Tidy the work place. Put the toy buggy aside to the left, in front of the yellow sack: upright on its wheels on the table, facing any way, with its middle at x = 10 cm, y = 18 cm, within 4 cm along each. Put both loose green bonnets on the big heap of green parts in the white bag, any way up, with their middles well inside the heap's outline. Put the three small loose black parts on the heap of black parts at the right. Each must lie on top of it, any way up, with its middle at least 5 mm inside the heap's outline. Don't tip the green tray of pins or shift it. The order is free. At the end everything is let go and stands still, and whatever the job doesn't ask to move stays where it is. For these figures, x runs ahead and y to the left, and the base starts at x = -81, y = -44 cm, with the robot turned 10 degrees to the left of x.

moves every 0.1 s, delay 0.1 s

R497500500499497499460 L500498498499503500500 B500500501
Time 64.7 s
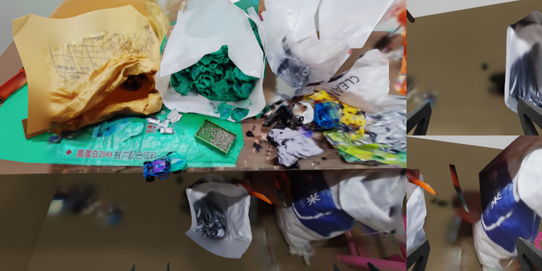C564 R606641218504562578599487506089e605609067 L464642218490563577599515500089e473609067 E500538

R493495501498494499460 L499495497498506500500
R486493500495486497467 L496488492496515500500
R484491499492480495487 L493482488495521500500
R482486501491475493500 L490477484493527501500e417479499
R483483503491474492500 L488475481492530502500e406470504
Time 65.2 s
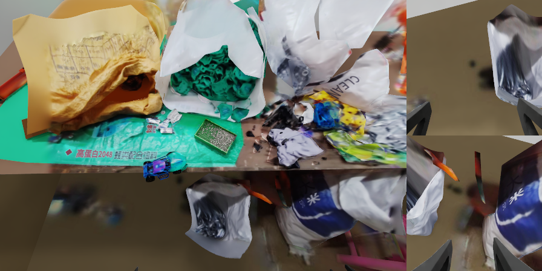C564 R596643215486572568594488532042e617606071 L466639214509568573597512477089e459606066 E500538

R481484502490472492500e566476539 L491473478490535501500e399460510
R477485501489470492500e565470546 L493470475489540500500e394450516
R478485501488469492500e561465553 L490466472487543501500e391440523
R480485502488469491500e556460560 L488462470485546502500e390431530
R481484502488468491500e548457564 L487460466482545507500e394424537
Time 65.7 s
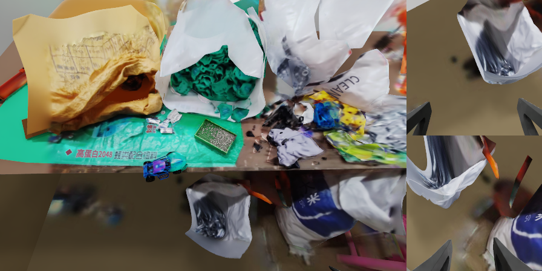C564 R583639212467584544571490570042e639597087 L466634207533574558583506445089e434596069 E500538

R479485501487467491500e538456568 L485460461479544512500e398417542
R476484501488464490500e529455570 L482461456476540520500e404412546
R474484500489462489500e521455572 L479462452473536528500e411408552
R472482499491459487500e514455572 L475463450472532535500e420406556
R470481499493456486500e507456571 L470464449471527541500e441424554
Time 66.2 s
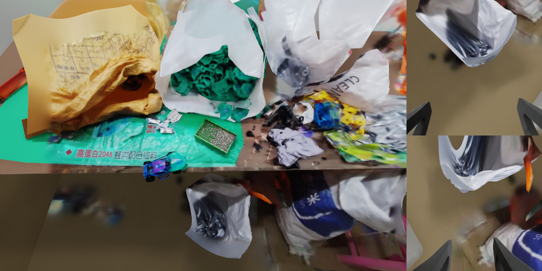C564 R572637211463591520540497592042e648586107 L469627198540586531559502419089e414582078 E500538

R470479499497453484500e501457569 L467465454474522541500e469456543
R470477500500451482500e496459567 L468466462478517539500e486475535
R470476500502450482500e491461564 L476471474485510531500e495487527
R468475500503450482500e486464561 L487478480489507523500e499493522
R466475500504451482500e481467557 L493482490494503514500e499496515
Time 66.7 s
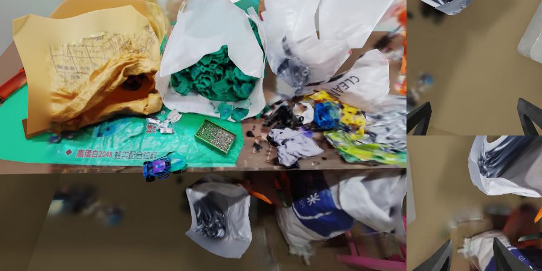C564 R562634208472596501492496600042e646576125 L460621183505600499538497408089e406571088 E500538

R464474501505452483500e477469554 L498487501499501505500
R464474502505454485500e476471550 L500491506
R465475503506458487500e475472545 L500494505
R468476503505463489500e476475539 L500495504
R470478503505468491500 L499495504
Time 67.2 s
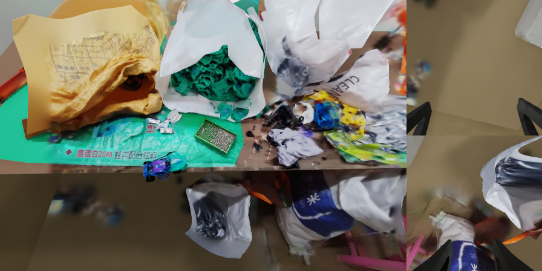C564 R548627205495600495431500573042e637566141 L460619183501600497538497407089e406571090 E500538

R478488504504478494500 L499495503
R486497502502486496500 L499496502
R496507499500493497500e497490510 L500497502
R502511499e502490507 L500498501
R503505501 L500498500
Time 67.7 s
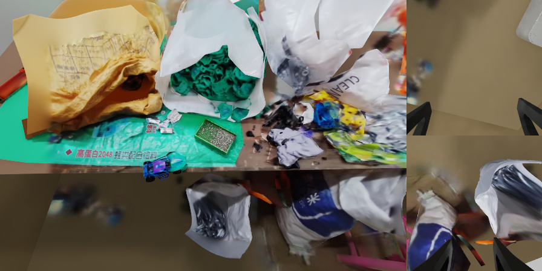C564 R540629204504600497416505554042e630562149 L459618184500600498538498407089e406571091 E500538

R502497505
R501497503
R501498501
R501498500
R501498500
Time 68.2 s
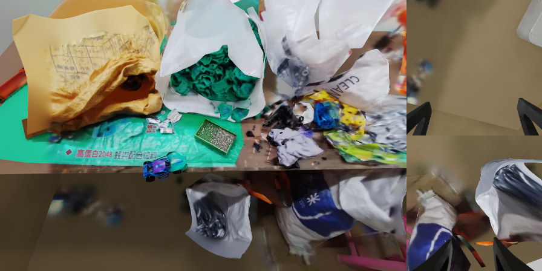C564 R541629206503600498417503555042e630561149 L459618184500600498538498407089e406570091 E500538

R501498500
R500497500 L500498500
R501497500
R501498500 L500498500
hold
L500498500
R500498500 L500498501
R500498500
R500498500
R500498500
hold
hold
R500498500
R500498500
R500498500
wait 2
L500498500
L500498500
L500498500
L500498500
L500498500 B505499500
L500498500 B510499500
B515498500
L500498500 B518498500
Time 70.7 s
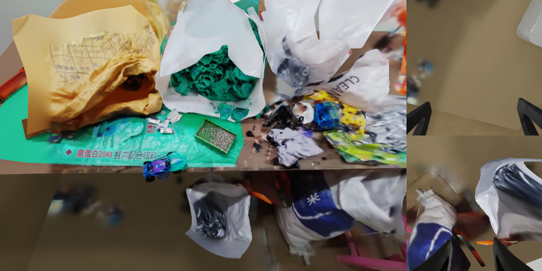C564 R541629208503600498417504555042e630561151 L460618185500600498538498408089e406571092 E500538

R500498500 L500498500 B519497500
R500498500 B520497500
B520497500
B520498501
R500498500 B520498500
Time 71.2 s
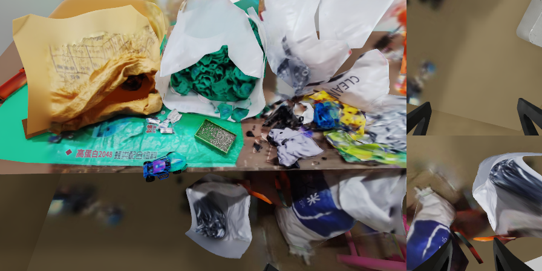C564 R542629213503600498417504555042e631561156 L460618191500600498538498408089e407571098 E500538

L500498500 B520498500
B520497500
R500498500 B520497500
B520497500
B520497500
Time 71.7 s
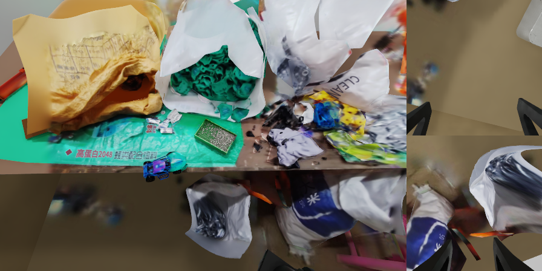C564 R542629219503600498417504555042e631561163 L461618197500600498538498408089e407571104 E500538

B520497500
R499498500 B520497500
B520497500
B520498500
R500498500 B520498500
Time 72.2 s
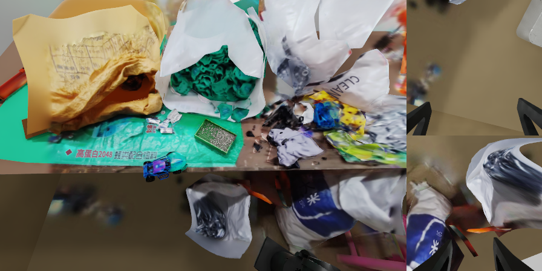C564 R543629225503600498417504555042e632561169 L461618203500600498538498408089e408571110 E500538

B520498500
B520497500
B520497500
B520497500
B520497500
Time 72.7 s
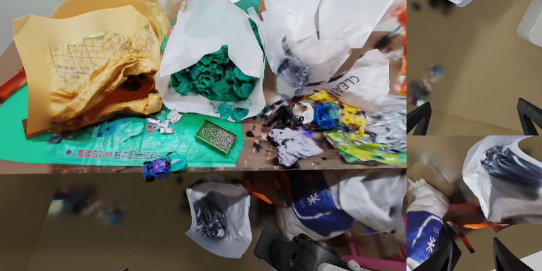C564 R543629231503600498417504555042e632561175 L462618209500600498538498408089e408571116 E500538

B520497500
B519497500
B519498500
B519498500
B520498500
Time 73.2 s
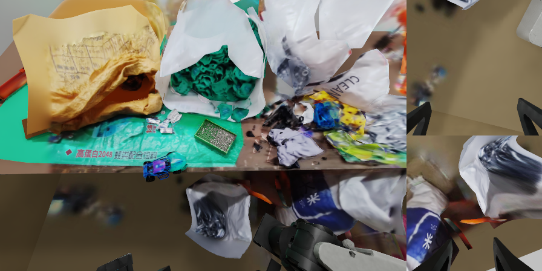C564 R544629237503600498417504555042e633561181 L462618215500600498538498408089e409571122 E500538

B520497500
R499498500 B520497500
B520497500
B520497500
B520497500
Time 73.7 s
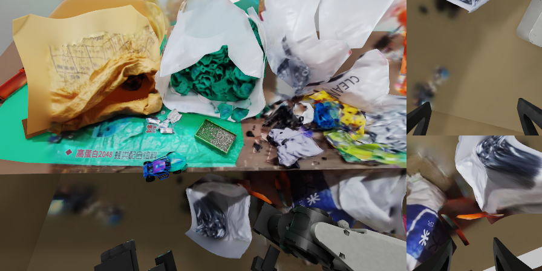C564 R544629243503600498417504555042e633561186 L463618221500600498538498408089e409571128 E500538

B520497500
B520498500
B520498500
B520498500
B520497500
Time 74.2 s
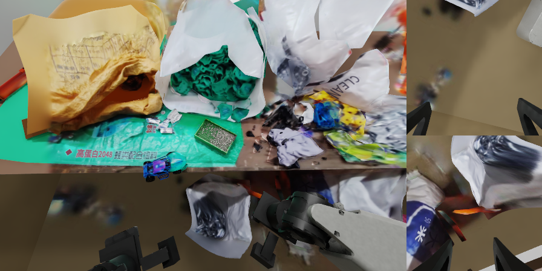C564 R545629249503600498417504555042e634561192 L463618227500600498538498408089e410571134 E500538

B520497500
B520497500
B520497500
L500498500 B520497500
B520497500
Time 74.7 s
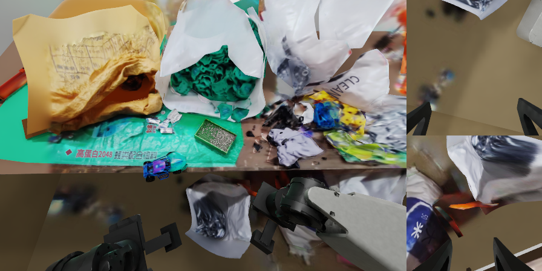C564 R546629255503600498417504555042e634561199 L464618233500600498538498408089e410571140 E500538

B520497500
B520498500
B520498500
L500498500 B520498500
L500498500 B520497500
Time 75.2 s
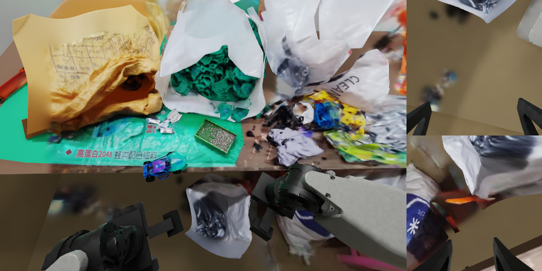C564 R546629261503600498417504555042e635561205 L464618239500600498538498408089e411571146 E500538

B520497500
B520497500
B520497500
B520497500
B520497500
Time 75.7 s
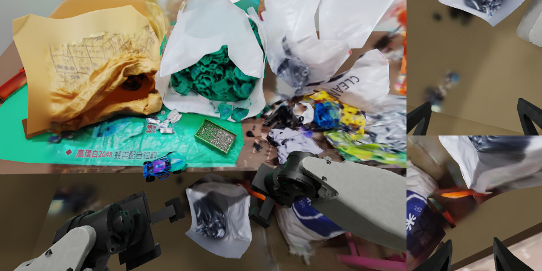C564 R547629267503600498417504555042e636561211 L465618245500600498538498408089e411571152 E500538

B520497500
B520498500
B520498500
B520498500
B520497500
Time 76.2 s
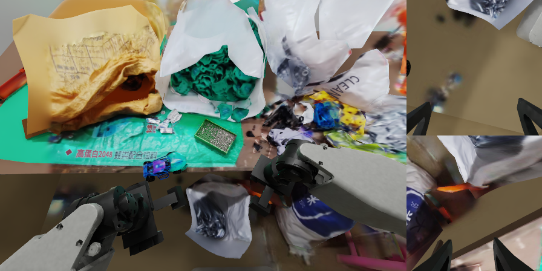C564 R547629273503600498417504555042e636561217 L465618251500600498538498408089e412571158 E500538

B520497500
B520497500
B519497500
B519497500
B519497500
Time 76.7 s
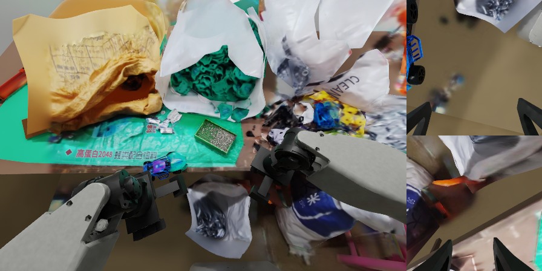C564 R548629279503600498417504555042e637561223 L466618257500600498538498408089e412571164 E500538

B520498500
B520498500
B520498500
B520497500
L500498500 B520497500
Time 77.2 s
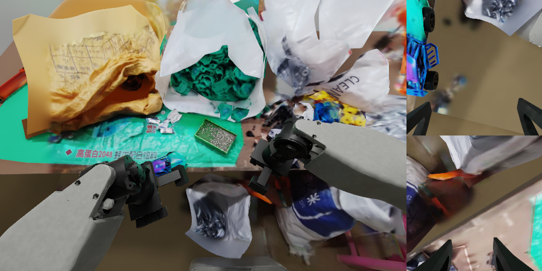C564 R548629285503600498417504555042e637561228 L466618263500600498538498408089e413571170 E500538

B520497500
B520497500
L500498500 B520497500
R500498500 B520497500
B520498500
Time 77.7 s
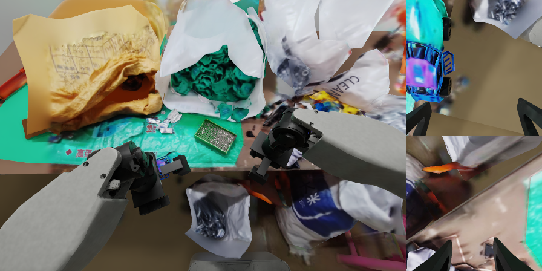C564 R549629291503600498417504555042e638561234 L467618269500600498538498408089e414571176 E500538

B520498500
B520498500
B520497500
B520497500
B520497500
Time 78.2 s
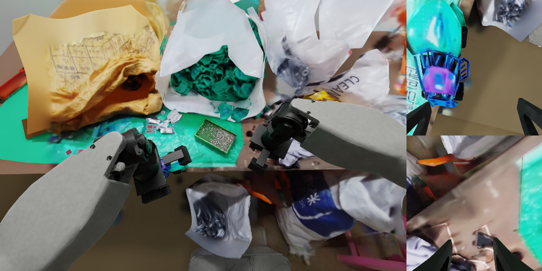C564 R549629297503600498417504555042e638561240 L468618275500600498538498408089e414571182 E500538

B520497500
B520497500
B520497500
B515498500
B510499500
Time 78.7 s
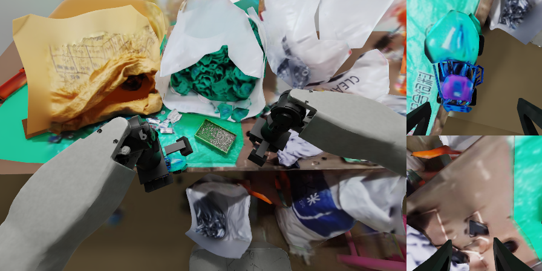C564 R550629303503600498417504555042e639561246 L468618281500600498538498408089e415571187 E500538

B505499500
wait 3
R500500501
R500503502
R500509503
R501514504
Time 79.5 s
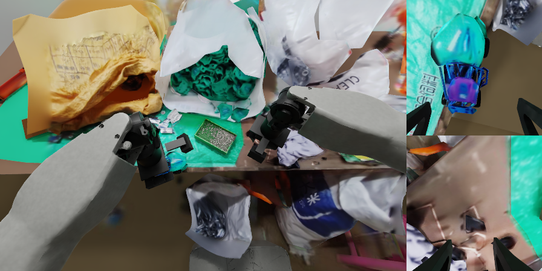C564 R550630305503600498417503556042e639561247 L468618282500600498538498408089e415571189 E500538

R501517503e497499501
R500519501e497500500
R500514500
R498507502
R498505500
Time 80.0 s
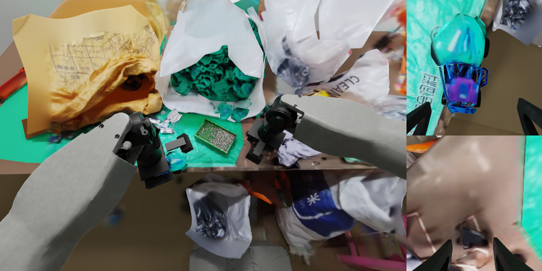C564 R551638306503600498417504555042e637562247 L468618282500600498538498408089e415571189 E500538

R499504500
R499502500
R500502500
hold
hold
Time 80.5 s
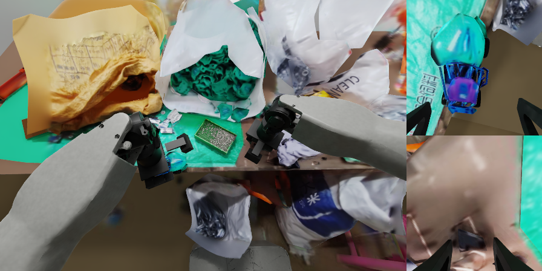C564 R551639307503600498417503556042e636562247 L468618282500600498538498408089e415571189 E500538

hold
hold
hold
hold
L500498500
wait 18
R500500499500500501495
R499500499500501501495
R500500499500501500492
R502500498500500500492
R501500498500500500492
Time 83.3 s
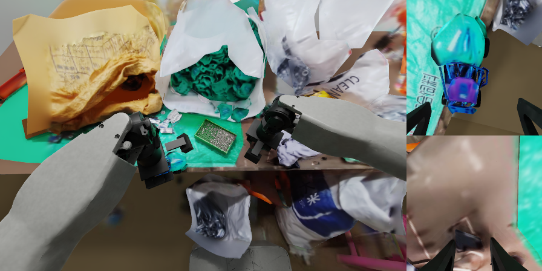C564 R550639307502600499417502555032e636563247 L468618282500600498538498408089e415571189 E500538

R501500498500500500492
R499500499500500500492 L500498500
R499499499500500500492
R499496499500500500492
R500493500500500501492
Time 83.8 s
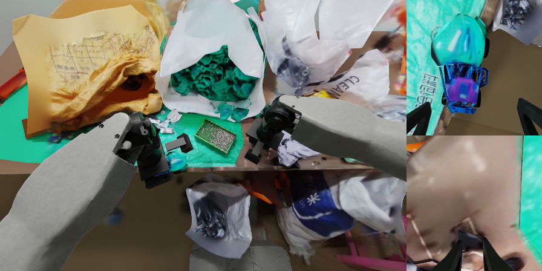C564 R550639306503600499417503555020e637562247 L468618282500600498538498408089e415571189 E500538

R500484500500500501492
R500475501501501500495
R500470503501501500495
R501470506501501501506
R501475507
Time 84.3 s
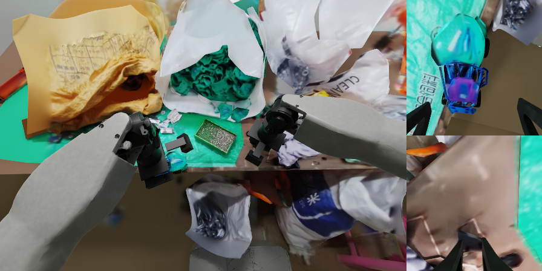C564 R550633305502600498417503555019e638561247 L468618282500600498538498408089e415571189 E500538

R502482505
R501489503e503488505
R500491502e502489505
R501492503
R501490505
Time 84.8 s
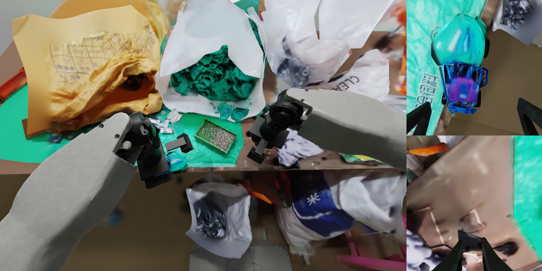C564 R550631305503600498417503555019e639558249 L468618282500600498538498408089e415571189 E500538

R501490505
R501491504
R500493503
R500495502
R500498500
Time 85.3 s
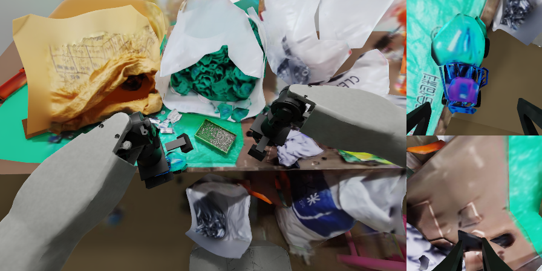C564 R550629306502600499417502556019e640558249 L468618282500600498538498408089e415571189 E500538

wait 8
R500498500
R500498500
R500498500
hold
hold
hold
hold
hold
R506497502500498500508
R513497505500497500500
R532495514500494499500
R546493521500492499500
R551492533501490499500
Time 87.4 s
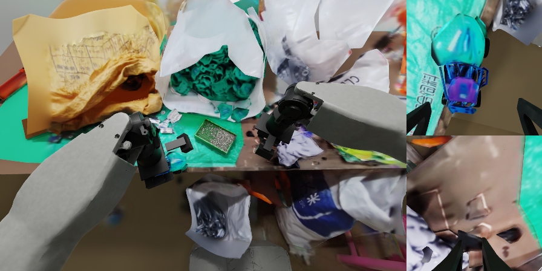C564 R558628309502600498412503547020e643555249 L468618282500600498538498408089e415571189 E500538

R549493542501490499500
R535494551501490499500
R521495556501490499500
R508500545501492500500
R500504531500494500500
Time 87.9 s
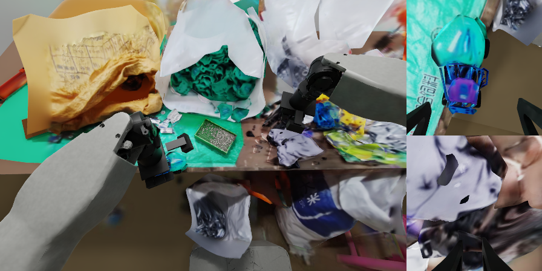C564 R577627333503600499406503533020e645550251 L468618282500600498538498407089e415571189 E500538

R497508513500496500500
R498511504
R499509498
R500506499 L500498501
R501502500
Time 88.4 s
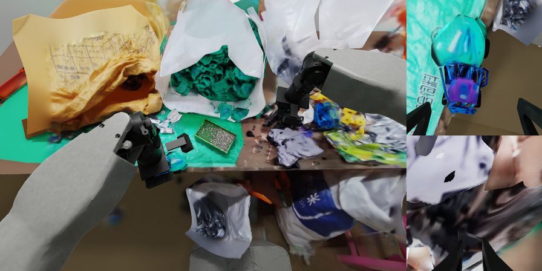C564 R575630336502600500404502529020e639550254 L468618282500600498538498407089e415571189 E500538

hold
hold
hold
hold
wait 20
R500498500500500500526
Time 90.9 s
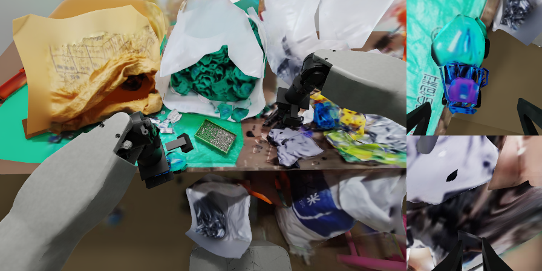C564 R575630336503600500404503529020e640550254 L468618282500600498538498407089e415571189 E500538

R500498500500500500526
R500494501500500500517
R500491500
R498485493500499500500
R495481484500498500500
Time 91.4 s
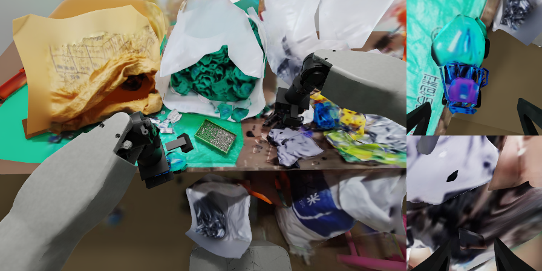C564 R575629334503600499404503528044e641550253 L468618282500600498538498407089e415571189 E500538

R489484464500494500500
R486489450500491500500
R474494455500489501500
R466499468499489500500
R454501492500490499500
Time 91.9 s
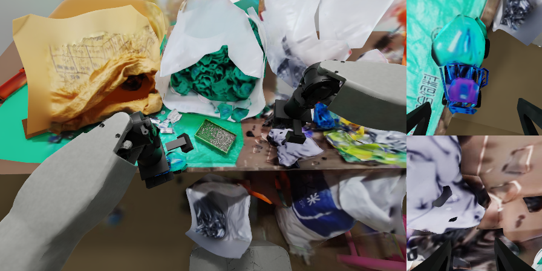C564 R566625317503600500401503515044e644549251 L468618282500600498538498407089e415571189 E500538

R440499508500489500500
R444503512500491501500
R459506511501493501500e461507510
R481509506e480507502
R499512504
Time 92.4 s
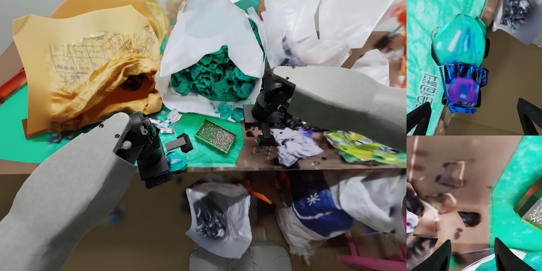C564 R543627320502600501400502500044e629552256 L468618282500600498538498408089e415571189 E500538

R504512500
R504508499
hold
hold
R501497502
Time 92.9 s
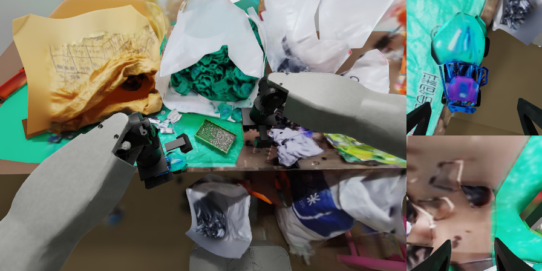C564 R545632319503600500400503501044e628554256 L468618282500600498538498408089e415571188 E500538

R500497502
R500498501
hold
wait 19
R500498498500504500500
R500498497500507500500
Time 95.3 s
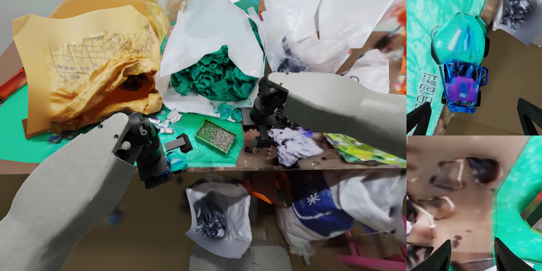C564 R545632320503600501400503502044e628555255 L468618282500600498538498408089e415571188 E500538

R498497494499515500500
R497497489499522501500
R496498485499526501500
R497499483499528500500
R499499484499529500500
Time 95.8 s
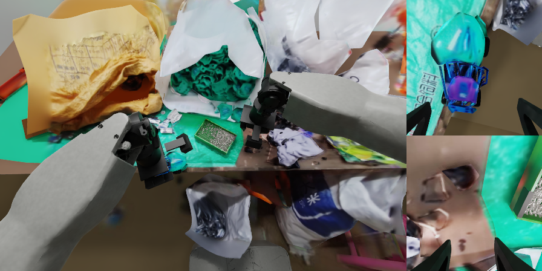C564 R544630316503600500408503540044e629558253 L468618282500600498538498408089e415571188 E500538

R498498484499529501500
R498498484499529501500
R498499484499529500500
R497499484499529500500
R497498484499528500500e505502495
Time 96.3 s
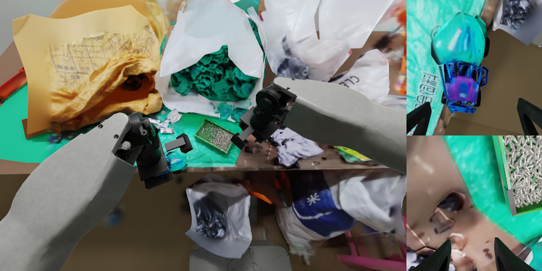C564 R543630310502600499441502581044e630562250 L468618282500600498538498408089e415571188 E500538

R498498484499528501500e505501496
R499497485499529500500
R499496489499528500500
R497498488499525501500
R497506488499515501500
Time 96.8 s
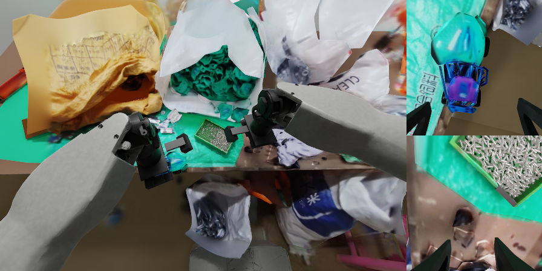C564 R542628305500600498487502599044e632565247 L468618282500600498538498408089e415571188 E500538

R499511490499507500500
R500510495
R500506498
R500502499
R499499499
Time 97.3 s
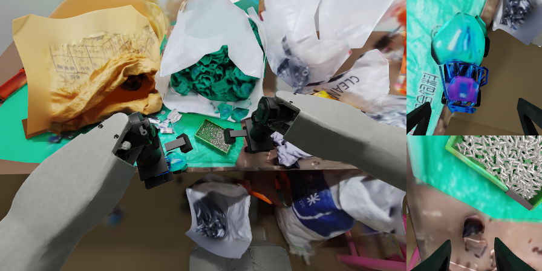C564 R542632303500600497493503600044e632568245 L468618282500600498538498408089e415571188 E500538

R498498499
R498498499
R499498499
R499498499
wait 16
R500498500
hold
hold
R500501500500500500496
R500502499
R499508498500499500500
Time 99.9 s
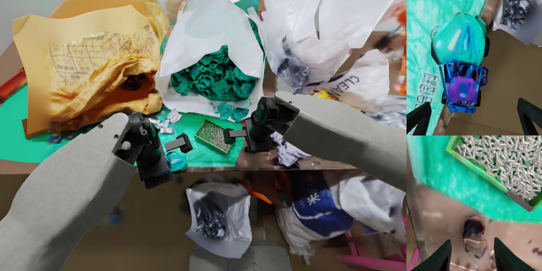C564 R542633303500600497493503600041e631569245 L468618282500600498538498408089e415571188 E500538

R498513497
R498513498
R498511498
R499507499e495509492
R500505500e495509492
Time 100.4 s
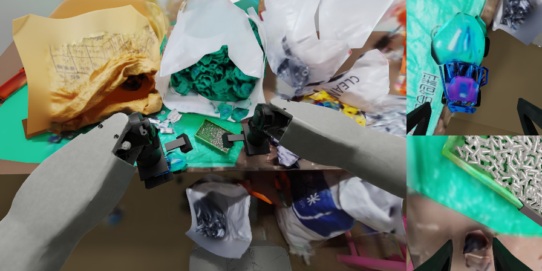C564 R541638303500600497493503600041e630571243 L468618282500600498538498408089e415571188 E500538

R499504498
R500504497
R499502498
R499502498
R500502498
R500502498
R500502497
R500501498
R500501498
R500501498
R500502498
R500501498
R500501497
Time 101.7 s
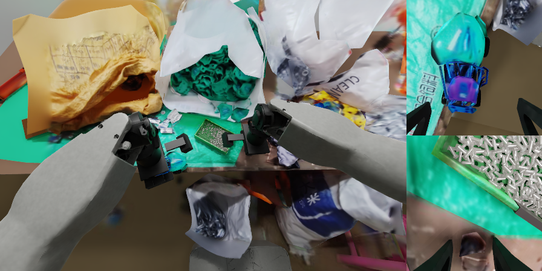C564 R541639303500600498493502600041e629573241 L468618282500600498538498408089e415571188 E500538

R500501498
R500501498
R500501498
R500501498
R500501498
R500501498
R500501498
R500501498
R500501498
R500501498
R500501498
R500501498
R500501498
R500501498
R500502498500499500495
R500502498500499500495
R500502497499500500492
R501501497499500500492
R501501497499500500492
R501501498500500500492
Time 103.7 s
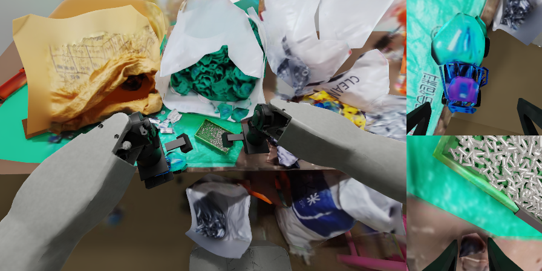C564 R541639303500600498492502600029e629573241 L468618282500600498538498408089e415571189 E500538

R501501498500500500492
R502502498500500500492
R502498500500500499492
R502494500500500499492
R502484501501500499493
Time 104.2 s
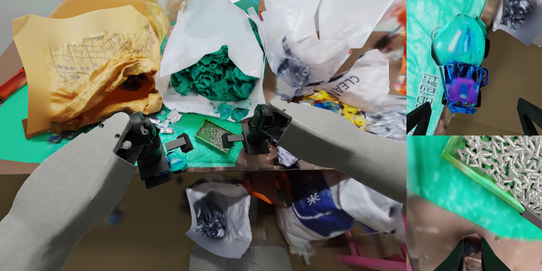C564 R541639302500600497492503600017e629573241 L468618282500600498538498407089e415570189 E500538

R502475503501500500495e505492504
R501470504501500500495e506490505
R502470509502500501506
R502475509
R503481508
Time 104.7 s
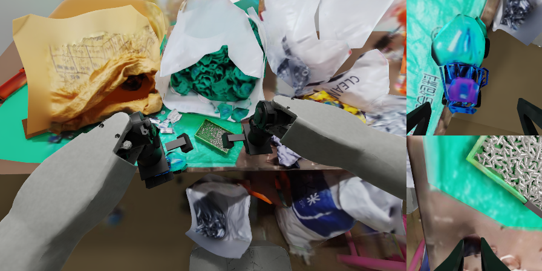C564 R541632300500600495491505599017e630572242 L468618282500600498538498407089e415570189 E500538

R502487506
R502490505
R502491505
R502492505
R502492505
R501492505
R501493505
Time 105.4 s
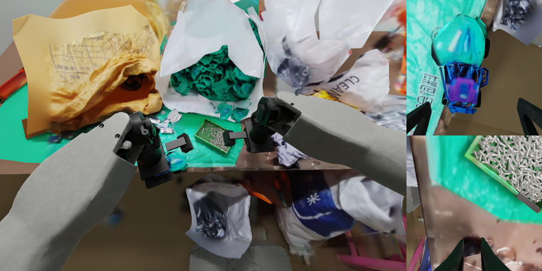C564 R541630300500600495491504599017e631570243 L468618282500600498538498407089e415570189 E500538

R501494504
R500496502
R500498500
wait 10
R500498500
hold
hold
hold
hold
R508498502500497500508
R515497505500494500500
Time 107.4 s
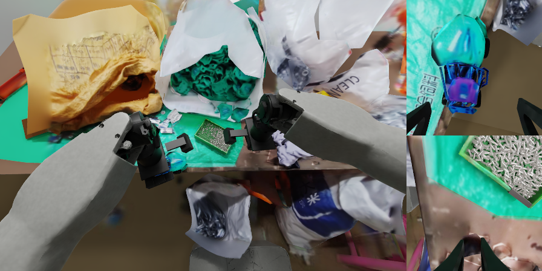C564 R541629301500600496490504599017e633569243 L468618282500600498538498407089e415570189 E500538

R535495511500487499500
R550493517501481499500
R560492527501477499500
R561492535500475499500
R552494545500475500500e519470511
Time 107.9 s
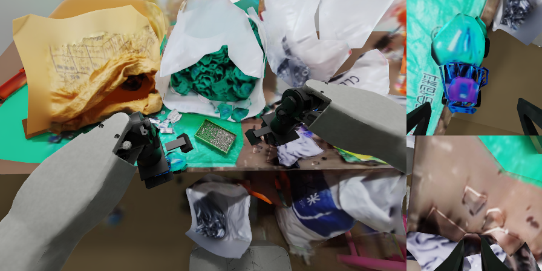C564 R563627310502600496455504589017e643563244 L468618282500600498538498408089e415570189 E500538

R546495552501475500500e509470515
R532497543501481500500
R520499532501488500500
R508506515500494500500
R498511503
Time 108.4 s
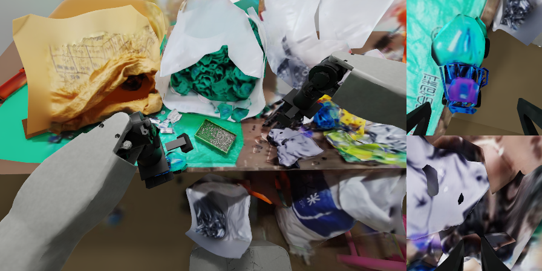C564 R579627329503600498432503573017e646555247 L468618282500600498538498407089e415570189 E500538

R496510498
R497506498
R500502500
hold
hold
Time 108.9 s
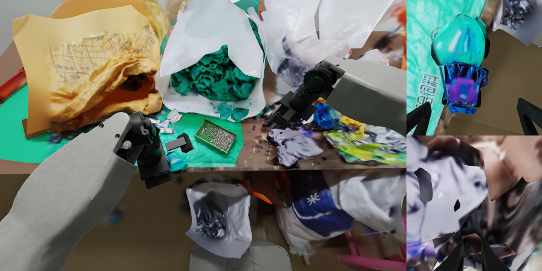C564 R577630328503600498431503572017e645556248 L468618282500600498538498407089e415570189 E500538

hold
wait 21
R500498500500500500518
R500498500500500500518
R500494500500500500512
R500491500
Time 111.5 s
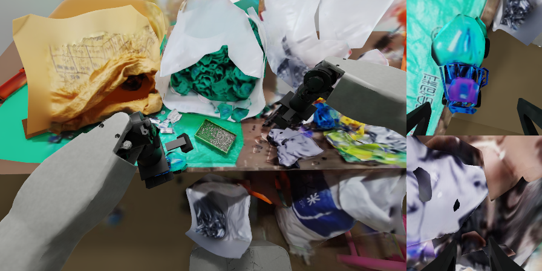C564 R577630328503600498431503572033e646556247 L468618282500600498538498407089e415570189 E500538

R505486494501497500500
R510482488500494500500
R528487472500485500500
R544494460500478500500
R555499449500474499500e563480463
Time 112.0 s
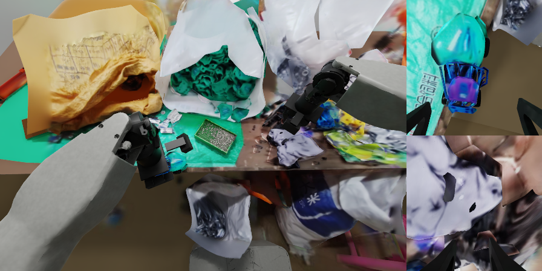C564 R582625320502600499418502558034e655553243 L468618282500600498538498408089e415570189 E500538

R556501447500473499500e561479459
R541500460500481499500e543484469
R539498459500479500500e541484467
R540499458500478500500
R528499470499486500500
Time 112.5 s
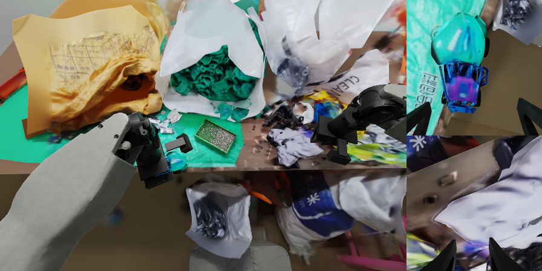C564 R600626301502600501402501522034e675547230 L468618282500600498538498408089e415570188 E500538

R524506479499492499500
R516509485500492499500
R508511488500495500500
R503513492
R502509497
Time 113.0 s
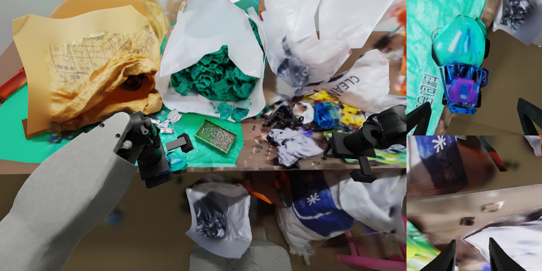C564 R608631294503600501401503512034e682545222 L469618282500600498538498407089e415570189 E500538

R502505500
hold
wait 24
R500500500
R501502501
R502508501499499500500
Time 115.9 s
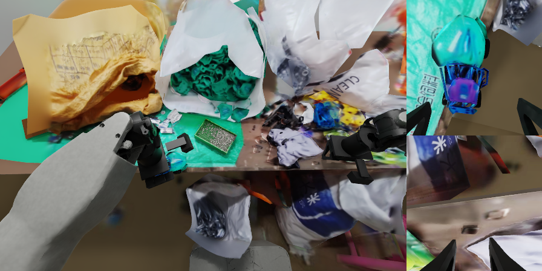C564 R609633294503600501401503513034e682546222 L469618282500600498538498407089e415570189 E500538

R503513500
R502513499
R500511498
R500507499
R500504500
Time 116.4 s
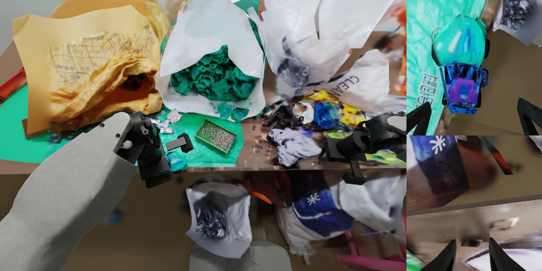C564 R609639294503600500401503512034e680548222 L469618282500600498538498407089e415570189 E500538

R500502499
R501502499
hold
hold
R501502499
hold
hold
hold
hold
hold
hold
hold
hold
R501502499
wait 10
R501502499
hold
hold
R500502499500499499495
R500502499500499499495
R501502499500500500492
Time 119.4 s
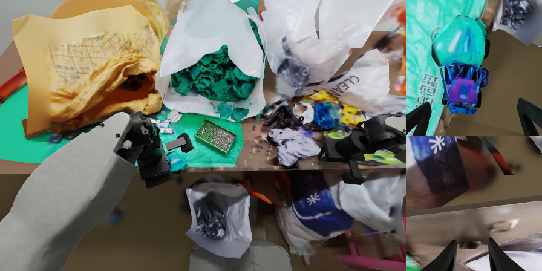C564 R609639294503600500401503511029e680548222 L469618282500600498538498407089e415570189 E500538

R502502499500500500492
R503502498500500499492
R502502498500500499492
R501502498500500500492
R501502498499500500492
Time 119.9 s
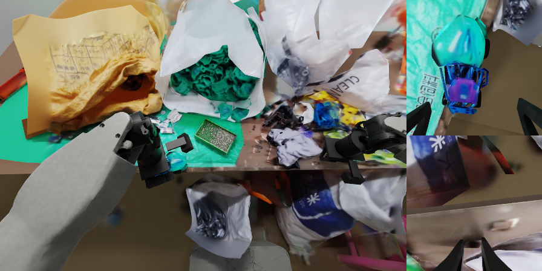C564 R609639295504600501401504511015e680548222 L469618282500600498538498407089e415570189 E500538

R500498498499500500494
R500494498499500500495
R500485498500500500495
R500475499500500500506
R500471500
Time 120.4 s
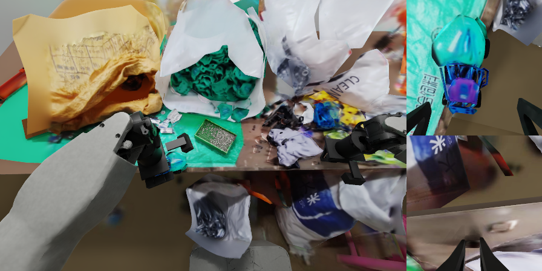C564 R608637292503600499401503511015e681548222 L469618282500600498538498407089e415570189 E500538

R503471505
R502477505
R502484502
R501490501
R501493501
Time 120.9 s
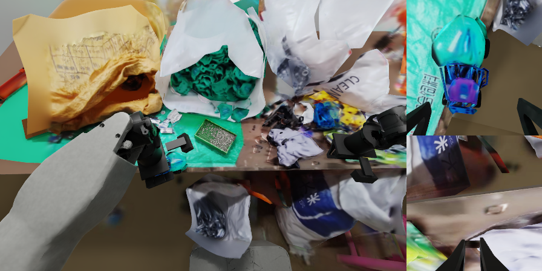C564 R609629294503600500401503511015e682545222 L469618282500600498538498407089e415570189 E500538

R501494501
R501494501
R501494501
R501496500
R501496500
R500497500
R500497501
R500498501
R500498501
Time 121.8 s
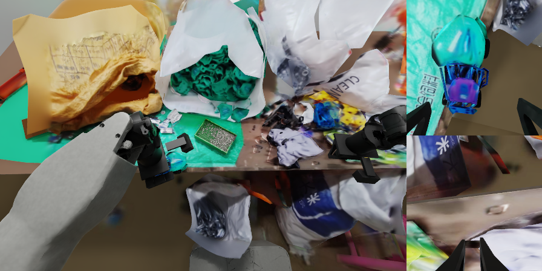C564 R609629294503600500401503511015e681545223 L469618282500600498538498407089e415570189 E500538

hold
R500498500
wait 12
R496498507500500500508
R491498513
R480496530
R467495543
R459493556
R454492559
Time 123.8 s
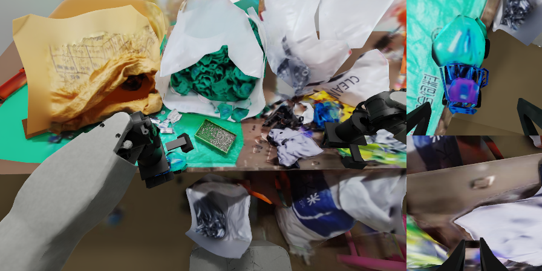C564 R601628308504600499401504512015e672547232 L469618282500600498538498407089e415570189 E500538

R455493560
R455494561500500501500e441501545
R463499549e448499537
R469502540e456498529
R480506520
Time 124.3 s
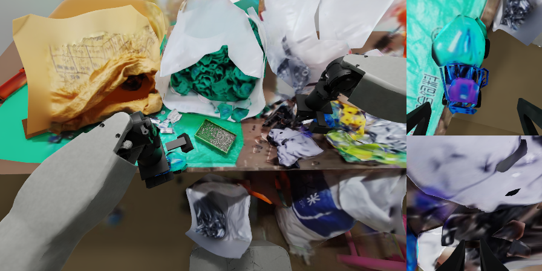C564 R586628332503600500401503512015e652549248 L468618282500600498538498407089e415570189 E500538

R490509505
R501510499
R504509498
R501504498e500494502
Re500493503
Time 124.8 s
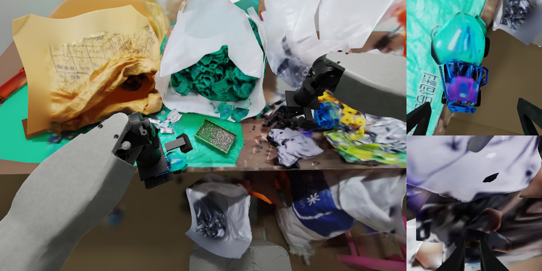C564 R582631333503600500401503511015e646549251 L468618282500600498538498408089e415570188 E500538

hold
R499498501
hold
hold
hold
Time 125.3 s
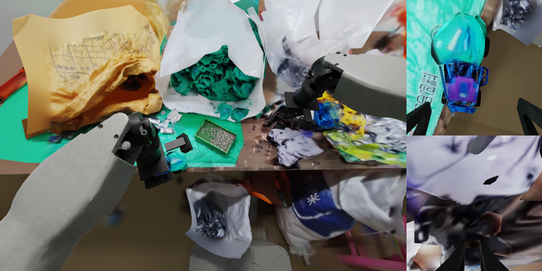C564 R582631333503600500401503511015e646548252 L468618282500600498538498408089e415571189 E500538

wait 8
R500498500
R500498500
hold
hold
hold
R500498500
hold
hold
hold
hold
R500498500500500500515 L500500502500501501500
R500498500500500500515 L501503505500502501500
R500494500500500500510 L501508510501504501500
R500491500 L502513513501506500500e505500509
R506484494 L502519509500504500500e504500506
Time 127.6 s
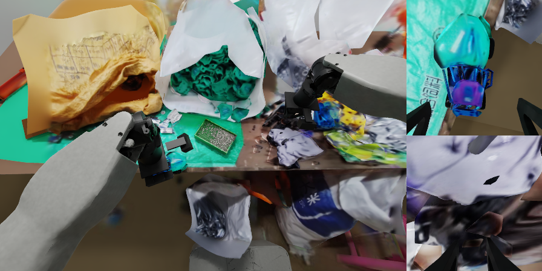C564 R582631333503600499401503511028e648547251 L468622285499600499533500406089e416572190 E500538

R512478488e523481495 L501519504
R530477472e544479482 L499518503
R546478461 L502521500
R554479452e563483458 L502520498
R559484444e564482451 L502517498
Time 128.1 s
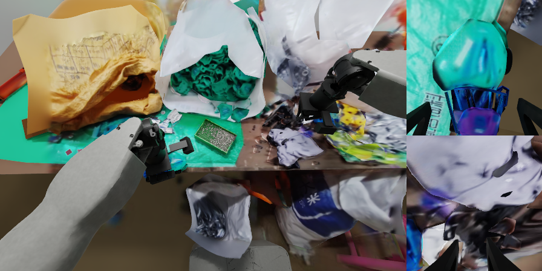C564 R593621322502600501401502510028e662541244 L468631286499600499533499406089e419574190 E500538

R552486446e556483453 L502510498
R546486451e549484455 L502507499
R535489463e535487465 L501503499
R525493476e523490476
R512496490
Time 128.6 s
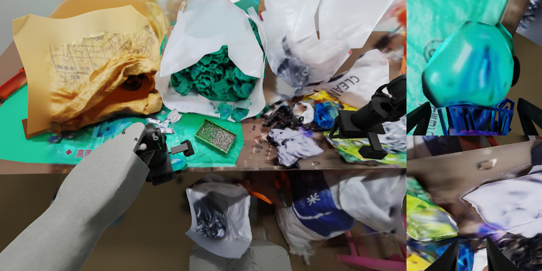C564 R611617304503600500401503511028e680536230 L468634286499600499533499405089e420576190 E500538

R501497498
R498497499
R498497500
R498498500
R499498500
R499498500
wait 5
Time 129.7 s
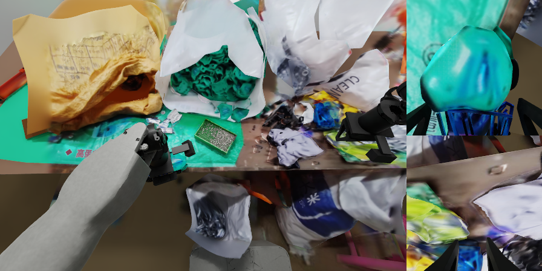C564 R612617304503600500401503512028e682536228 L468635286499600499532499405089e420576190 E500538

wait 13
L500498500500500500460
L500498500501500500460
L500498500500500500460
L500499499500500500460
L500498500500500500460
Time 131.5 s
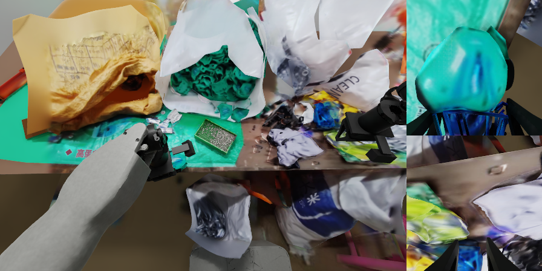C564 R612617304503600500401503512028e682536228 L468635286499600499532500405066e420576190 E500538

L500498500500500500460
L500496500
L500494500
L500488500
L500483501
L499480502
L496480504
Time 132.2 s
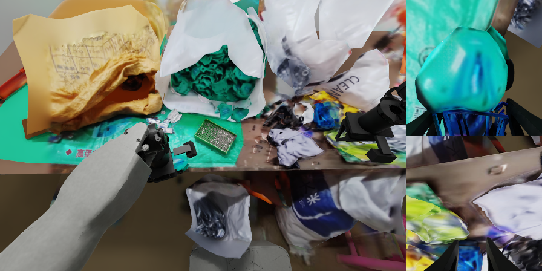C564 R612617304503600500401503512028e682536228 L470632285500600498531498405066e419575190 E500538

L497485503
L497489503501500500490
L498492503
L498493503e495493502
L498494502e496493502
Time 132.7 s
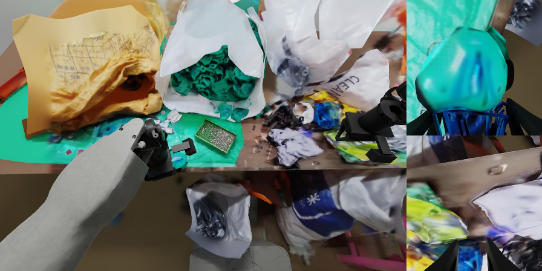C564 R612617304503600500401503512028e682536228 L470629285500600498531498405066e418573191 E500538

L497494503
L497494503
L498494503
L499495503
L499496502
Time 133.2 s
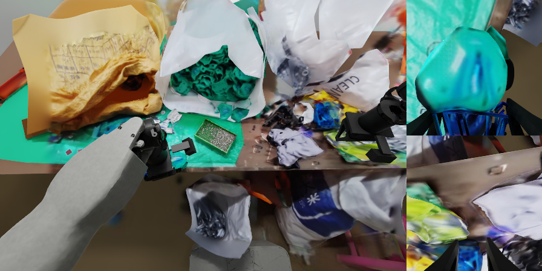C564 R612617304503600500401503512028e682536228 L469628285500600498531498405066e417573191 E500538

L499497501
L499498500
hold
hold
hold
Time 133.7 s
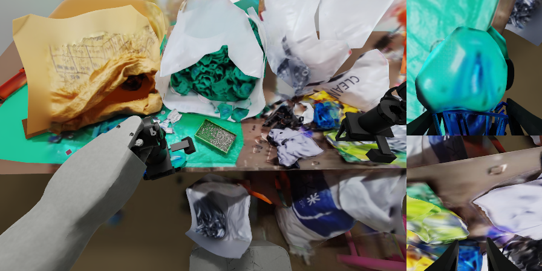C564 R612617304503600500401503512028e682536228 L469628286500600499531499405066e417572192 E500538

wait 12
L495497503
L489496507
L473493516
L460491524
L450492530500500500490
L448494532500501500490e491481514
L448499532500503500490e493481516
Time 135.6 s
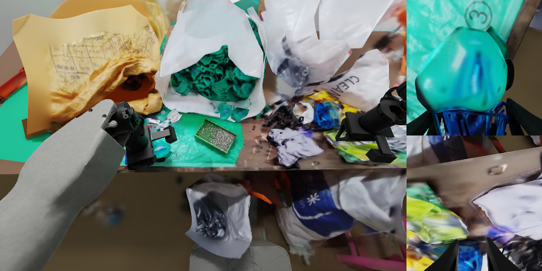C564 R612617304503600500401503512028e682536228 L452626296501600498530498405066e415569195 E500538

L446500532500504501490
L447500533501503501490
L452502531500503500490
L462505525500503499490
L473507521e504492517
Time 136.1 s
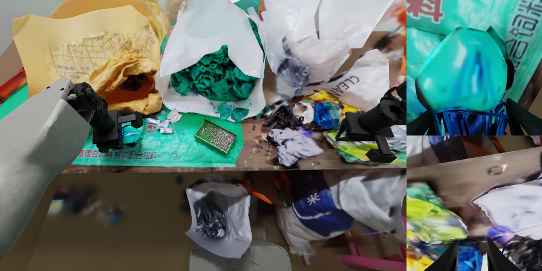C564 R612617304503600500401503512028e682536228 L425628310499600499523499403065e415564202 E500538

L488511511e503494512
L494510507
L497508504
L501509502
L503507500
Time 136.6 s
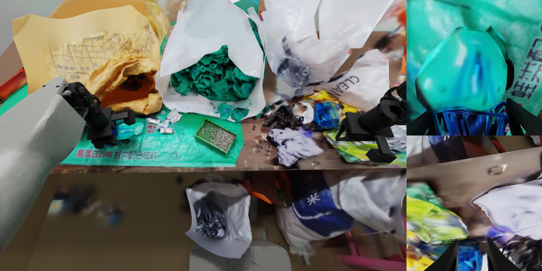C564 R612617304503600500401503512028e682536228 L422633313500600499523499403065e416563206 E500538

L502505500
L501503500
hold
hold
hold
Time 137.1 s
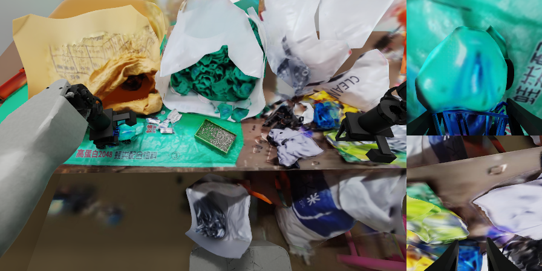C564 R612617304503600500401503512028e682536228 L422634313501600499523499403065e417564207 E500538

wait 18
L500498500
L500498500
hold
L500498500500501500526
L500497500500501500526
L500493500500500500524
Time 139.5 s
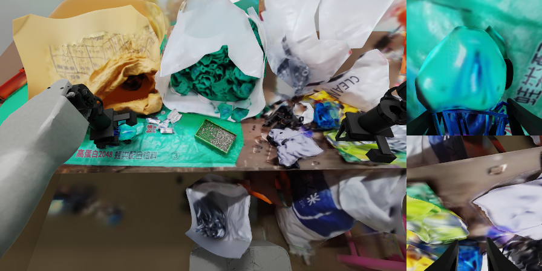C564 R612617304503600500401503512028e682536228 L422635313500600498522498402085e417564207 E500538

L499486502501500500505
L499475501
L499464502
L505461501502499497500
L514462502503499494500
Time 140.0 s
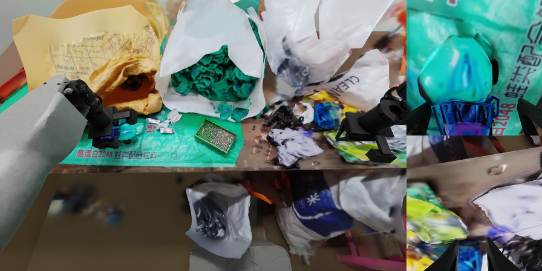C564 R612617304503600500401503512028e682536228 L424627313502600499521498402089e415563205 E500538

L534474497504499488500e490491491
L548486493504498483500e494499487
L557495489504498480500
L561498489505499479500
L567500492505499479500
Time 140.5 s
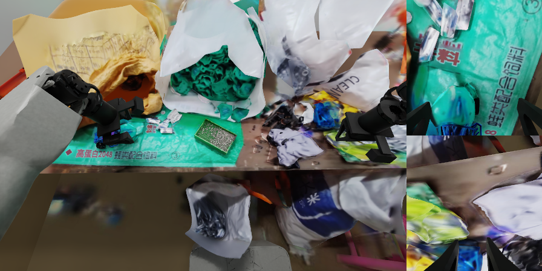C564 R612617304503600500401503512028e682536228 L447618312531595508525500403089e415564201 E500538

L568502494505499479500
L566502503505497481500
L564501511504497483500
L563501522504496486500
L562498530504495488500
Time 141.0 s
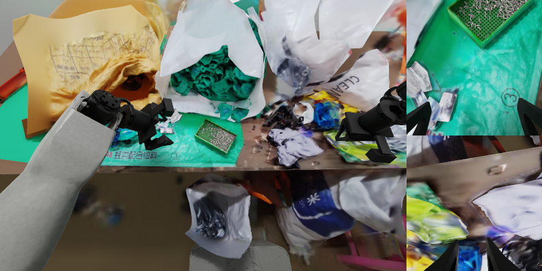C564 R611617304503600500401503512028e682536228 L478621314557580517530499405089e426577199 E500538

L560497535504495489500
L560494536505495488500
L559497535504494489500
L558499532504494490500
L549502528503493493500
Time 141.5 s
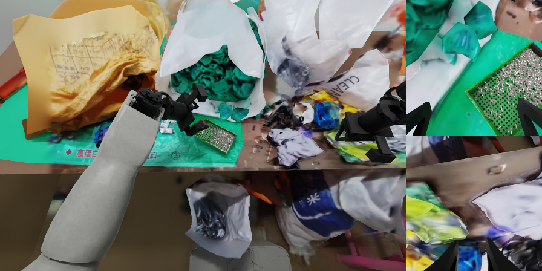C564 R611617304503600500401503512028e682536228 L505623331567568529540500408089e446588208 E500538

L541503522502492495500
L526502515501494497500
L516500509501496498500
L506497506
L498496504
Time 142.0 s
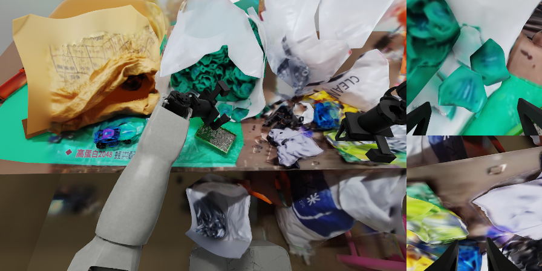C564 R611617304503600500401503512028e682536228 L520626337569563536547499412089e458592211 E500538

L495496503
L495496503
L496495503
L496496502
L497496502
L498497501
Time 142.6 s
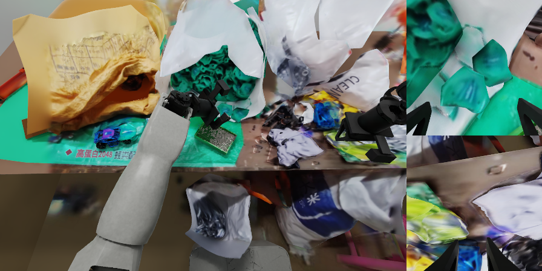C564 R611617304503600500401503512028e682536228 L519626338568563537548499412089e459592212 E500538

L499497501
L499497501
L499497501
L499498500
L499498500
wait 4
L502502502500501500491
L503505503499502501491
L508513507498503503495
L513518509497504505500
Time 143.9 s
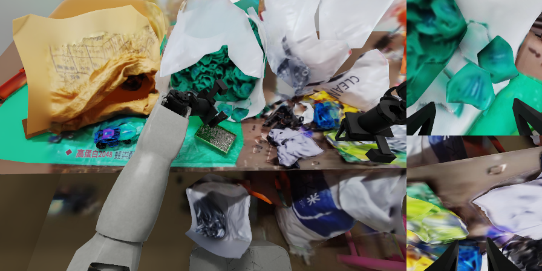C564 R611617304503600500401503512029e682536228 L518629339566566535547500412080e460591214 E500538

L516518510497503504500
L517514509498503503500
L514511506498502503500
L511510503498501503500
L509505502
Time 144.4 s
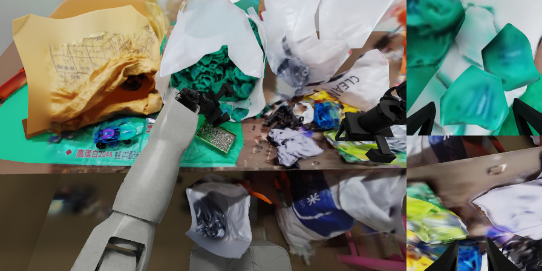C564 R611617304503600500401503512029e682536228 L522637343563572531544500410080e464589220 E500538

L507503501
L505502499
L504502498
L504502498
L504502497
L504501498
L503501498
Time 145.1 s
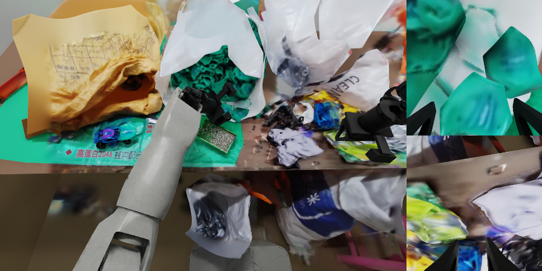C564 R611617304503600500401503512029e682536228 L523637344563572531544500410080e465589222 E500538

L502501498
L502500498
L502500498
hold
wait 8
L500499499499500500460
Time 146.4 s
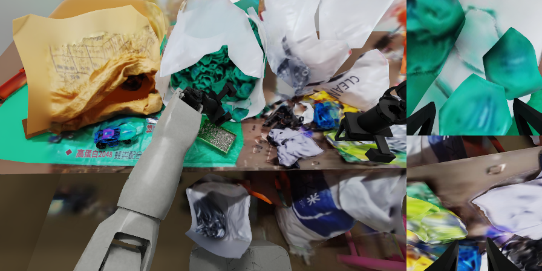C564 R611617304503600500401503512029e682536228 L524637344563571531544500410080e466589221 E500538

L500499499499500500460
L500499499499500500460
L500499499500500500460
L500499500500500500460
L499500500500500500460
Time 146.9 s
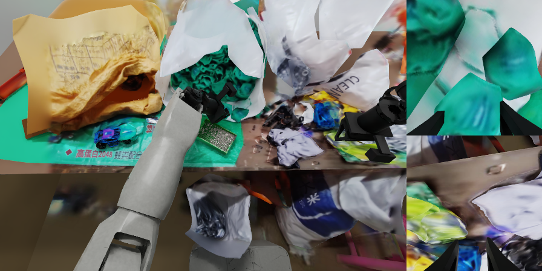C564 R611617304503600500401503511029e682536228 L524637344563572531544500410047e466589221 E500538

L499496500
L498493500500500499490
L495485501501500497490
L492477503503499496490
L491473506504499495490
L489470509504499496490
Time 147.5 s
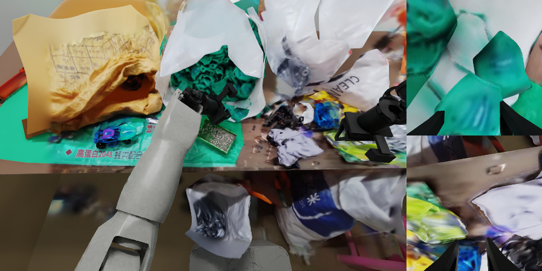C564 R611617304503600500401503511029e682536228 L524634342566569530543497410047e465589220 E500538

L490476509503499497490
L493479509504499498490
L494484508503498499490
L495486508503498499490
L495487507503499499490
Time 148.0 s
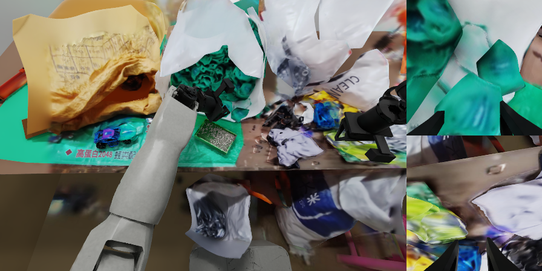C564 R611617304503600500401503511029e682536228 L523630342568567530543497410047e463589219 E500538

L495489507
L495488508
L495488508
L495490506
L497492504
L499494503
L500496502
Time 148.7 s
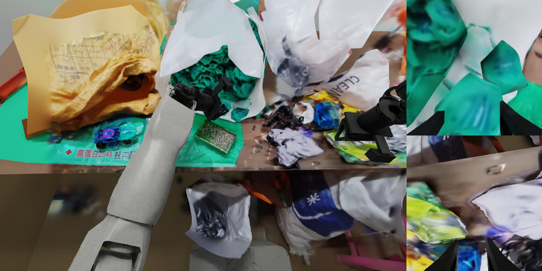C564 R611617304503600500401503511029e682536228 L521629343567566532544498410047e463589219 E500538

L500497501
hold
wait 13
L498498503500497500490
L497498505500494499490
L493498510502486498490
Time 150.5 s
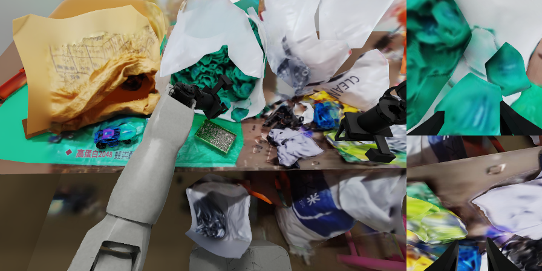C564 R611617304503600500401503511029e682536228 L519627346566566536548500412047e464590218 E500538

L492501512502480498490
L495505511501477496490
L496505512501476496490
L496502514502475495490
L496500515503475495490
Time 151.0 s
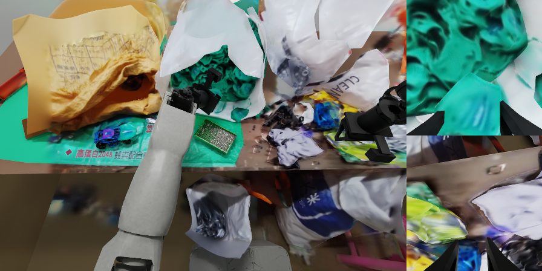C564 R611617304503600500401503511029e682536228 L510626356546560565581502441047e473595214 E500538

L497501521502480496490
L499502527501485496490
L494500541500491498490
L490494550501495499490
L493491537
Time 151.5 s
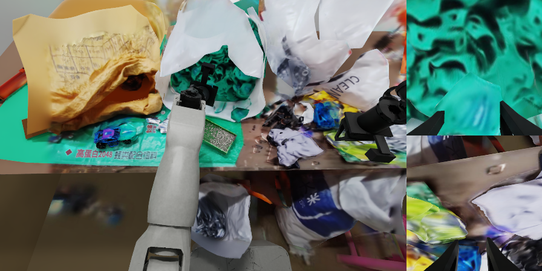C564 R611617304503600500401503511029e682536228 L506629371531557576593500463047e486594219 E500538

L494494529
L496504524
L498514514
L503509506
L506504501
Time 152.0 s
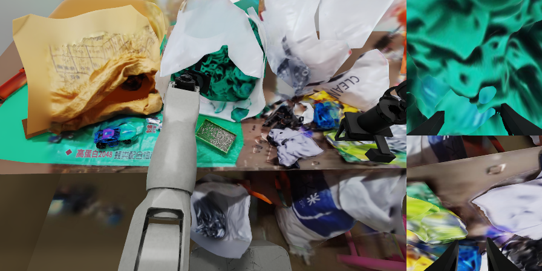C564 R611617304503600500401503512029e682536228 L501629382529556577593500464047e487586231 E500538

L506505499
L504503498
L504502498
L504502498
L504502498
L504502498
L504502498
L503501499
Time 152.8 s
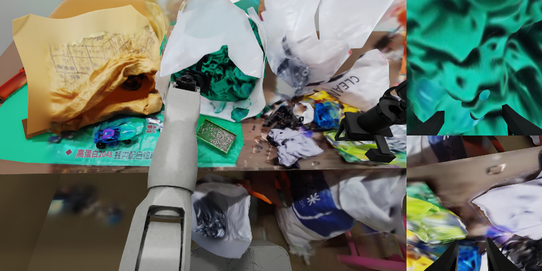C564 R611617304503600500401503512029e682536228 L502630382530556577593500464047e487586232 E500538

hold
hold
hold
hold
L500499499499500500528
L500498499500500500528
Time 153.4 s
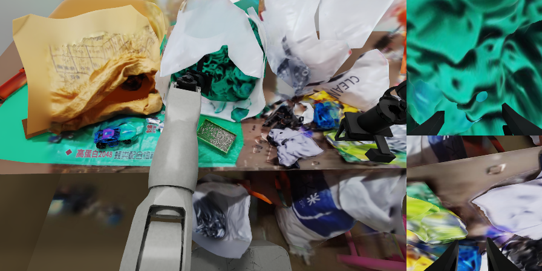C564 R611617304503600500401503512029e682536228 L503630382530556577593500464048e487586231 E500538

L498495496500500500526
L494492494500499500507
L492485484
L489477478
L493479467500501500500
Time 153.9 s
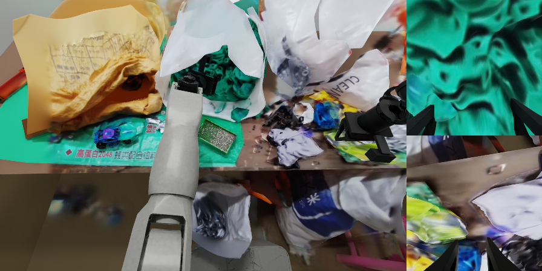C564 R611617304503600500401503512029e682536228 L504625376531557576593500463073e486590225 E500538

L501485458
L515493449499503500500
L523499444498504501500
L529501444497505501500
L531500445498505501500
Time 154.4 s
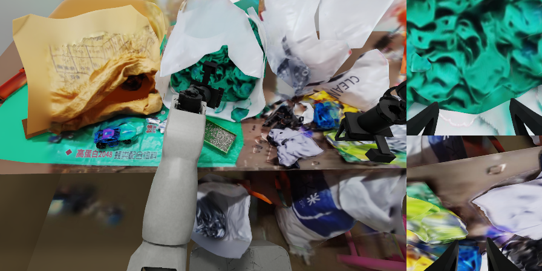C564 R611617304503600500401503512029e682536228 L512622353534560573591499458073e484600207 E500538

L534499455498505501500
L540501462498505501500
L539502473498504500500
L536497481499503500500
L525497489
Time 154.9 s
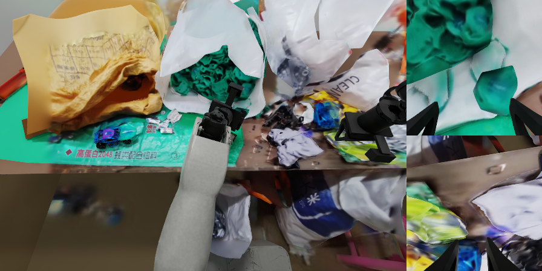C564 R611617304503600500401503512029e682536228 L530625336538564567587499451073e486605194 E500538

L515495494
L505495498
L501496499
L499495500
L499495501
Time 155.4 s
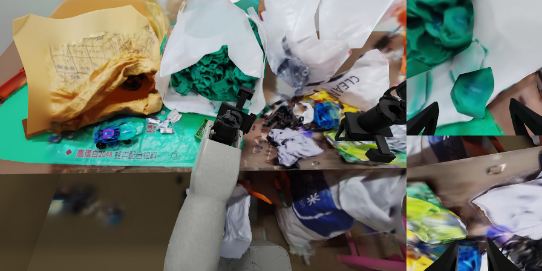C564 R611617304503600500401503512029e682536228 L534625334539564567587499451073e489606193 E500538

L500496501
L500497501
L500497501
L500497501
L500498500
hold
L500498500
L500498500
L500498500
L500498500
L499498500
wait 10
L501501502499501500500
L502503504
L502504504499501501500
L502503505
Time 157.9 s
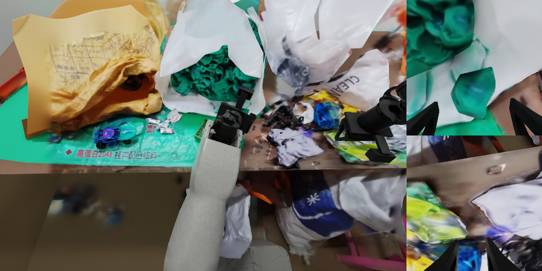C564 R611617304503600500401503512029e682536228 L534626335538564566587499451073e489605194 E500538

L503504505499500501500
L503505504498500501500
L503505505
L504503505499501501500
L504504505498501502500
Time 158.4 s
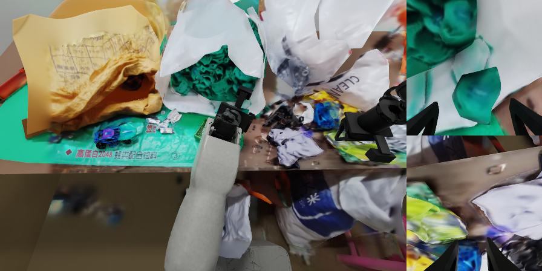C564 R611617304503600500401503512029e682536228 L534629337538566565587499451073e490605196 E500538

L504504505
L503502505
L503503504499500501500
L504505504
L505504505498501501500
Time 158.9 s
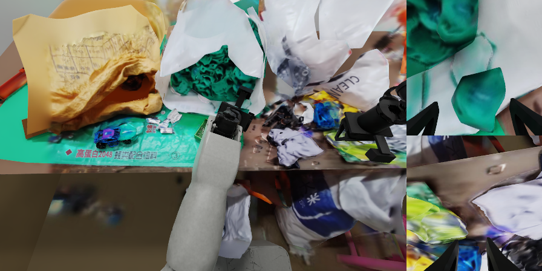C564 R611617304503600500401503512029e682536228 L535632338537568563587499450073e490604199 E500538

L505504505
L504503506499500501500e508496506
L504504505e509497505
L505502502499500500500
L504502503498501501500
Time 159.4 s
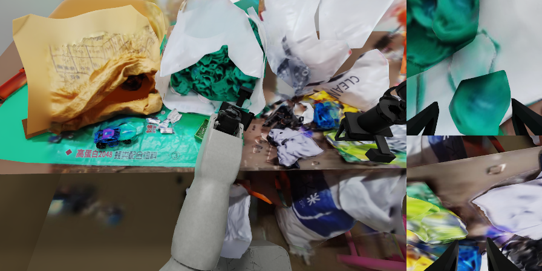C564 R611617304503600500401503512029e682536228 L536635340536570562587499451073e492603201 E500538

L503502504
L503503505499500501500
L502502503
L504502503
L504501503499501501500
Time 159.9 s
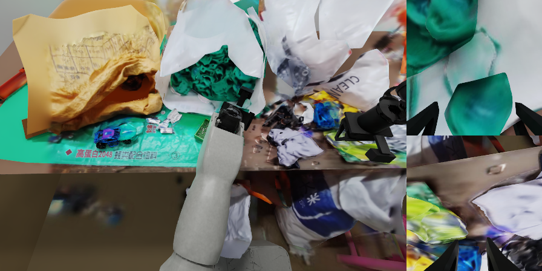C564 R611617304503600500401503512029e682536228 L537637341536572560587499450073e493602203 E500538

L502500503
hold
hold
hold
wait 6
L500499499500500500460
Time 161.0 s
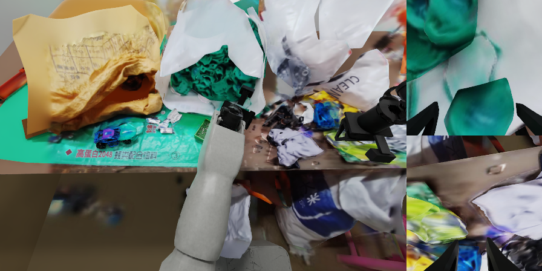C564 R611617304503600500401503512029e682536228 L537637342535572560586500450073e493602204 E500538

L500499499500500500460
L500499499500500500460
L500498500500500500460
L501498500500500500460
L500498500500500500460
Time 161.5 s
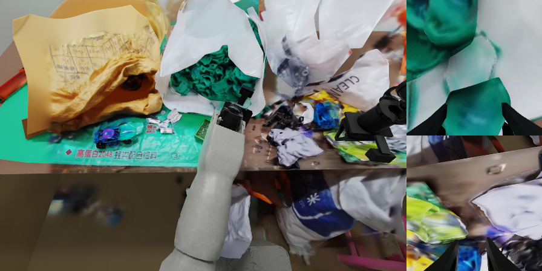C564 R611617304503600500401503512029e682536228 L537637342535572560586500450049e493602204 E500538

L499496500501500499490
L498492500
L496485501503499498490
L494478502505499497490
L492478502505499497490
L492480501504499498490
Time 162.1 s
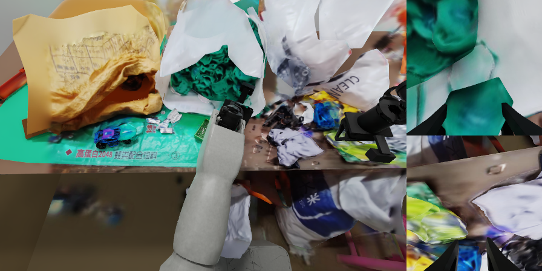C564 R611617304503600500401503512029e682536228 L536631343537568563587499450049e493602203 E500538

L494486501503499498490
L496490501
L497495500
L498496500
L497497500
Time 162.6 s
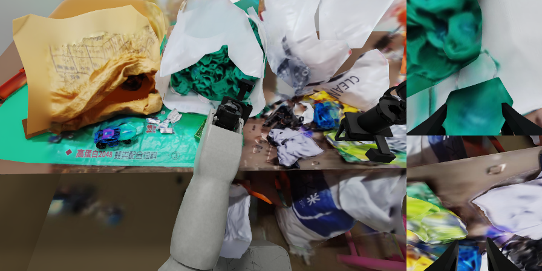C564 R611617304503600500401503512029e682536228 L535627343537566565587500451049e492603202 E500538

L497497501
L498497501
L498498500
L499498500
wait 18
L497497507502498499490
L494497514503496499490
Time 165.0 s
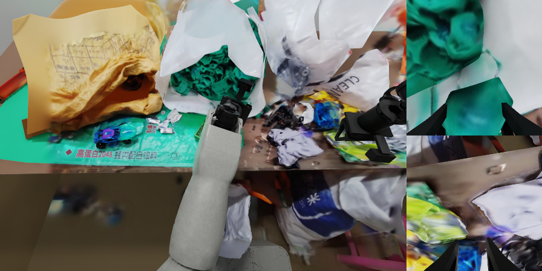C564 R611617304503600500401503512029e682536228 L534627343538565566587499451049e493602203 E500538

L487496532506492497490
L487495545508490496490
L489491558507493496490
L493491564504496498490
L495492559
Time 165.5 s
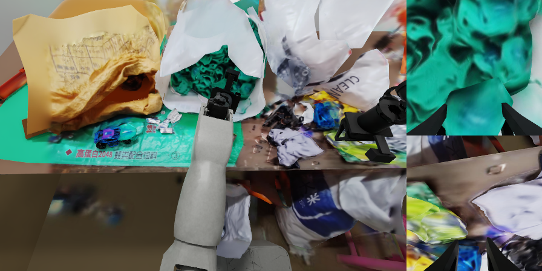C564 R611617304503600500401503512029e682536228 L526629363531558576593500462049e497598213 E500538

L496493553e500467551
L500499531e498478531
L501504512
L499507501
L499510498
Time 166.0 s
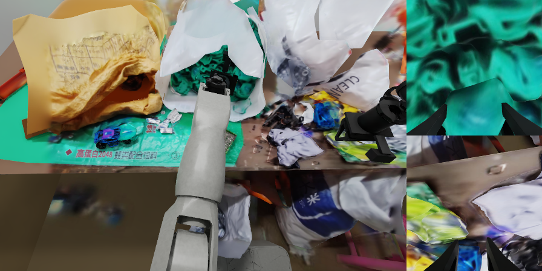C564 R611617304503600500401503512029e682536228 L525628377531556577593499463049e498589227 E500538

L500503499
hold
hold
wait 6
L500499500500500500526
L500498500500500500526
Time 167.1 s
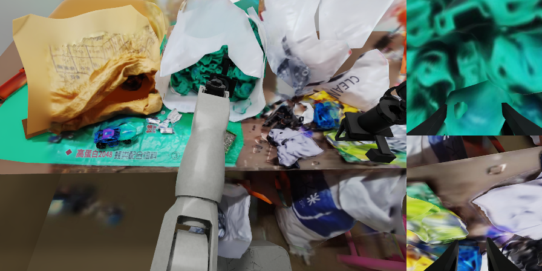C564 R611617304503600500401503512029e682536228 L525629377531556577593499463050e498590227 E500538

L498495496500500500524
L498490493500501500506
L493483482
L488478474
L484479459
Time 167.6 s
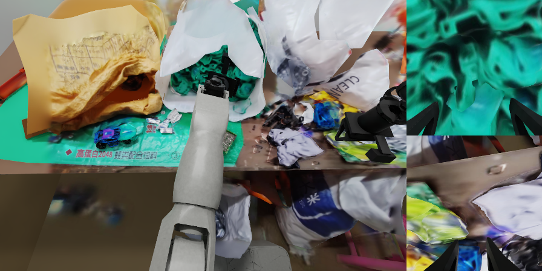C564 R611617304503600500401503512029e682536228 L523623372531556577593500463073e495593220 E500538

L482485449
L479491438
L478495432e472523438
L479494431e472519436
L478492430e473515435
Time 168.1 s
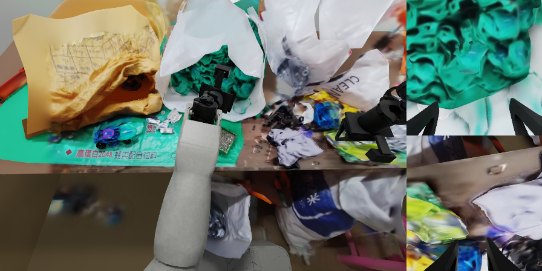C564 R611617304503600500401503512029e682536228 L516617346531556577593500462073e486603198 E500538

L480492438e478511443
L484494446e482507449
L490497464
L495499478
L499496491
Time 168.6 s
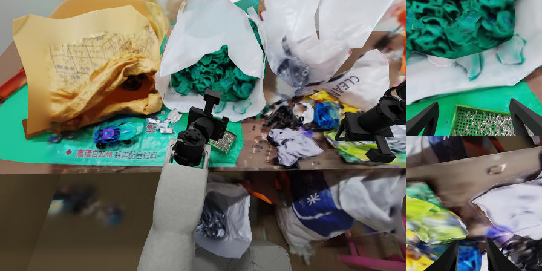C564 R611617304503600500401503512029e682536228 L508616325530557577593501463073e479608179 E500538

L501495496
L501496499
L501497499
L501496499
L501496499
L500497500
L500498500
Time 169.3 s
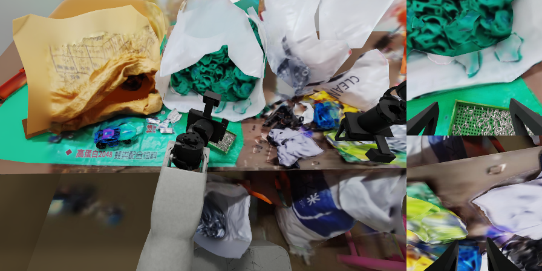C564 R611617304503600500401503512029e682536228 L509615324531556577593500462073e478608177 E500538

hold
hold
L500498500
L500498500
hold
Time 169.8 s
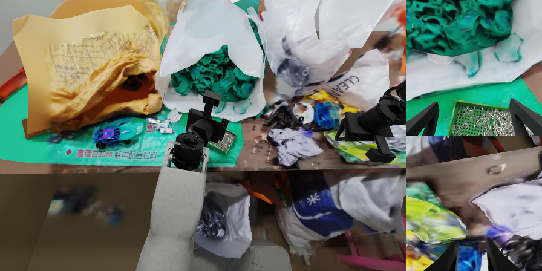C564 R611617304503600500401503512029e682536228 L508614324531556577593500462073e478608177 E500538

hold
hold
hold
hold
hold
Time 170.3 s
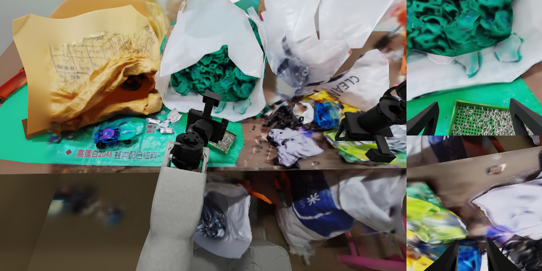C564 R611617304503600500401503512029e682536228 L508614324531556577593500462073e478608177 E500538

hold
hold
hold
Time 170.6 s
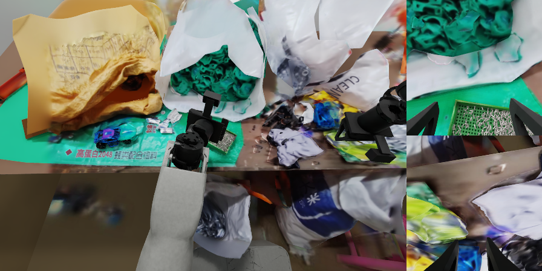C564 R611617304503600500401503512029e682536228 L508614324531556577593500462073e478608177 E500538

hold
hold
hold
hold
hold
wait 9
done
